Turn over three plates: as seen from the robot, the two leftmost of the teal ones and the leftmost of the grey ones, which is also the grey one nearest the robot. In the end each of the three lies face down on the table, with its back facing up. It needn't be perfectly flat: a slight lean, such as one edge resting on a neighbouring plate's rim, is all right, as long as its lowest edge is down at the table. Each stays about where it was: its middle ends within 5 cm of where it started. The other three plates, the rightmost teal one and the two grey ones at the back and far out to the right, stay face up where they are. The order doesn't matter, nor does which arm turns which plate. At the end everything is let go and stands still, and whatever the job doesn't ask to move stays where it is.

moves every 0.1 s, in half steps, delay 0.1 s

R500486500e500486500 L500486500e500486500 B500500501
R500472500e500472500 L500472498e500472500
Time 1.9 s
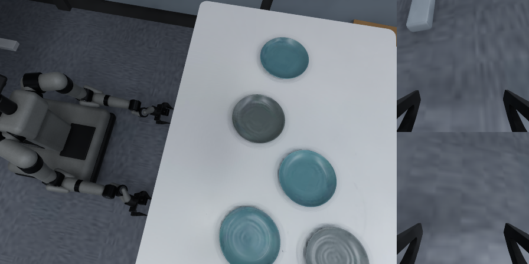C572 R430875263571565472482479404089e316822296 L457872401577563498480522405089e339822413

R500460500e500462500 L500460498e500462500
R502458500e500458502 L502458498e500458500
R500460498e500454502 L500456500e500452498
R500456498e500454502 L500456500e500454500
R500456498e500456502 L502456498e500456500
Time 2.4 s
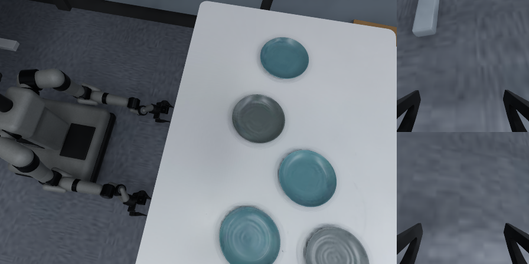C572 R429867263571565473482479404089e316815295 L457865401577564498480522405089e339815413

R502454500e500456500 L502454498e500456500
R502454498e500456500 L502456498e500456500
R502454500e500456502 L502456498e500456500
R502456500e500456502 L502456498e500456500
R502454498e500456500 L502456498e500456500
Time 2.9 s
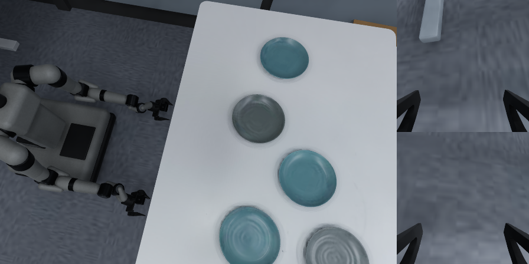C572 R429859263571565473482479404089e316807296 L457856401577564498480522405089e339806413

R502454498e500456500 L502456500e500456500
R502456500e500456502 L500454500e500456500
R502456500e500456502 L500454500e500456500
R502454498e500456500 L500454498e500456500
R502454498e500456500 L500456498e500456500
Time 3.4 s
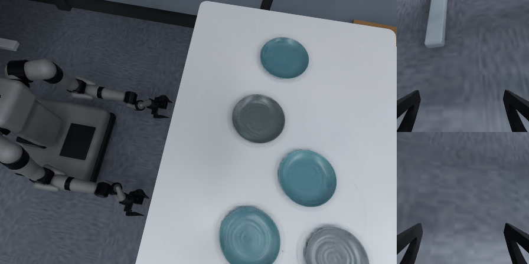C572 R430850263571565473482479404089e316798296 L457847401577564498480522405089e339797413

R502454500e500456502 L500456498e500456500
R502454500e500456502 L500456498e500456500
R502456498e500456500 L500454500e500456500
R502456498e500456500 L502454500e500458500
R502454498e500458500 L500456498e500458500
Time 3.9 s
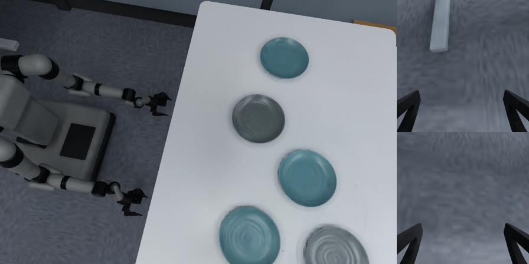C572 R430841263571565473482479404089e316789296 L457838401577564498480522405089e339788413

R502456500e500458502 L500456498e500456500
R502456500e500456502 L500456500e500456500
R502456498e500456500 L500456500e500456498
R502454498e500456500 L502454498e500456498
R502456500e500456502 L500456498e500456500
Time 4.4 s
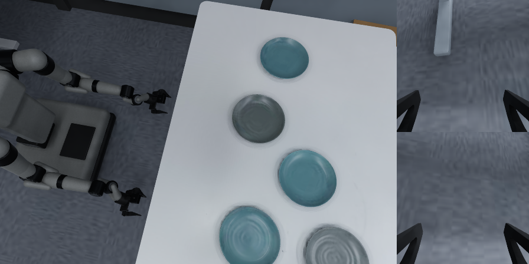C572 R430832263571565473482479404089e316780296 L457830401577564498480522405089e339780413

R502456500e500456502 L500454500e500456500
R500456498e500456500 L500454500e500456500
R500456498e500456500 L500456500e500456500
R502456500e500456502 L500456498e500456500
R502456500e500458502 L500454498e500456500
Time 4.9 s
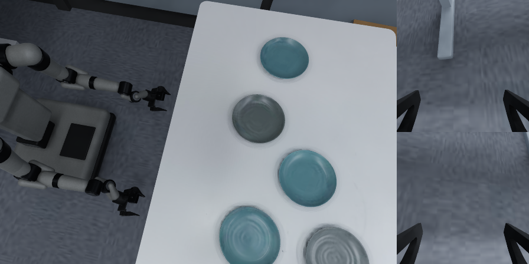C572 R430823263571565473482479404089e316771296 L457821401577564498480522405089e339771413

R502456498e500458500 L500454498e500456500
R502456498e500456500 L500456500e500456500
R502456498e500456500 L500458500e500456500
R500456500e500456502 L500456498e500456500
R500456500e500458502 L502454498e500456500
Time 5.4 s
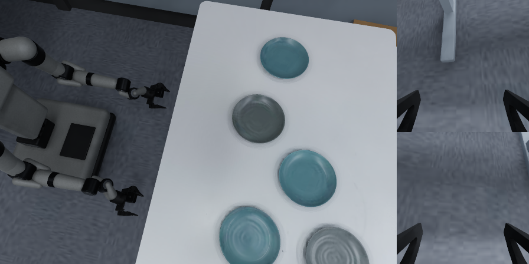C572 R430815263571565473482479404089e316763296 L457812401577564498480522405089e339762413

R502456500e500456502 L502454500e500456500
R502456498e500456500 L500454500e500456500
R502454498e500456500 L502454500e500456500
R502456498e500456502 L502454500e500456500
R502456500e500456502 L502454498e500456500
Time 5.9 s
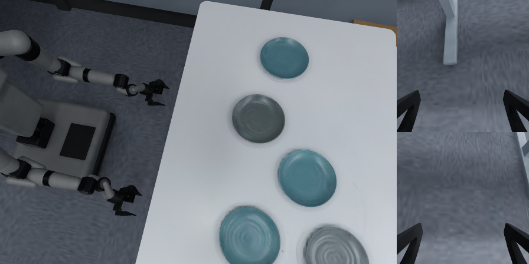C572 R430806263571565473482479404089e316754296 L457803401577564498480522405089e339753413

R502456500e500456500 L502454498e500456500
R502456498e500456500 L502454500e500456500
R500456500e500456502 L502454500e500456500
R500458500e500456502 L500454500e500456500
R500456500e500456502 L500454500e500456500
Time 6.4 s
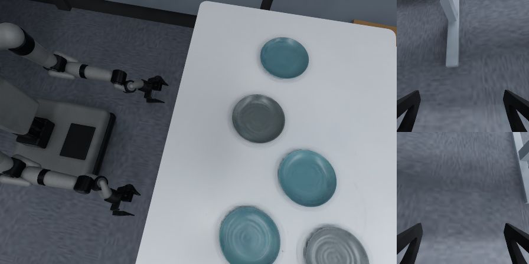C572 R430797263571565473482479404089e316745296 L457795401577564498480522405089e339745413

R502456498e500456500 L500454498e500456500
R502454500e500456500 L500456498e500456500
R502456498e500458502 L500456498e500458500
R502456500e500458502 L500456498e500458500
R502456498e500456500 L500456500e500456500
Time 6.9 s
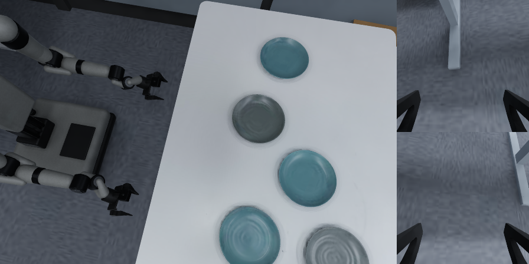C572 R430789263571565473482479404089e316736296 L457786401577564498480522405089e339736413

R502456498e500456500 L500456500e500456500
R502456500e500456502 L500456498e500456498
R500456500e500456502 L500456498e500456498
R500456498e500456500 L500454498e500456500
R502456498e500456500 L500454500e500456500
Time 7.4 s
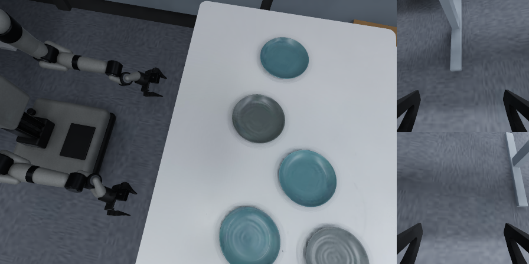C572 R430780263571565473482479404089e316728296 L457777401577564498480522405089e339727413

R502466500e500468502 L500468500e500468500
R502482500e500482502 L500484498e500482500
R502494500e500492502 L500494500e500492500
R500498500e500496502 Le500496498
Re500496502 Le500496498
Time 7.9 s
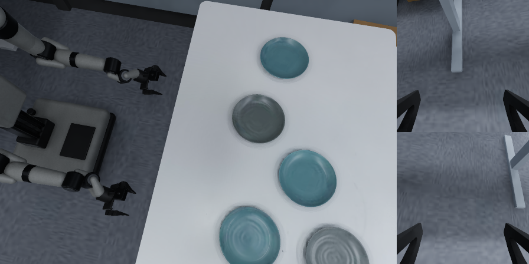C572 R430775263571565473482479404089e316723296 L457773401577564498480522405089e339722413

Re500496502 Le500496500
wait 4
R500484498e500484500 L500484500e500484500
R502470498e500470500 L500470500e500470500
R502460500e500460500 L500460500e500460500
R500456502e500458500 L500456500e500458500
R500456500e500456500 L500456500e500456500
R500458500e500456500 L500456498e500456500
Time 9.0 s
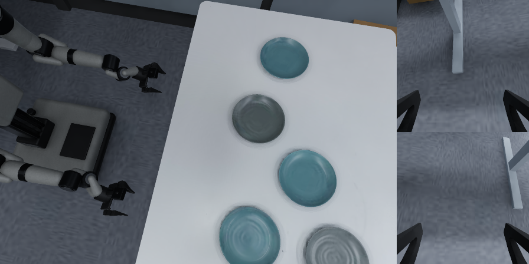C572 R430769263571565472482479404089e316717296 L457767401577563498480522405089e339717413

R500456500e500456500 L500456498e500456500
R500456500e500456500 L500456500e500456500
R500456500e500456500 L500456500e500456500
R502456500e500456500 L500456500e500456500
R502454500e500456500 L500456500e500456500
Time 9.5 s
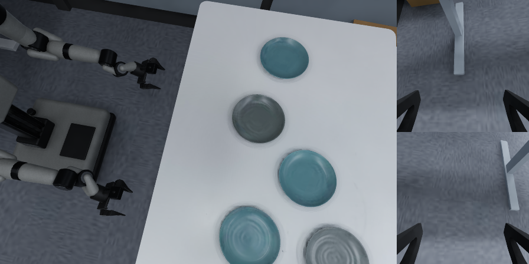C572 R430760263571565472482479404089e316708296 L457758401577563498480522405089e339708413

R500456502e500456500 L500456500e500456500
R500456502e500456500 L500456500e500456500
R500456500e500456500 L500456500e500456500
R500456500e500456500 L500456500e500456500
R500456500e500456500 L500456500e500456500
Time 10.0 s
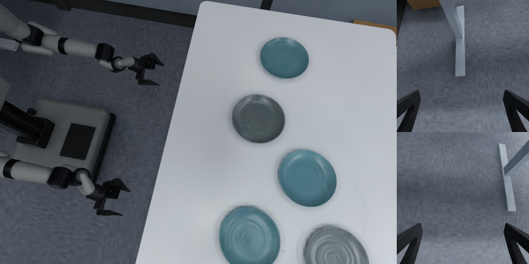C572 R430751263571565472482479404089e316700296 L457749401577563498480522405089e339699413

R502454500e500456500 L500456500e500456500
R502454500e500456500 L500456500e500456500
R500456502e500456500 L500456500e500456500
R500456502e500456500 L500456500e500456500
R500456500e500456500 L500456500e500456500
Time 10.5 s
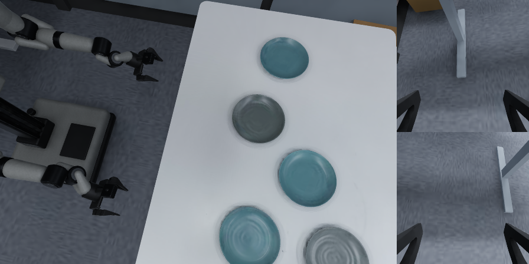C572 R430743263571565472482479404089e316691296 L457740401577563498480522405089e339690413

R500456500e500456500 L500456500e500456500
R500456500e500456500 L500456500e500456500
R500456500e500456500 L500456500e500456500
R500456500e500456500 L500456500e500456500
R500456500e500456500 L500456500e500456500
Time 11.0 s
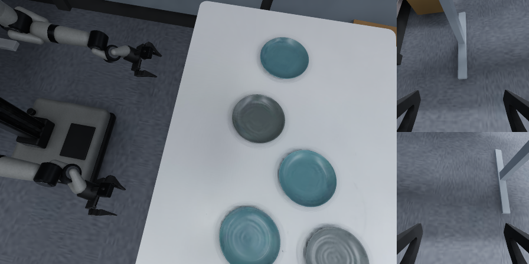C572 R430734263571565472482479404089e316682296 L457731401577563498480522405089e339682413

R500456500e500456500 L500456500e500456500
R500456500e500456500 L500456500e500456500
R500456500e500456500 L500456500e500456500
R500456500e500456500 L500458500e500456500
R500456500e500456500 L500458500e500458500
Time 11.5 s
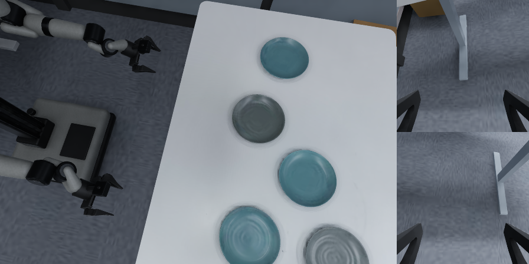C572 R430725263571565472482479404089e316673296 L457723401577563498480522405089e339673413

R500456500e500456500 L500456500e500458500
R500458500e500456500 L500456500e500456500
R500456500e500456500 L500456500e500456500
R500456500e500456500 L500456500e500456500
R500456500e500456500 L500458500e500456500
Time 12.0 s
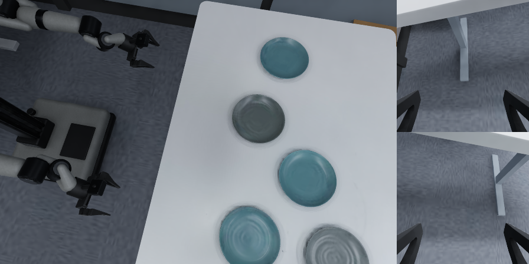C572 R430716263571565472482479404089e316665296 L457714401577563498480522405089e339664413

R500456500e500456500 L500456500e500456500
R500456500e500456500 L500456500e500456500
R500456500e500456500 L500456500e500456500
R500456500e500456500 L500458500e500456500
R500456500e500456500 L500458500e500456500
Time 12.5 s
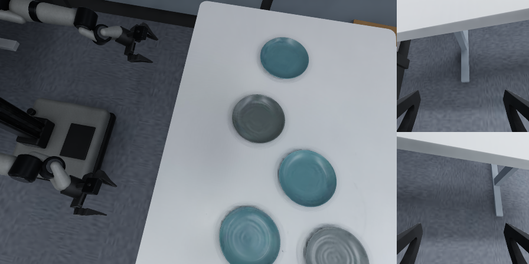C572 R430708263571565472482479404089e316656296 L457705401577563498480522405089e339655413

R500456500e500456500 L500456500e500456500
R500462500e500460500 L500460500e500460500
R500476500e500474500 L500474500e500474500
R500488500e500488500 L498488500e500488500
R500496500e500496500 Le498496500
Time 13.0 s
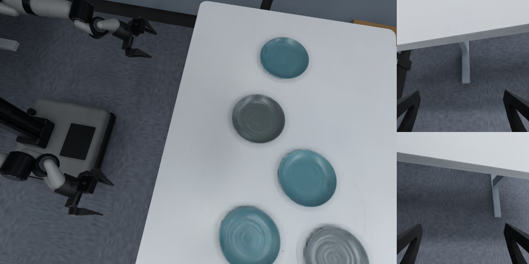C572 R430700263571565472482479404089e316649295 L458698401577563498480522405089e339648413

Re500498500 Le498498500
Re500498500 Le500498500
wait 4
R497498505498494498500 L496498503502504500500
R494498509495490497500 L493498505506508497500
R485492527482466491492 L479496516517524491492
R472492544469444488492 L461500522524540489492
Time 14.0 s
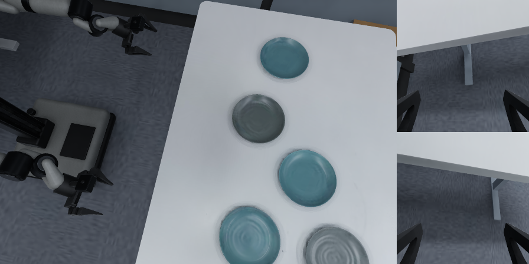C572 R430699264575562475487477404088e313648293 L458695402579561497476525406088e337647417

R453498552459426485487 L445506541536550487487
R445500555454416482492 L440502548542558484492
R444496561452412481486 L436500547543562482487
R447492563452412481491 L436502547545562481491
R447494563452412483486 L436502551545560481486
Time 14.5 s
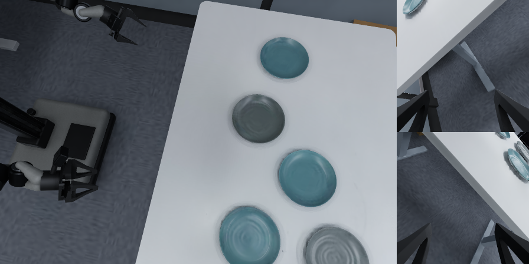C572 R421695279589543513539441429066e297642278 L445693410582552476446557438067e326640439

R448496561452414483492 L438496550546560483491
R456484559451412479487 L438498550546560483487
R460478558453412476492 L439500554545560481492
R462478556452414474486 L439500554543560482486
R462476558454414474491 L441496552543558482491
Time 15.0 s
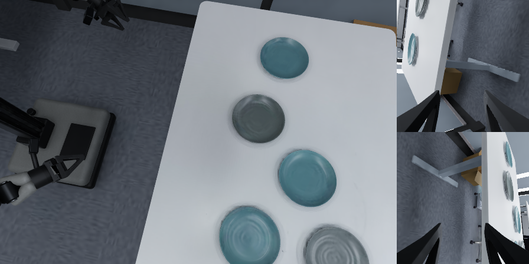C572 R407695296567545560555416502044e302633268 L431692420572550453441581497045e322625455

R467478553461424479489 L448494548539552482489
R473478550466434482494 L453496541534546485494
R484484534479458488495 L469500528523530492495
R494484522490478492500 L483500517511514496500e490504500
R498492511497490496500 L491500508504506499500e487512496
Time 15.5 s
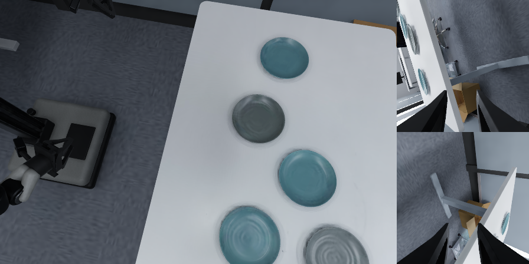C572 R400692306538557573528418550030e311628267 L421690428559556442459583538031e324615460

R496496509 L494506503
R501494504 L492512501
R498496502 L494510503
R498496502 L494508501
R498496502 L494508501
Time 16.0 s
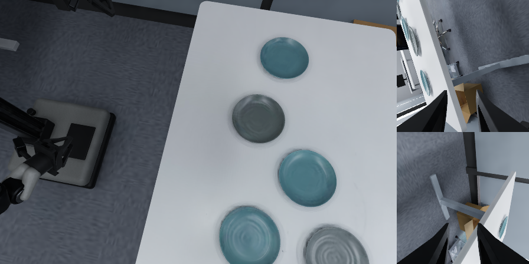C572 R399692307536557574526418551030e311628267 L420690429559556442460583539031e323616460

L498504502
hold
hold
hold
hold
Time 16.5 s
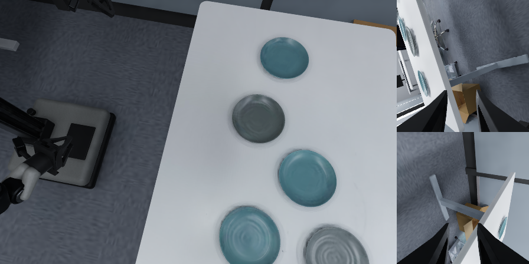C572 R399691307536557574525418551030e312628267 L419691429558557442459582540031e323617460

B505501500
B510501500
B515502500
B518502500
B519503500
B520503500
B520503500
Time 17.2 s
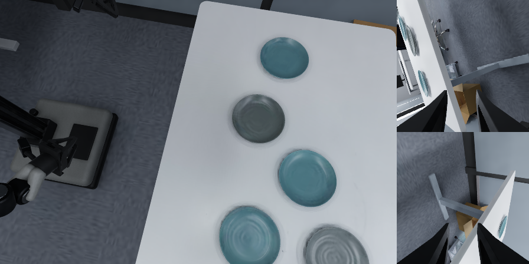C572 R403691307535557574525418551030e316628266 L424691429558557442459582540031e327617459

B520504500
B520504500
B519504500
B519503500
B519503500
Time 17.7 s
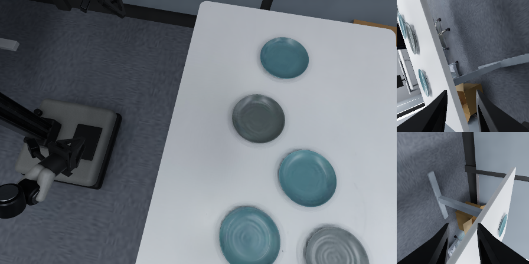C572 R410691307535557574525418551030e322628266 L430691428558557442459582540031e334617459

B519503500
B520503500
B520504500
B520504500
B520504500
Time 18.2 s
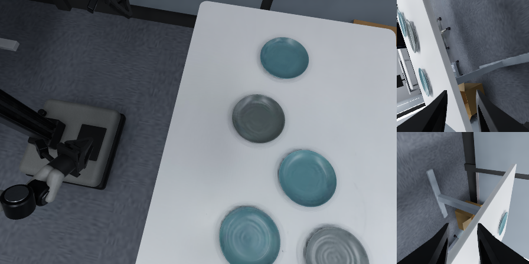C572 R416691306535557574525418551030e328628265 L436691428558557442459582540031e340617458

B520503500
B519503500
B519503500
B519503500
B519504500
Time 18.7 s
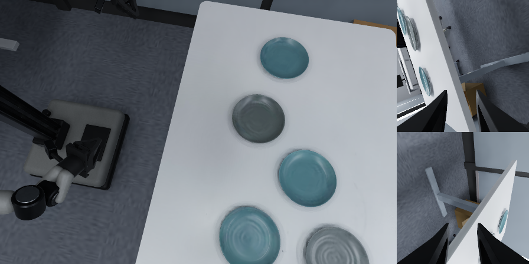C572 R422691306535557574525418551030e335628265 L443691427558557442459582540031e346617458

B520504500
B520504500
B520504500
B520503500
B519503500
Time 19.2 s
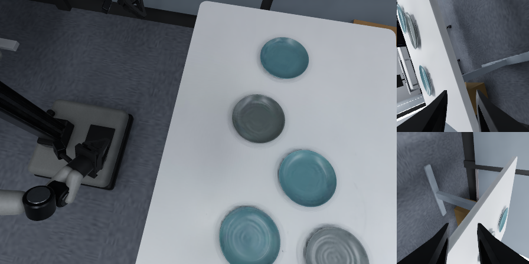C572 R429691305535557574525418551030e341628264 L449691427558557442459582540031e353617458

B519503500
B519503500
B519504500
B520504500
B520504500
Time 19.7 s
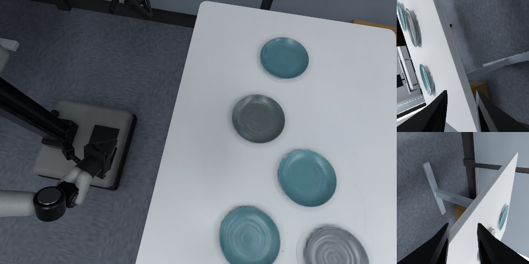C572 R435691305535557574525418551030e347628264 L455691427558557442459582540031e359617457

B520503500
B520503500
B520503500
B519503500
B519504500
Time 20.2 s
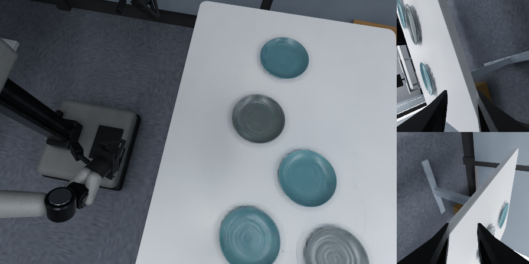C572 R441691304535557574525418551030e354628264 L462691426558557442459582540031e365617457

B519504500
B520504500
B520503500
B520503500
B520503500
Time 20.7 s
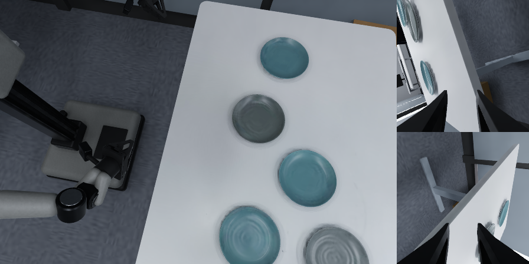C572 R447691304535557574525418551030e360628263 L468691426558557442459582540031e371617456

B519504500
B519504500
B519504500
B520503500
B520503500
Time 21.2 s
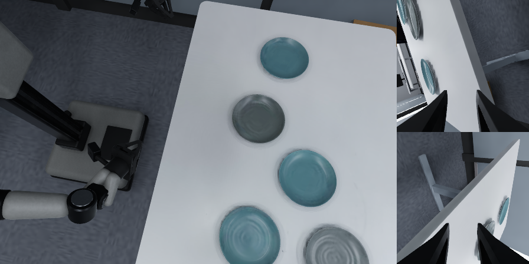C572 R454691304535557574525418551030e366628263 L474691425558557442459582540031e378617456

B520503500
B520503500
B519504500
B519504500
B519504500
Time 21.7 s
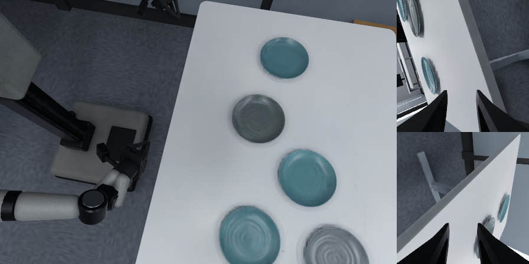C572 R460691303535557574525418551030e373628262 L481691425558557442459582540031e384617455

B519503500
B520503500
B520503500
B520503500
B520504500
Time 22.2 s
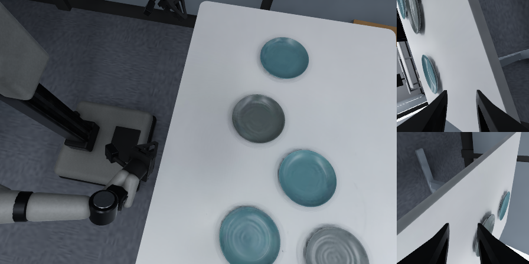C572 R466691303535557574525418551030e379628262 L487691424558557442459582540031e390617455

B520504500
B519504500
B519503500
B519503500
B519503500
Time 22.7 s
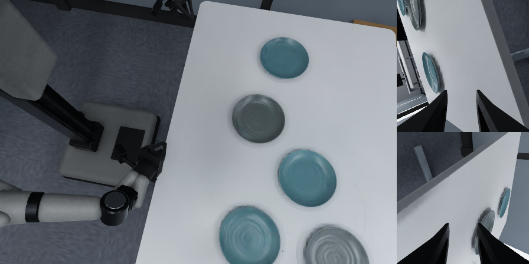C572 R473691302535557574525418551030e385628262 L493691424558557442459582540031e397617455

B520503500
B520504500
B520504500
B520504500
B519503500
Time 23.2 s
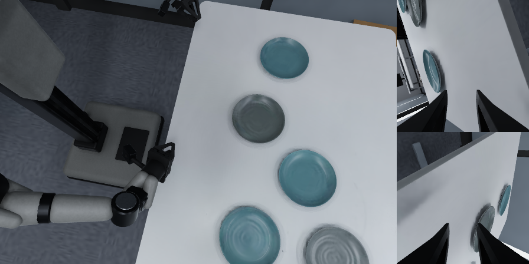C572 R479691302535557574525418551030e391628261 L499691424558557442459582540031e403617454

B519503500
B519503500
B520504500
B520504500
B520504500
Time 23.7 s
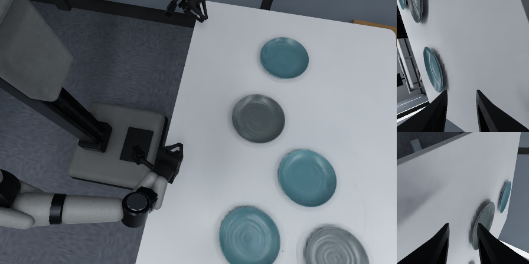C572 R485691301535557574525418551030e398628261 L506691423558557442459582540031e409617454

B520503500
B519503500
B519503500
B519503500
B520504500
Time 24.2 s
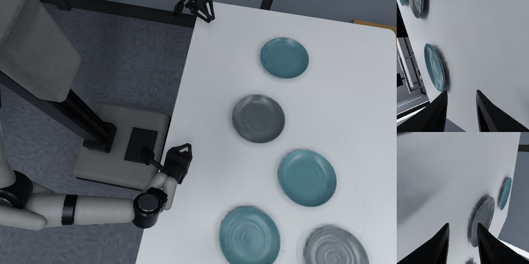C572 R491691301535557574525418551030e404628260 L512691423558557442459582540031e416617453

B520504500
B520504500
B520504500
B519503500
B519503500
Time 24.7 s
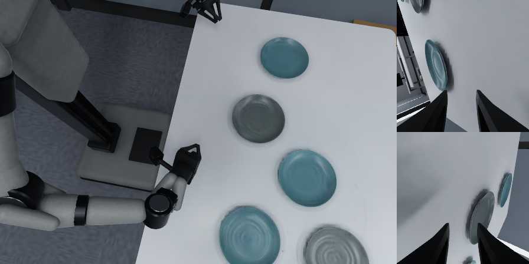C572 R498691301535557574525418551030e410628260 L518691422558557442459582540031e422617453

B519503500
B519503500
B520504500
B520504500
B520504500
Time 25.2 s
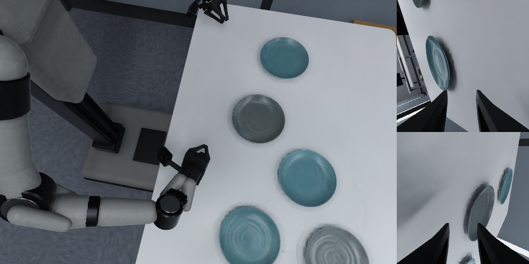C572 R504691300535557574525418551030e416628259 L524691422558557442459582540031e428617452

B520503500
B520503500
B519503500
B519503500
B519504500
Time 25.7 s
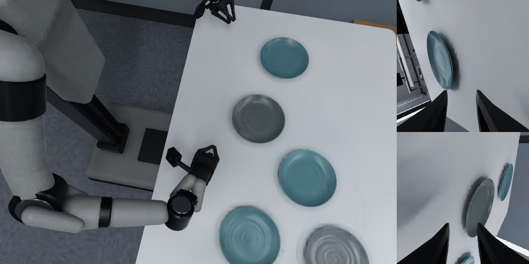C572 R510691300535557574525418551030e423628259 L531691421558557442459582540031e434617452

B519504500
B520504500
B520503500
B520503500
B520503500
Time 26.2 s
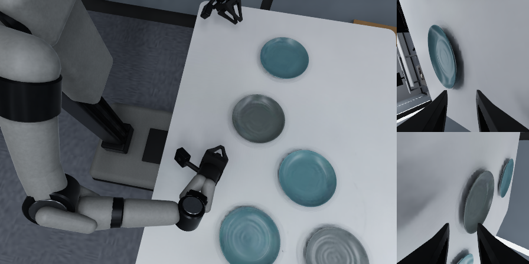C572 R517691299535557574525418551030e429628259 L537691421558557442459582540031e441617452

B520504500
B519504500
B519504500
B519503500
B519503500
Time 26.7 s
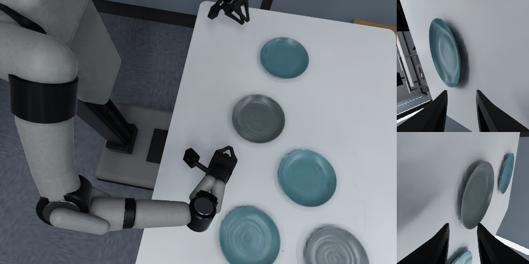C572 R523691299535557574525418551030e435628258 L543691421558557442459582540030e447617451

B520503500
B520503500
B520504500
B520504500
B520504500
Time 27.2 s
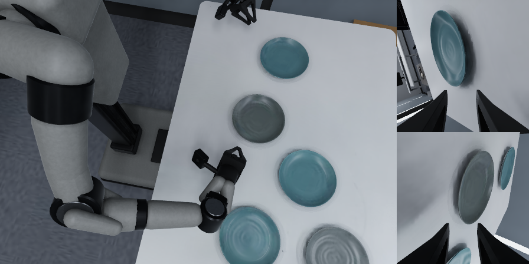C572 R529691299535557574525418551030e442628258 L550691420558557442459582540030e453617451

B519504500
B519503500
B514503500
B510502500
B505501500
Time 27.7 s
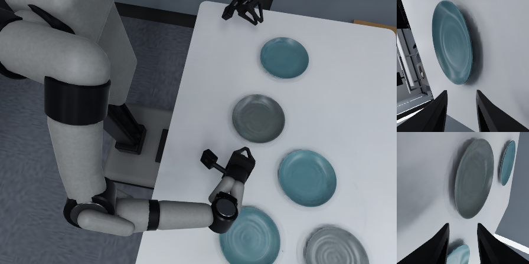C572 R535691298535557574525418551030e447628257 L556691420558557442459582540030e459617450

hold
hold
hold
L505508493
L510518486
L514528475
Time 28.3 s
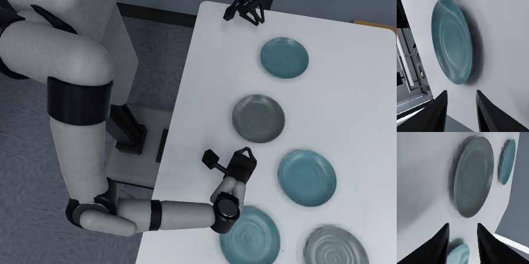C572 R536691298535557574525418551030e448628257 L557692419558557442459582540030e460618449

L521528470
L521522472
L520518476500500498500e509536472
L512508490e503524481
L507500495
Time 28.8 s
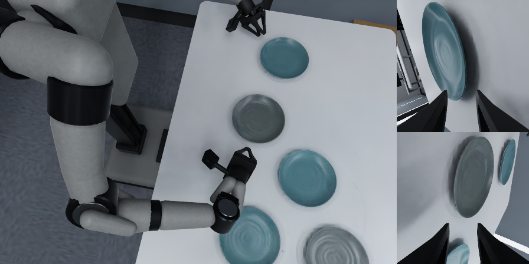C572 R536691298535557574525418551030e448628257 L560700413558557442459582540030e463626444

L505494503
L505494505
L505494503
L503496504
L503496504
L502496502
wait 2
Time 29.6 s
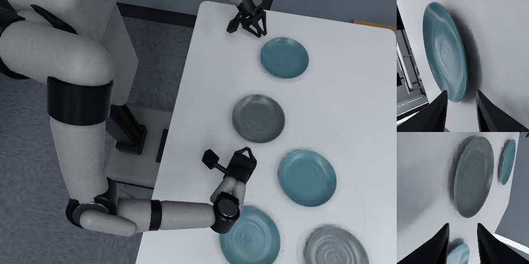C572 R536691298535557574525418551030e448628257 L560700413558557442459582540030e463627443

hold
L505506495
L512514488
L518520478
L516524468
L521518470
L522508467
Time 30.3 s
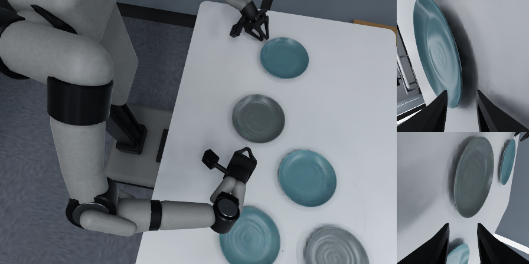C572 R536691298535557574525418551030e448628257 L564704412558559444459581542030e467630439

L523502469
L519504470e513518473
L514504475e508518476
L510502480
L506500491500500500469
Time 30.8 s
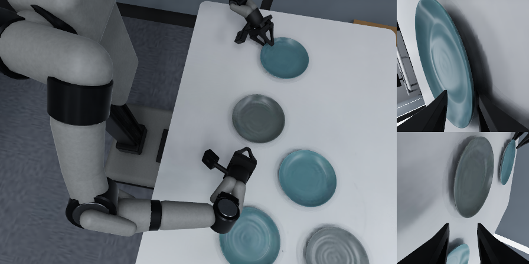C572 R536691298535557574525418551030e448628257 L568706406558557442459582541030e470633434

L504498497500500498469
L502498498500500498484
L501498496
L503496493
L501496494
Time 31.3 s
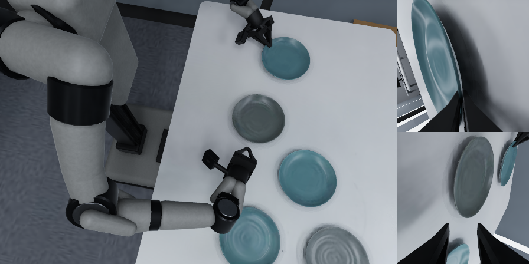C572 R536691298535557574525418551030e448628257 L568706406558558443459581542003e471634433

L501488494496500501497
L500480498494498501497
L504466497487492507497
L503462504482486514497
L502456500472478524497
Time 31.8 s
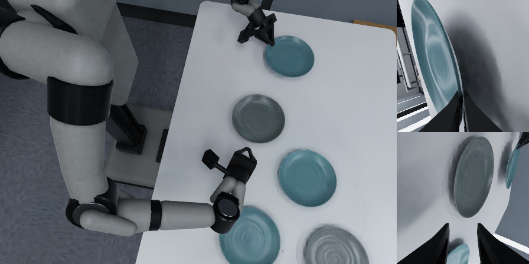C572 R536691298535557574525418551030e448628257 L570701404559555441456583534003e469634434

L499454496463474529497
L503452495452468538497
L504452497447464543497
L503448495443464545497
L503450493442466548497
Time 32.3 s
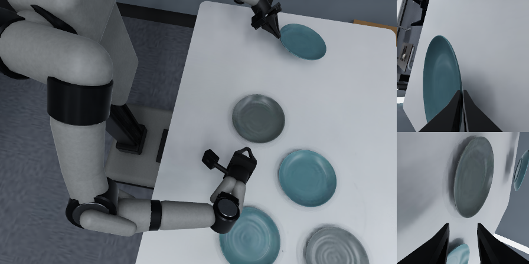C572 R536691298535557574525418551030e448628257 L572688403561547436430569484002e463633438

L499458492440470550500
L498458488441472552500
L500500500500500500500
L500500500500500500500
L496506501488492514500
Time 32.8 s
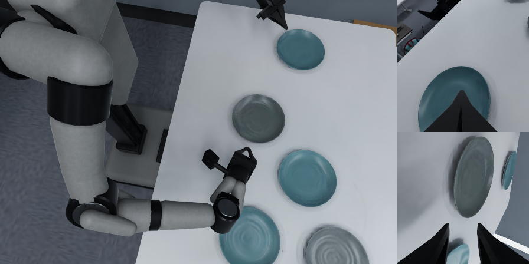C572 R536691298535557574525418551030e448628257 L575679402562541433422540452000e459633439

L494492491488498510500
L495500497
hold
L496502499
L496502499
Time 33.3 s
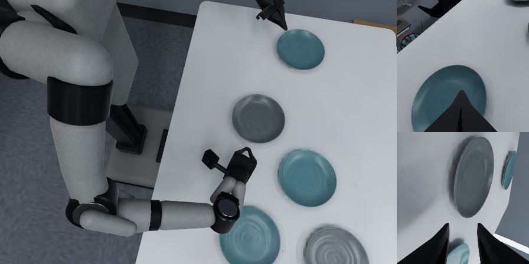C572 R536691298535557574525418551030e448628257 L574678402562540432422533448000e459633439

hold
hold
hold
L499508506511502492514
L498516513521504484507
L497534529543508469509
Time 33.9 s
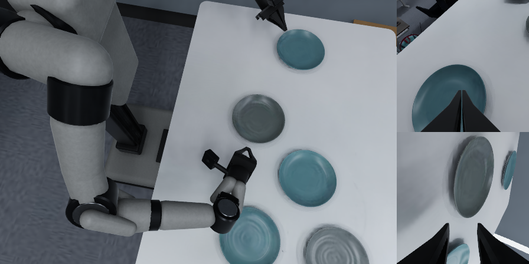C572 R536691298535557574525418551030e448628257 L574679402562541433422538451004e459633439

L497546537557514459500
L493554540566518459512
L497550539568520461510
L501540536568524463513
L499542539567526467509
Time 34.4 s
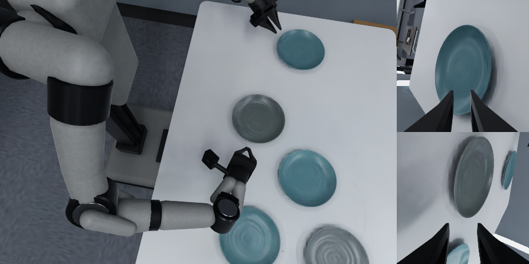C572 R536691298535557574525418551030e448628257 L573692412569552449437578495019e460633439

L499532527549520477509
L499520516532514486505
L503504506515508493500
L502498502506502497500
L502496500
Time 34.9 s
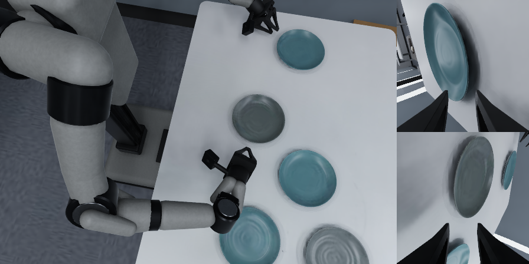C572 R536691298535557574525418551030e448628257 L572699418570557458450582529029e462632439

hold
hold
hold
L505506493
L512516488
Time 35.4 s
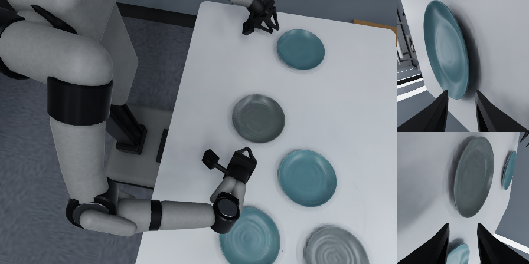C572 R536691298535557574525418551030e448628257 L572699418571557459451582529029e463632439

L522518486
L527516479
L530510476
L530506474
L530502476
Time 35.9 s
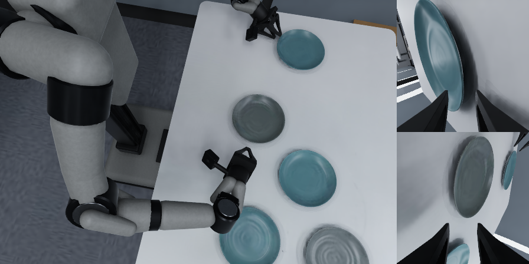C572 R536691298535557574525418551030e448628257 L577704415571558460450581530029e469634435

L528500476
L521498480
L515496481
L508498486498502498471
L502500489498502498471
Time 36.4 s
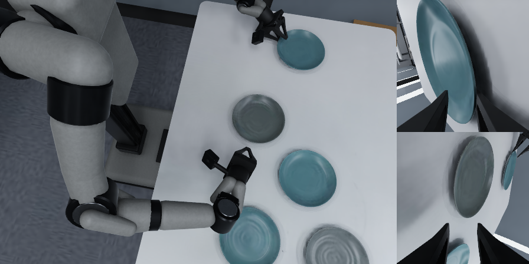C572 R536691298535557574525418551030e448628257 L582705413571557460451582530023e474634431

L502498491498502498484
L502494491
L504492491
L504494491
L503488493
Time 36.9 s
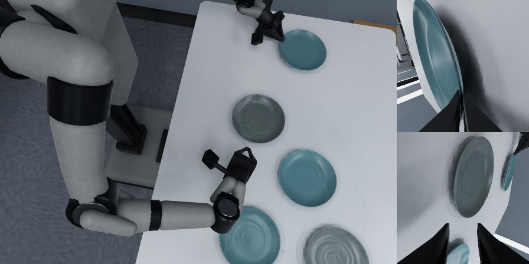C572 R536691298535557574525418551030e448628257 L581705412571557459451582530003e474634430

L503480495
L500476500
L498476509
L501482514
L499494514
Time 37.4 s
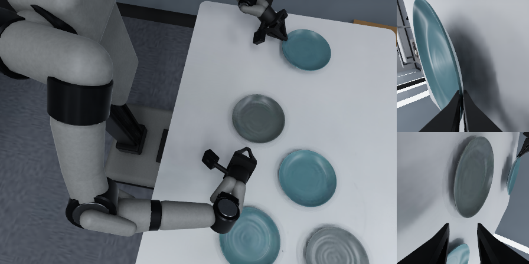C572 R536691298535557574525418551030e448628257 L582700409571555457453583529003e473634432

L496502513
L500500510
L502498510
L502498510
L502498510
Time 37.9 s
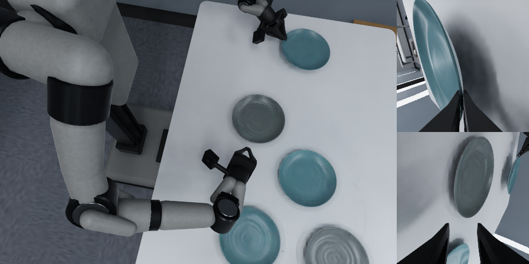C572 R536691298535557574525418551030e448628257 L582700410571556457452583529003e472634432

L501498506
hold
hold
L500490502498498502497
L500484500495494505497
L500472498487490507497
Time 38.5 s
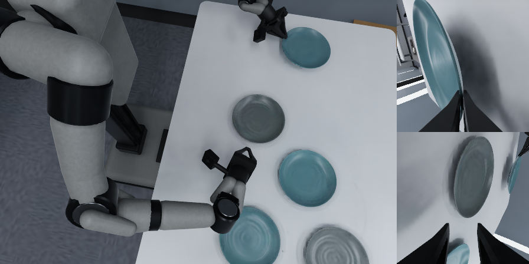C572 R536691298535557574525418551030e448628257 L582699411571557458451582528003e471634433

L499470494479486508497
L497466493466476513497
L496462489455470519497
L493460483443464523497
L495460483435460524497
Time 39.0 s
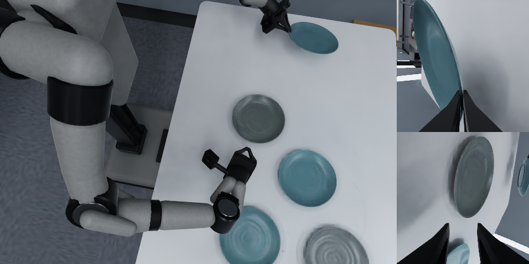C572 R536691298535557574525418551030e448628257 L583689410574553458439579492003e465636434

L494460477430460526497
L493460475428462526497
L496456476426464526497
L498454478426464526497
L498456478426466526497
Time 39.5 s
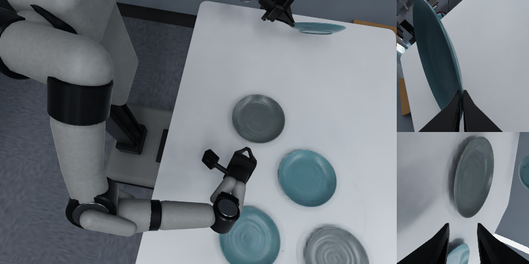C572 R536691298535557574525418551030e448628257 L582679408578544455439538431003e456644427

L499454476423468525497
L502462477424470527497
L502468479424470527497e512526437
L506470480424470529497
L509474482424470529497
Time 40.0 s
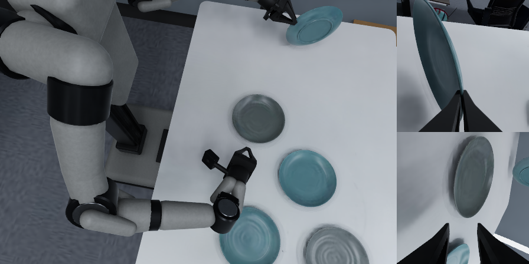C572 R536691298535557574525418551030e448628257 L581672403581534452462468413003e456651413

L511486482425472533497
L510496480425474534497
L508502480427474536497
L510500476429474536497
L512498475437478530497
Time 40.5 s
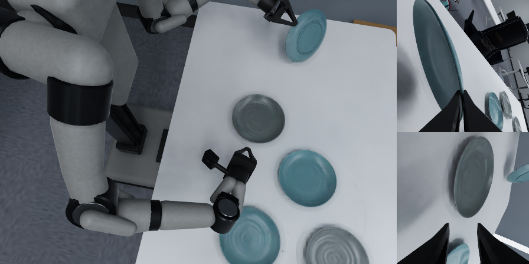C572 R536691298535557574525418551030e448628257 L580672402582531452501415447003e467653392

L515496473444482525497
L514496475457488518497
L514494475468494512497
L510492480483498505497
L510494486492498501497
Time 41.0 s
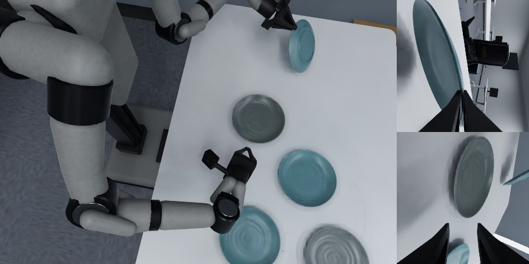C572 R536691298535557574525418551030e448628257 L581675399583529452524404483003e482645377

L506496487
L505496493
L505496493
L505494493
L505494495
L505496495
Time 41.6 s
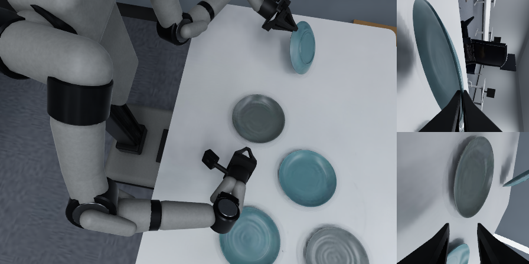C572 R536691298535557574525418551030e448628257 L581675398583529452525404485003e483644376

L504496497
hold
hold
L501506496
L501514496500502500497
L497516496
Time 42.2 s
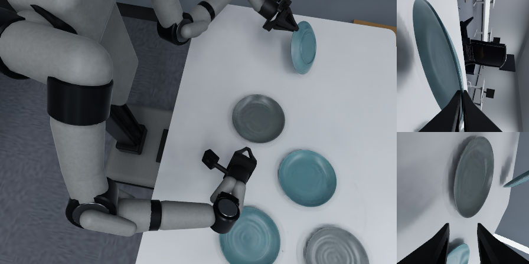C572 R536691298535557574525418551030e448628257 L582674397583528452524404486003e483644375

L494512503
L492510510502500502514
L491506506502500500508
L483516509502500502508
L474530515
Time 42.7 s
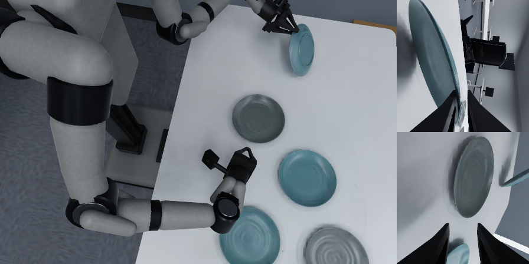C572 R536691298535557574525418551030e448628257 L582676397583527451524404487012e482645377

L465546521503500507505e466522527
L464554523506500509505
L466566523511502514510
L465574521512502518508
L472568515512502520514
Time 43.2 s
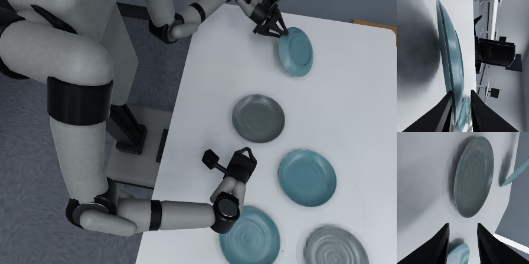C572 R536691298535557574525418551030e448628257 L575686401581534452529406483021e476649381

L478564512514500522510
L485558507514500522517
L489550504514502522512
L489540506512502518510
L493526507510500512505
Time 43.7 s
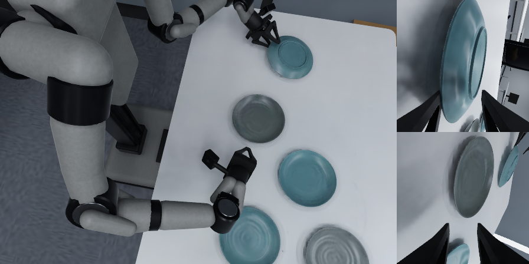C572 R536691298535557574525418551030e448628257 L571700403574551456545414476043e476649382

L494512509511500514506
L488508510514502518500
L484502511511502514500
L476502515508502513500e518486478
L469502518506500511500e514486477
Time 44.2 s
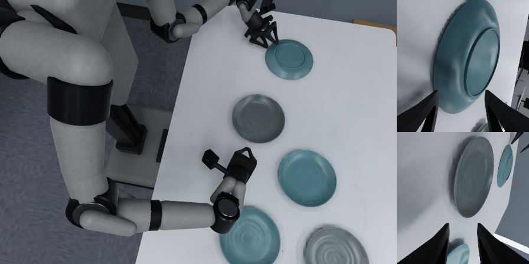C572 R536691298535557574525418551030e448628257 L568703405567563460554422468049e478648381

L478492510
L490490502
L491500504
L492502501
L494502501
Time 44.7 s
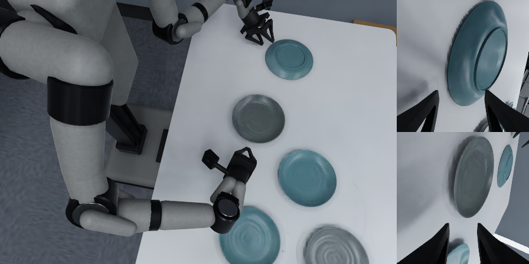C572 R536691298535557574525418551030e448628257 L565702407565565462556424467049e479647378

L494502501
L492504501
L494502503
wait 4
R504508509 L498496502
R508516519 L497492505
R512528530 L496476513504506499500
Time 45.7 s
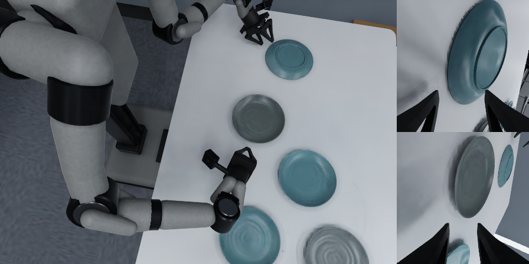C572 R536692299535557574525418551030e449628258 L565702407565565461556424467049e479647379

R517532537 L495460517507512497500
R518526533 L495446525515518493512
R516518532 L494438532518522488512e488510535
R511508516e504516520 L493438528522526486518
R505500507e498514513 L487448529524530485513
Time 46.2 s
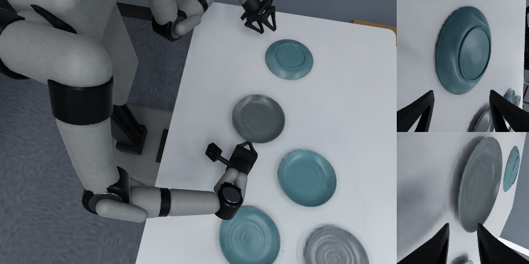C572 R539699306535557574525418551030e452633264 L564690412564564459546424453062e478648384

L484458532526530489518
R494504503 L482462534526528489512
R494504501 L489474518519520492509
R496502501 L494488509511512496500
L498496500504504497500
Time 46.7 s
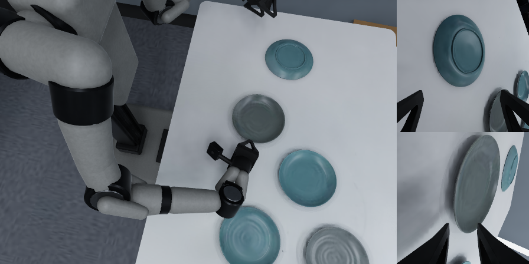C572 R540699306535556575525417551030e453634265 L561680418562566457526431432083e468651400

hold
hold
hold
hold
hold
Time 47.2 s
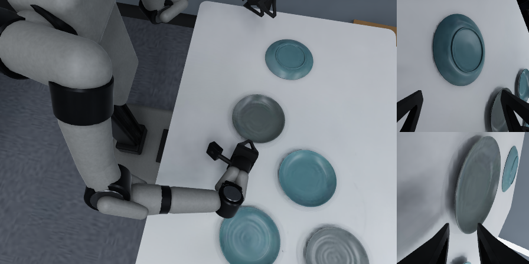C572 R539699306535557575525418551030e453634265 L561680418562566457525432432084e467652401

hold
R503508507
R509516515
R512520520
R515520524
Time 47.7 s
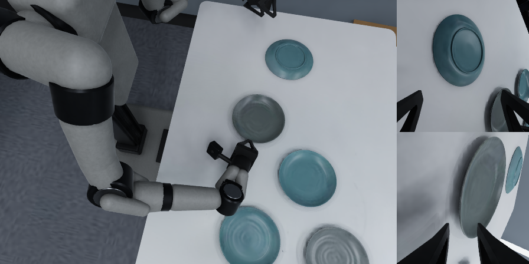C572 R540702308535558574526418552030e454635267 L561680418562566457525431432084e467652401

R519514527
R522508530
R524502528
R521498527
R516496519e505508517
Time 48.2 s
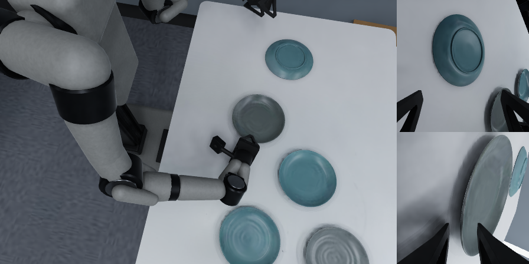C572 R543707314535557574526418551030e458637272 L561680418562566457525431432084e467652401

R511498514e503508514
R505498507500500498470
R499502504498500500470
R498500502500500500484
hold
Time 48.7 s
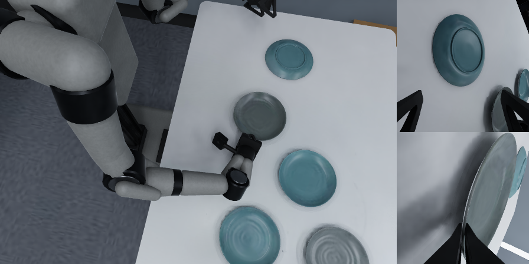C572 R544707316535558574525418552003e459639274 L561680418562566457525431432084e467652401

R502494500
R502494502
R504486501502502500497
R502478502504502501497
R503468504508508511497
R500466498512514520497
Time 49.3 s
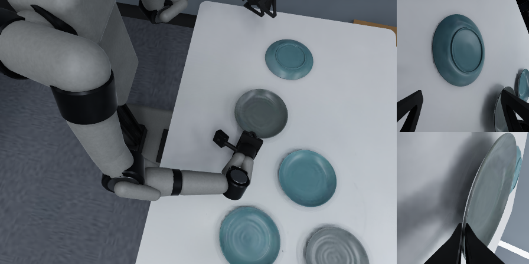C572 R545704318535556575527417549003e458639274 L561680417562566457525431432084e467652401

R501458504520522531497
R500452508528528540497
R501448508534534551497
R503452504535536558497
R498454509539534564497
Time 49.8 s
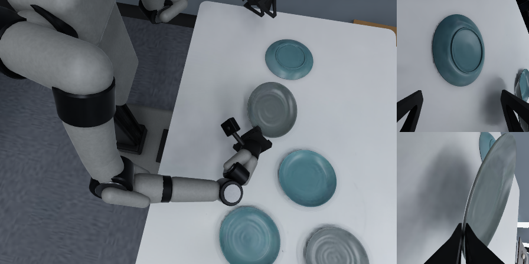C572 R547691319536550579563425518003e452639270 L561680417562566457525431432084e467652401

R498452511540532564497
R496452511541530566497
R498450513541530568497
R497450517539526568497
R497454515539524568497
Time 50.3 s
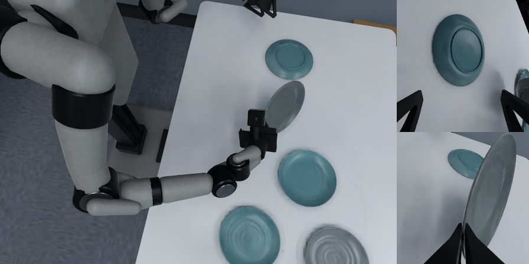C572 R549678321535539585593474473003e446636264 L561680417562566457525431432084e467652401

R497462515540522570497
R503464514540522570497
R507470515536520571497
R513474514534522571497
R517482513532522571497
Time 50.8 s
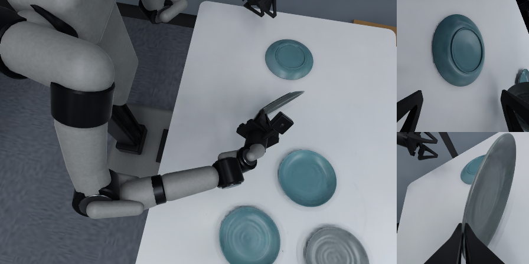C572 R547673325530531590578547458003e448634263 L561680417562566457525431432084e467652401

R514494512530520572497
R512498512528518572497
R515496513526518572497
R515494515522516563497
R514494518520514553497
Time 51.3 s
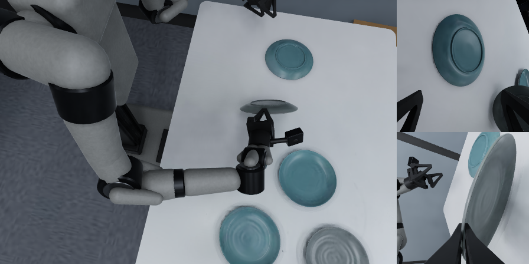C572 R549675327527530592521591464003e459637271 L561680417562566457525431432084e467652401

R509496517518510539497
R507498513513506528497
R504496509507502515497e515484493
R503494506503502506497e510476476
R504494497
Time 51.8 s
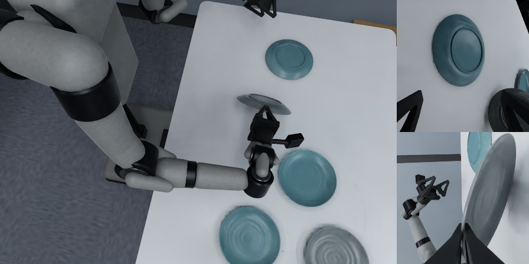C572 R550676330525528593493596473003e465639279 L561680417562566457525431432084e467652401

R505496493
R506494497
R506492497
R506492497
R504494499
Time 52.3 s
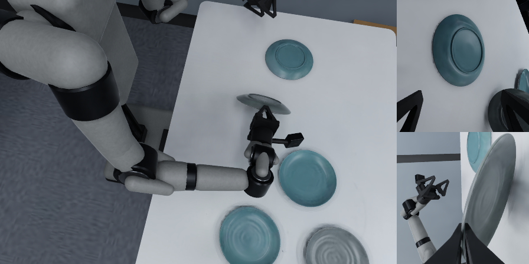C572 R550676330525528593492596473003e465637277 L561680417562566457525431432084e467652401

R502496500
hold
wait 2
R500504500502500502497
R502512500
R500512498
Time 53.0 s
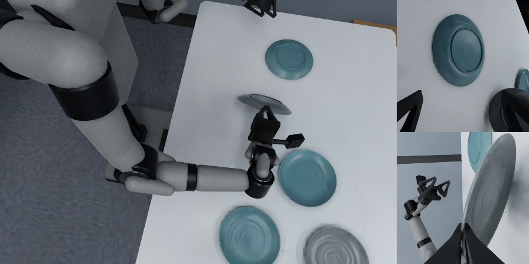C572 R550676329526528593492596474003e466636277 L561680417562566457525431432084e467652401

R500508498e507480482
R497508496500498500514e506478480
R495506487498498502507
R492520477496500503508
R489530474
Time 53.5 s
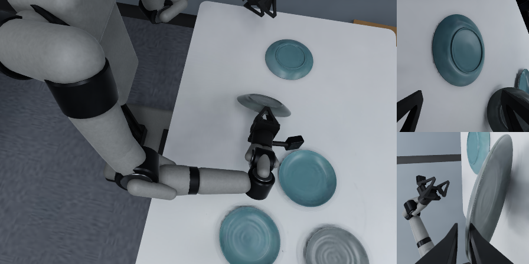C572 R551678328525527593492596474012e467633274 L561680417562566457525431432084e467652401

R486544468493498503505
R487552464490500502505e507478484
R490554469486500503510
R488562468483498505508
R491560475479498506513
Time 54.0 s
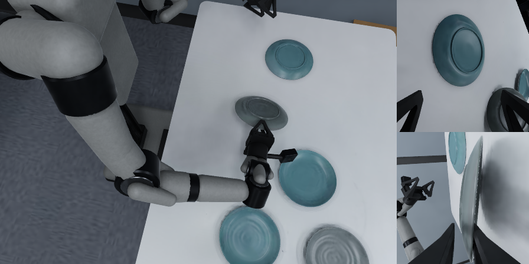C572 R548689320525534590490594467021e468630272 L561680417562566457525431432084e467652401

R493556485479498506510
R498548498479498506517
R498544500477498506512
R496534501481498506510
R496526499486498503500
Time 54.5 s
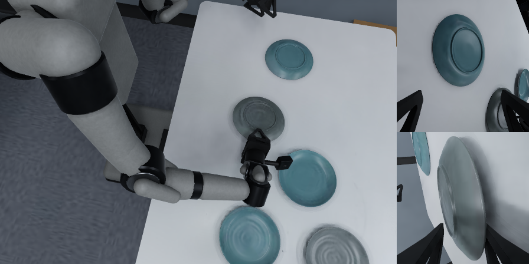C572 R548701316523551583485586451043e471629273 L561680417562566457525431432084e467652401

R495516493484498503505
R492510489481498506500
R490502488485498505500
R484504483487498507500
R479506473491500506500
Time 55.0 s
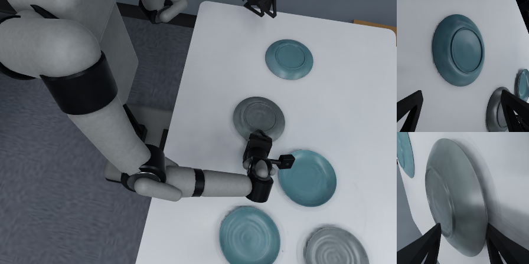C572 R548703314521562575484578440048e471630274 L561680417562566457525431432084e467652401

R481500475495500505500
R484502483
R488504492
R492504501
R490504502
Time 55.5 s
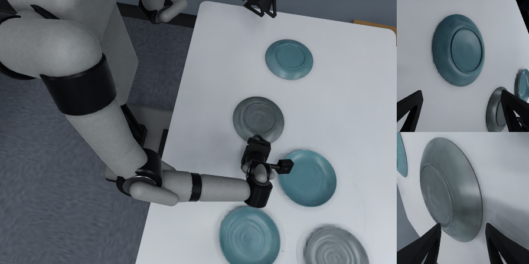C572 R547703310521565573483576437048e469629272 L561680417562565457525431432084e467652401

R490506500
R490506500
R492504500
R496502501
hold
hold
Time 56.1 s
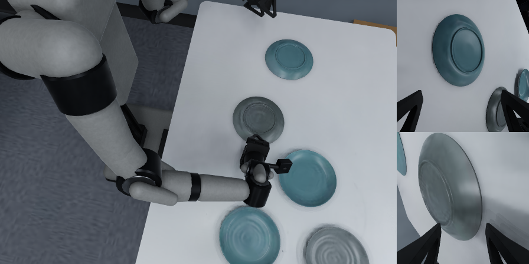C572 R546703310520565573482576437048e469630272 L561680417562565457525431432084e467652401

hold
R500496498
R500492498
R500482500498492490500
R500474502497486482500
R502468498492470467500
R500466498487460454500
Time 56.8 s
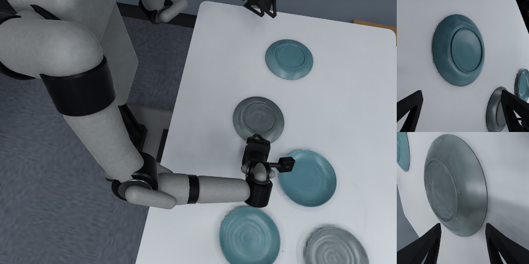C572 R546700310520565573494575434048e466628268 L561680417562565457525431432084e467652401

R501462486483456442500
R514454475481456434500
R511464463480460435500
R509470460478466437500
R510480453474472438494
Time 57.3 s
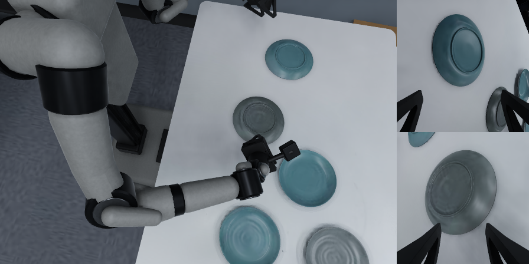C572 R549690305530565570554550432048e458621258 L561680417562565457525431432084e467652401

R502494457472476440494
R502504457469476443494
R506504454465478444500
R511508451461478446500
R513512451457480447500
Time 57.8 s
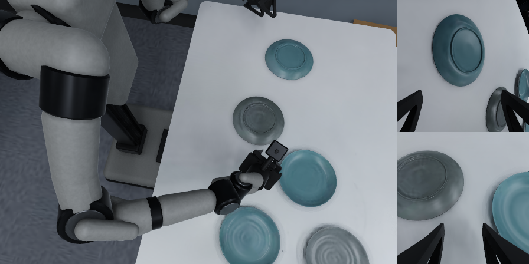C572 R552689294549562561581493441041e449619252 L561680417562565457525431432084e467652401

R514520446452480450494
R513522453450480452494
R515524452449480455494
R517522460447480457500
R517524462444480462500
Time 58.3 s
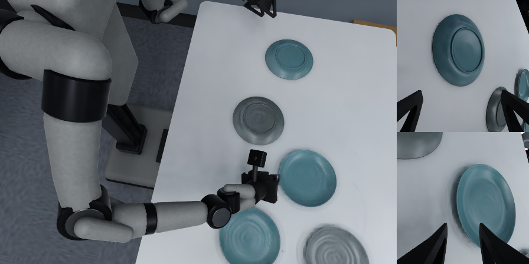C572 R556694279567561542573437473034e448622254 L561680417562565457525431432084e467652401

R516522464443478466500e509520517
R514518475452480474500
R511514484462484481500
R506512497478490490500
R504506499491494494500
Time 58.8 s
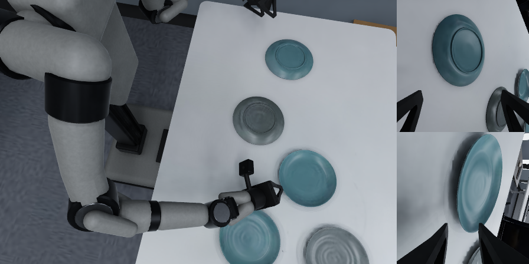C572 R560699270577558528556419515033e449625257 L561680417562565457525431432084e467652401

R503502504
R501500504
R502494510
R504494509
R501496508
R501496508
R501496508
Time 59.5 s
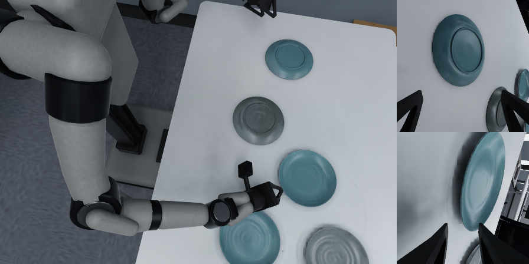C572 R560700269577557527554418518033e450626257 L561680417562565457525431432084e467652401

R501498504
hold
hold
hold
hold
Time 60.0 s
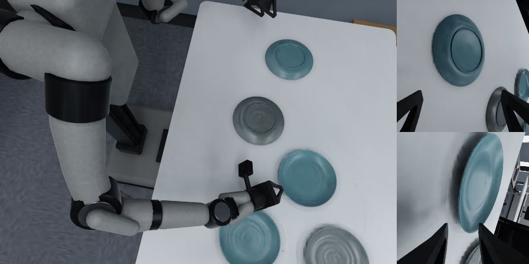C572 R560700270577557527554418519033e451626258 L561680417562565457525431432084e467652401

R507506505
R516512507
R525514512
R529512513
R531510512
R534504510
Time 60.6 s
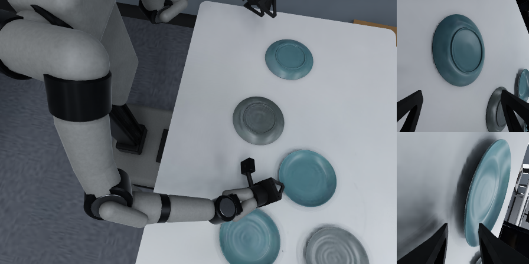C572 R563705273576558528555419519033e455629262 L561680417562565457525431432084e467652401

R534500508
R532498508
R525496503
R519496503
R510496500500502500467
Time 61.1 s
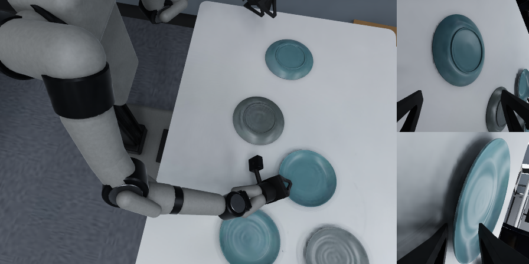C572 R570706275577558528554418519033e462630267 L561680417562565457525431432084e467652401

R506496497500502500467
R503496493500502500481
R503496493
R503494493
R503494493
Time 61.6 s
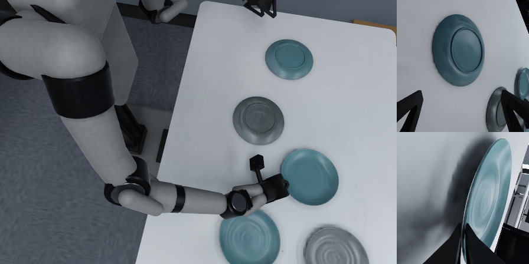C572 R570707276577558528554418519004e463630267 L561680417562565457525431432084e467652401

R503488493502504500496
R506478497504504501496
R504470497513510504496
R501468496521514504496
R502460498536522507496
R502460498547530511496
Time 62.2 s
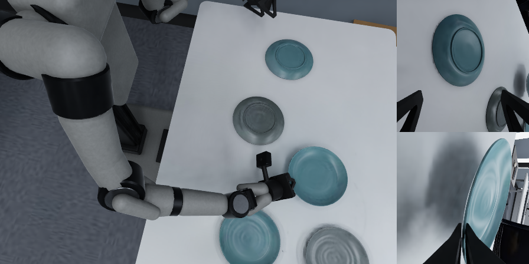C572 R573698277578555530556417504004e460630265 L561680417562565457525431432084e467652401

R504456497558536514496
R506454499566538514496
R504454501572536517496
R505454503575534518496
R507454503575534518496
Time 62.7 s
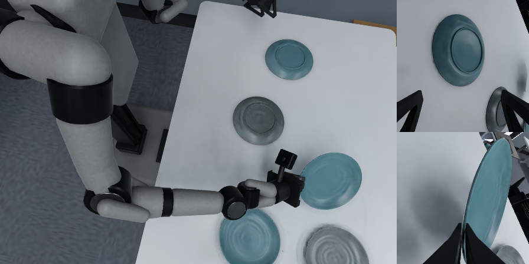C572 R576685277582546534557440443004e453632263 L561680417562565457525431432084e467652401

R507454507575532518496
R506456509577528520496
R508456513579526520496
R510462512579526522496
R511468514579524522496
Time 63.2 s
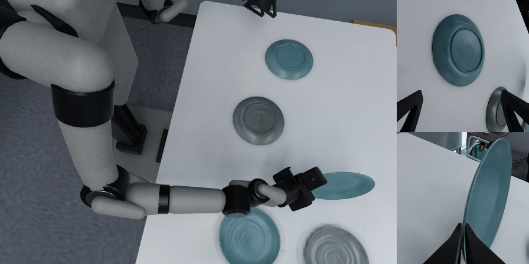C572 R578673276585537538540503408004e451636266 L561680417562565457525431432084e467652401

R511480516580522524496
R510490512578522526496
R510504510577520532496
R514506510575520533496
R518498511573520533496
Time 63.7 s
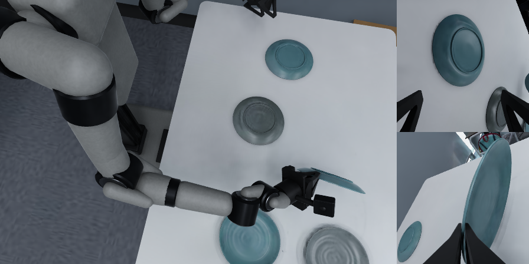C572 R580672278585531543512569429004e457640274 L561680417562565457525431432084e467652401

R519498513571518533496
R519498513564514529496
R517500513556512526496
R513498514540510519496e544482530
R510496512529506511496e535484524
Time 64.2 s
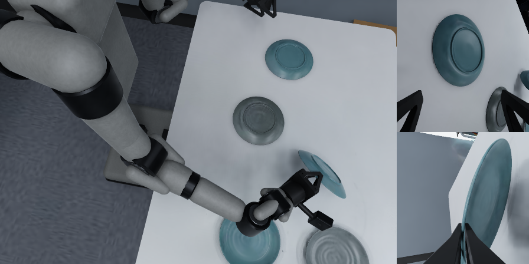C572 R583675278583530546480595475004e469638283 L561680417562565457525431432084e467652401

R508496513519502505496
R506496509511500502496
R503492506
R502490502
R500492502
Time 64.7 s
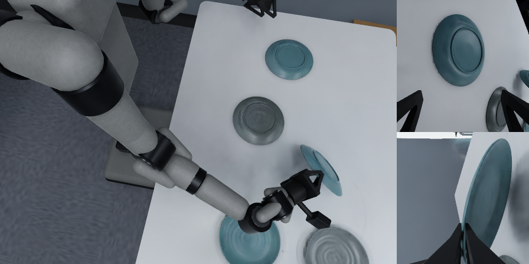C572 R584676279583529547475596485004e474637286 L561680417562565457525431432084e467652401

R501492504
R500494502
R500496502
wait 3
R500504500
R500508498
R499512496
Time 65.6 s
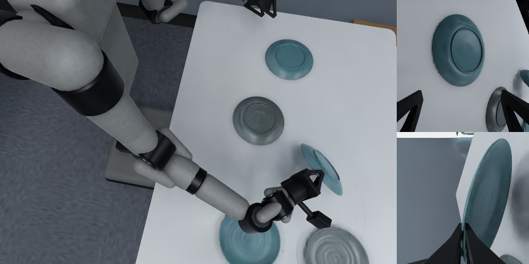C572 R584675279583528548475596487004e474636286 L561680417562565457525431432084e467652401

R497512496
R495510495498500500514
R493506495498500500506
R484520489496500503507
R473536485
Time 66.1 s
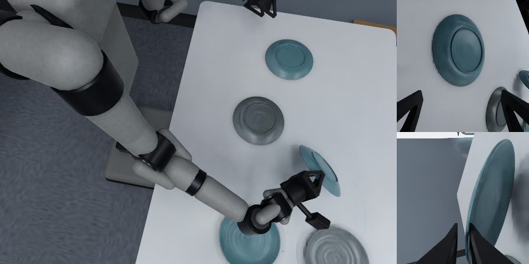C572 R584675278584527548476596487012e473636285 L561680417562565457525431432084e467652401

R464554482495500507505
R459568485494500511505
R463572487493500516510
R465576486491500518508
R473574487488500521513
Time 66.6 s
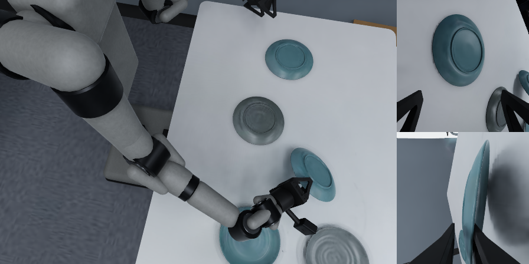C572 R577686275581534547470594484020e471637282 L561680417562565457525431432084e467652401

R479568488486500521510
R488556490486500521517
R494544491485500519512
R495534493487500517510
R493528495490500514500
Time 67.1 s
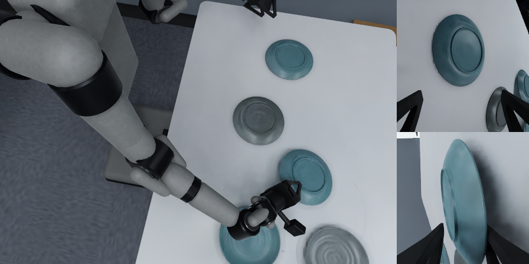C572 R573700273575551543455586476043e473634281 L561680417562565457525431432084e467652401

R488520492490500514505
R484514493487500519500
R480508492489500516500
R475506495494500511500
R466512490498500509500
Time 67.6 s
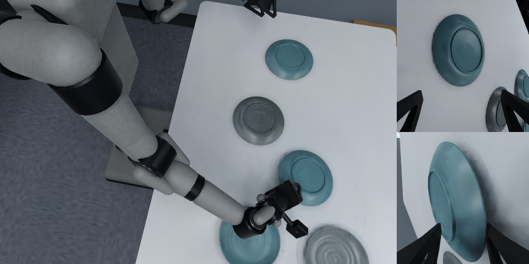C572 R572701271568563538446578468048e474634282 L561680417562565457525431432084e467652401

R464512491500500508500
R477510494e492512514
R487510496e500506512
R491512508
R495508507
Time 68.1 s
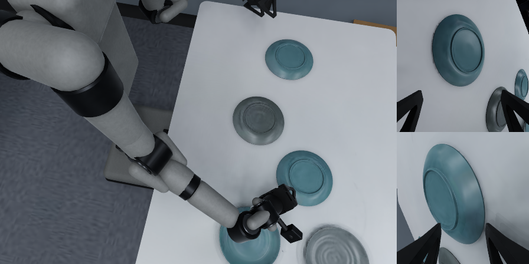C572 R568701268566565537443576468048e472637283 L561680417562565457525431432084e467652401

R493510503
R492512501
R492508501
R494506499
R496504499
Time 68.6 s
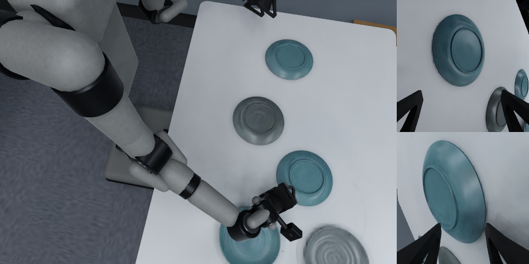C572 R567702269566565537443576468048e472637284 L561680417562565457525431432084e467652401

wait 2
R500494498
R497492496
R494472491495494497500
R488460480493490495500
R485448472488484492512
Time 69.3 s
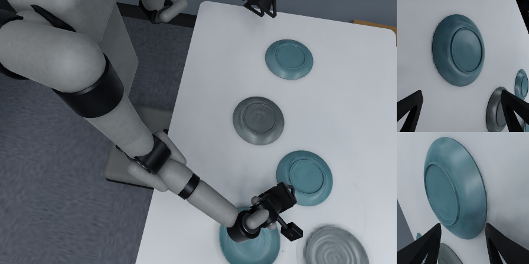C572 R567699269565565539445576464048e470638284 L561680417562565457525431432084e467652401

R479446465484480491512e488502488
R480442467479474488518e480500479
R483442473477472486512
R481448477475470486518
R478456472475472486512
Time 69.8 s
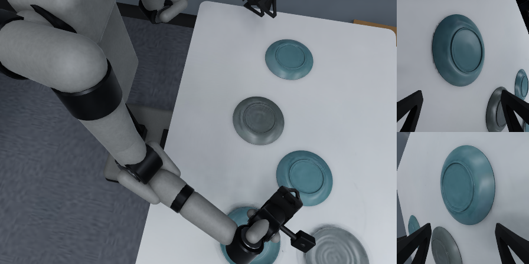C572 R563684262564565541463573443072e466638278 L561680417562565457525431432084e467652401

R484474481484480491509
R489488486491490496500
R495496495
R502496500
Re494494491
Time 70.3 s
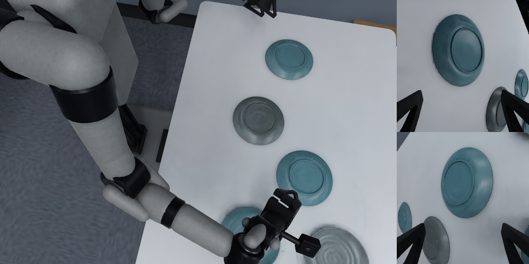C572 R560680259562566543474569432083e460636270 L561680417562565457525431432084e467652401

hold
R502496498
R501498496
hold
hold
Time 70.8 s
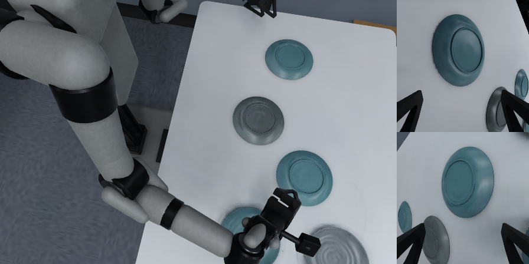C572 R560680259562565543475569432083e460635269 L561680417562565457525431432084e467652401

hold
hold
hold
hold
hold
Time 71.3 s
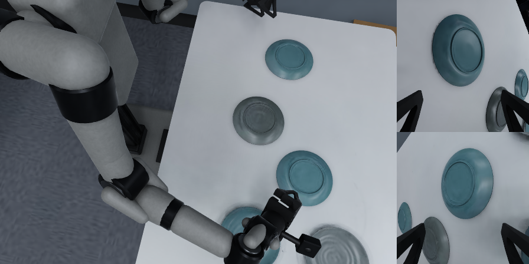C572 R560680259563565543475569432083e460635269 L561680417562565457525431432084e467652401

hold
hold
hold
hold
hold
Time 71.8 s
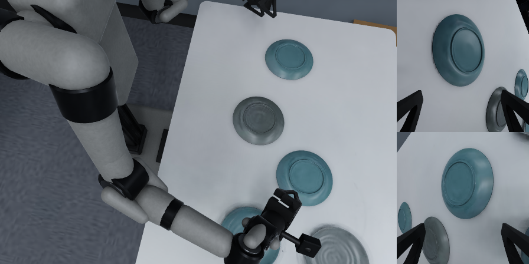C572 R560680259563565543475569432083e460635269 L561680417562565457525431432084e467652401

hold
hold
hold
hold
hold
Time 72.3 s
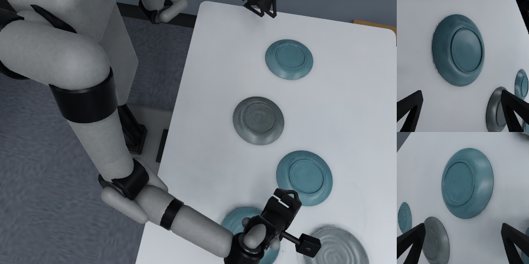C572 R560680259563565543475569432083e460635269 L561680417562565457525431432084e467652401

done
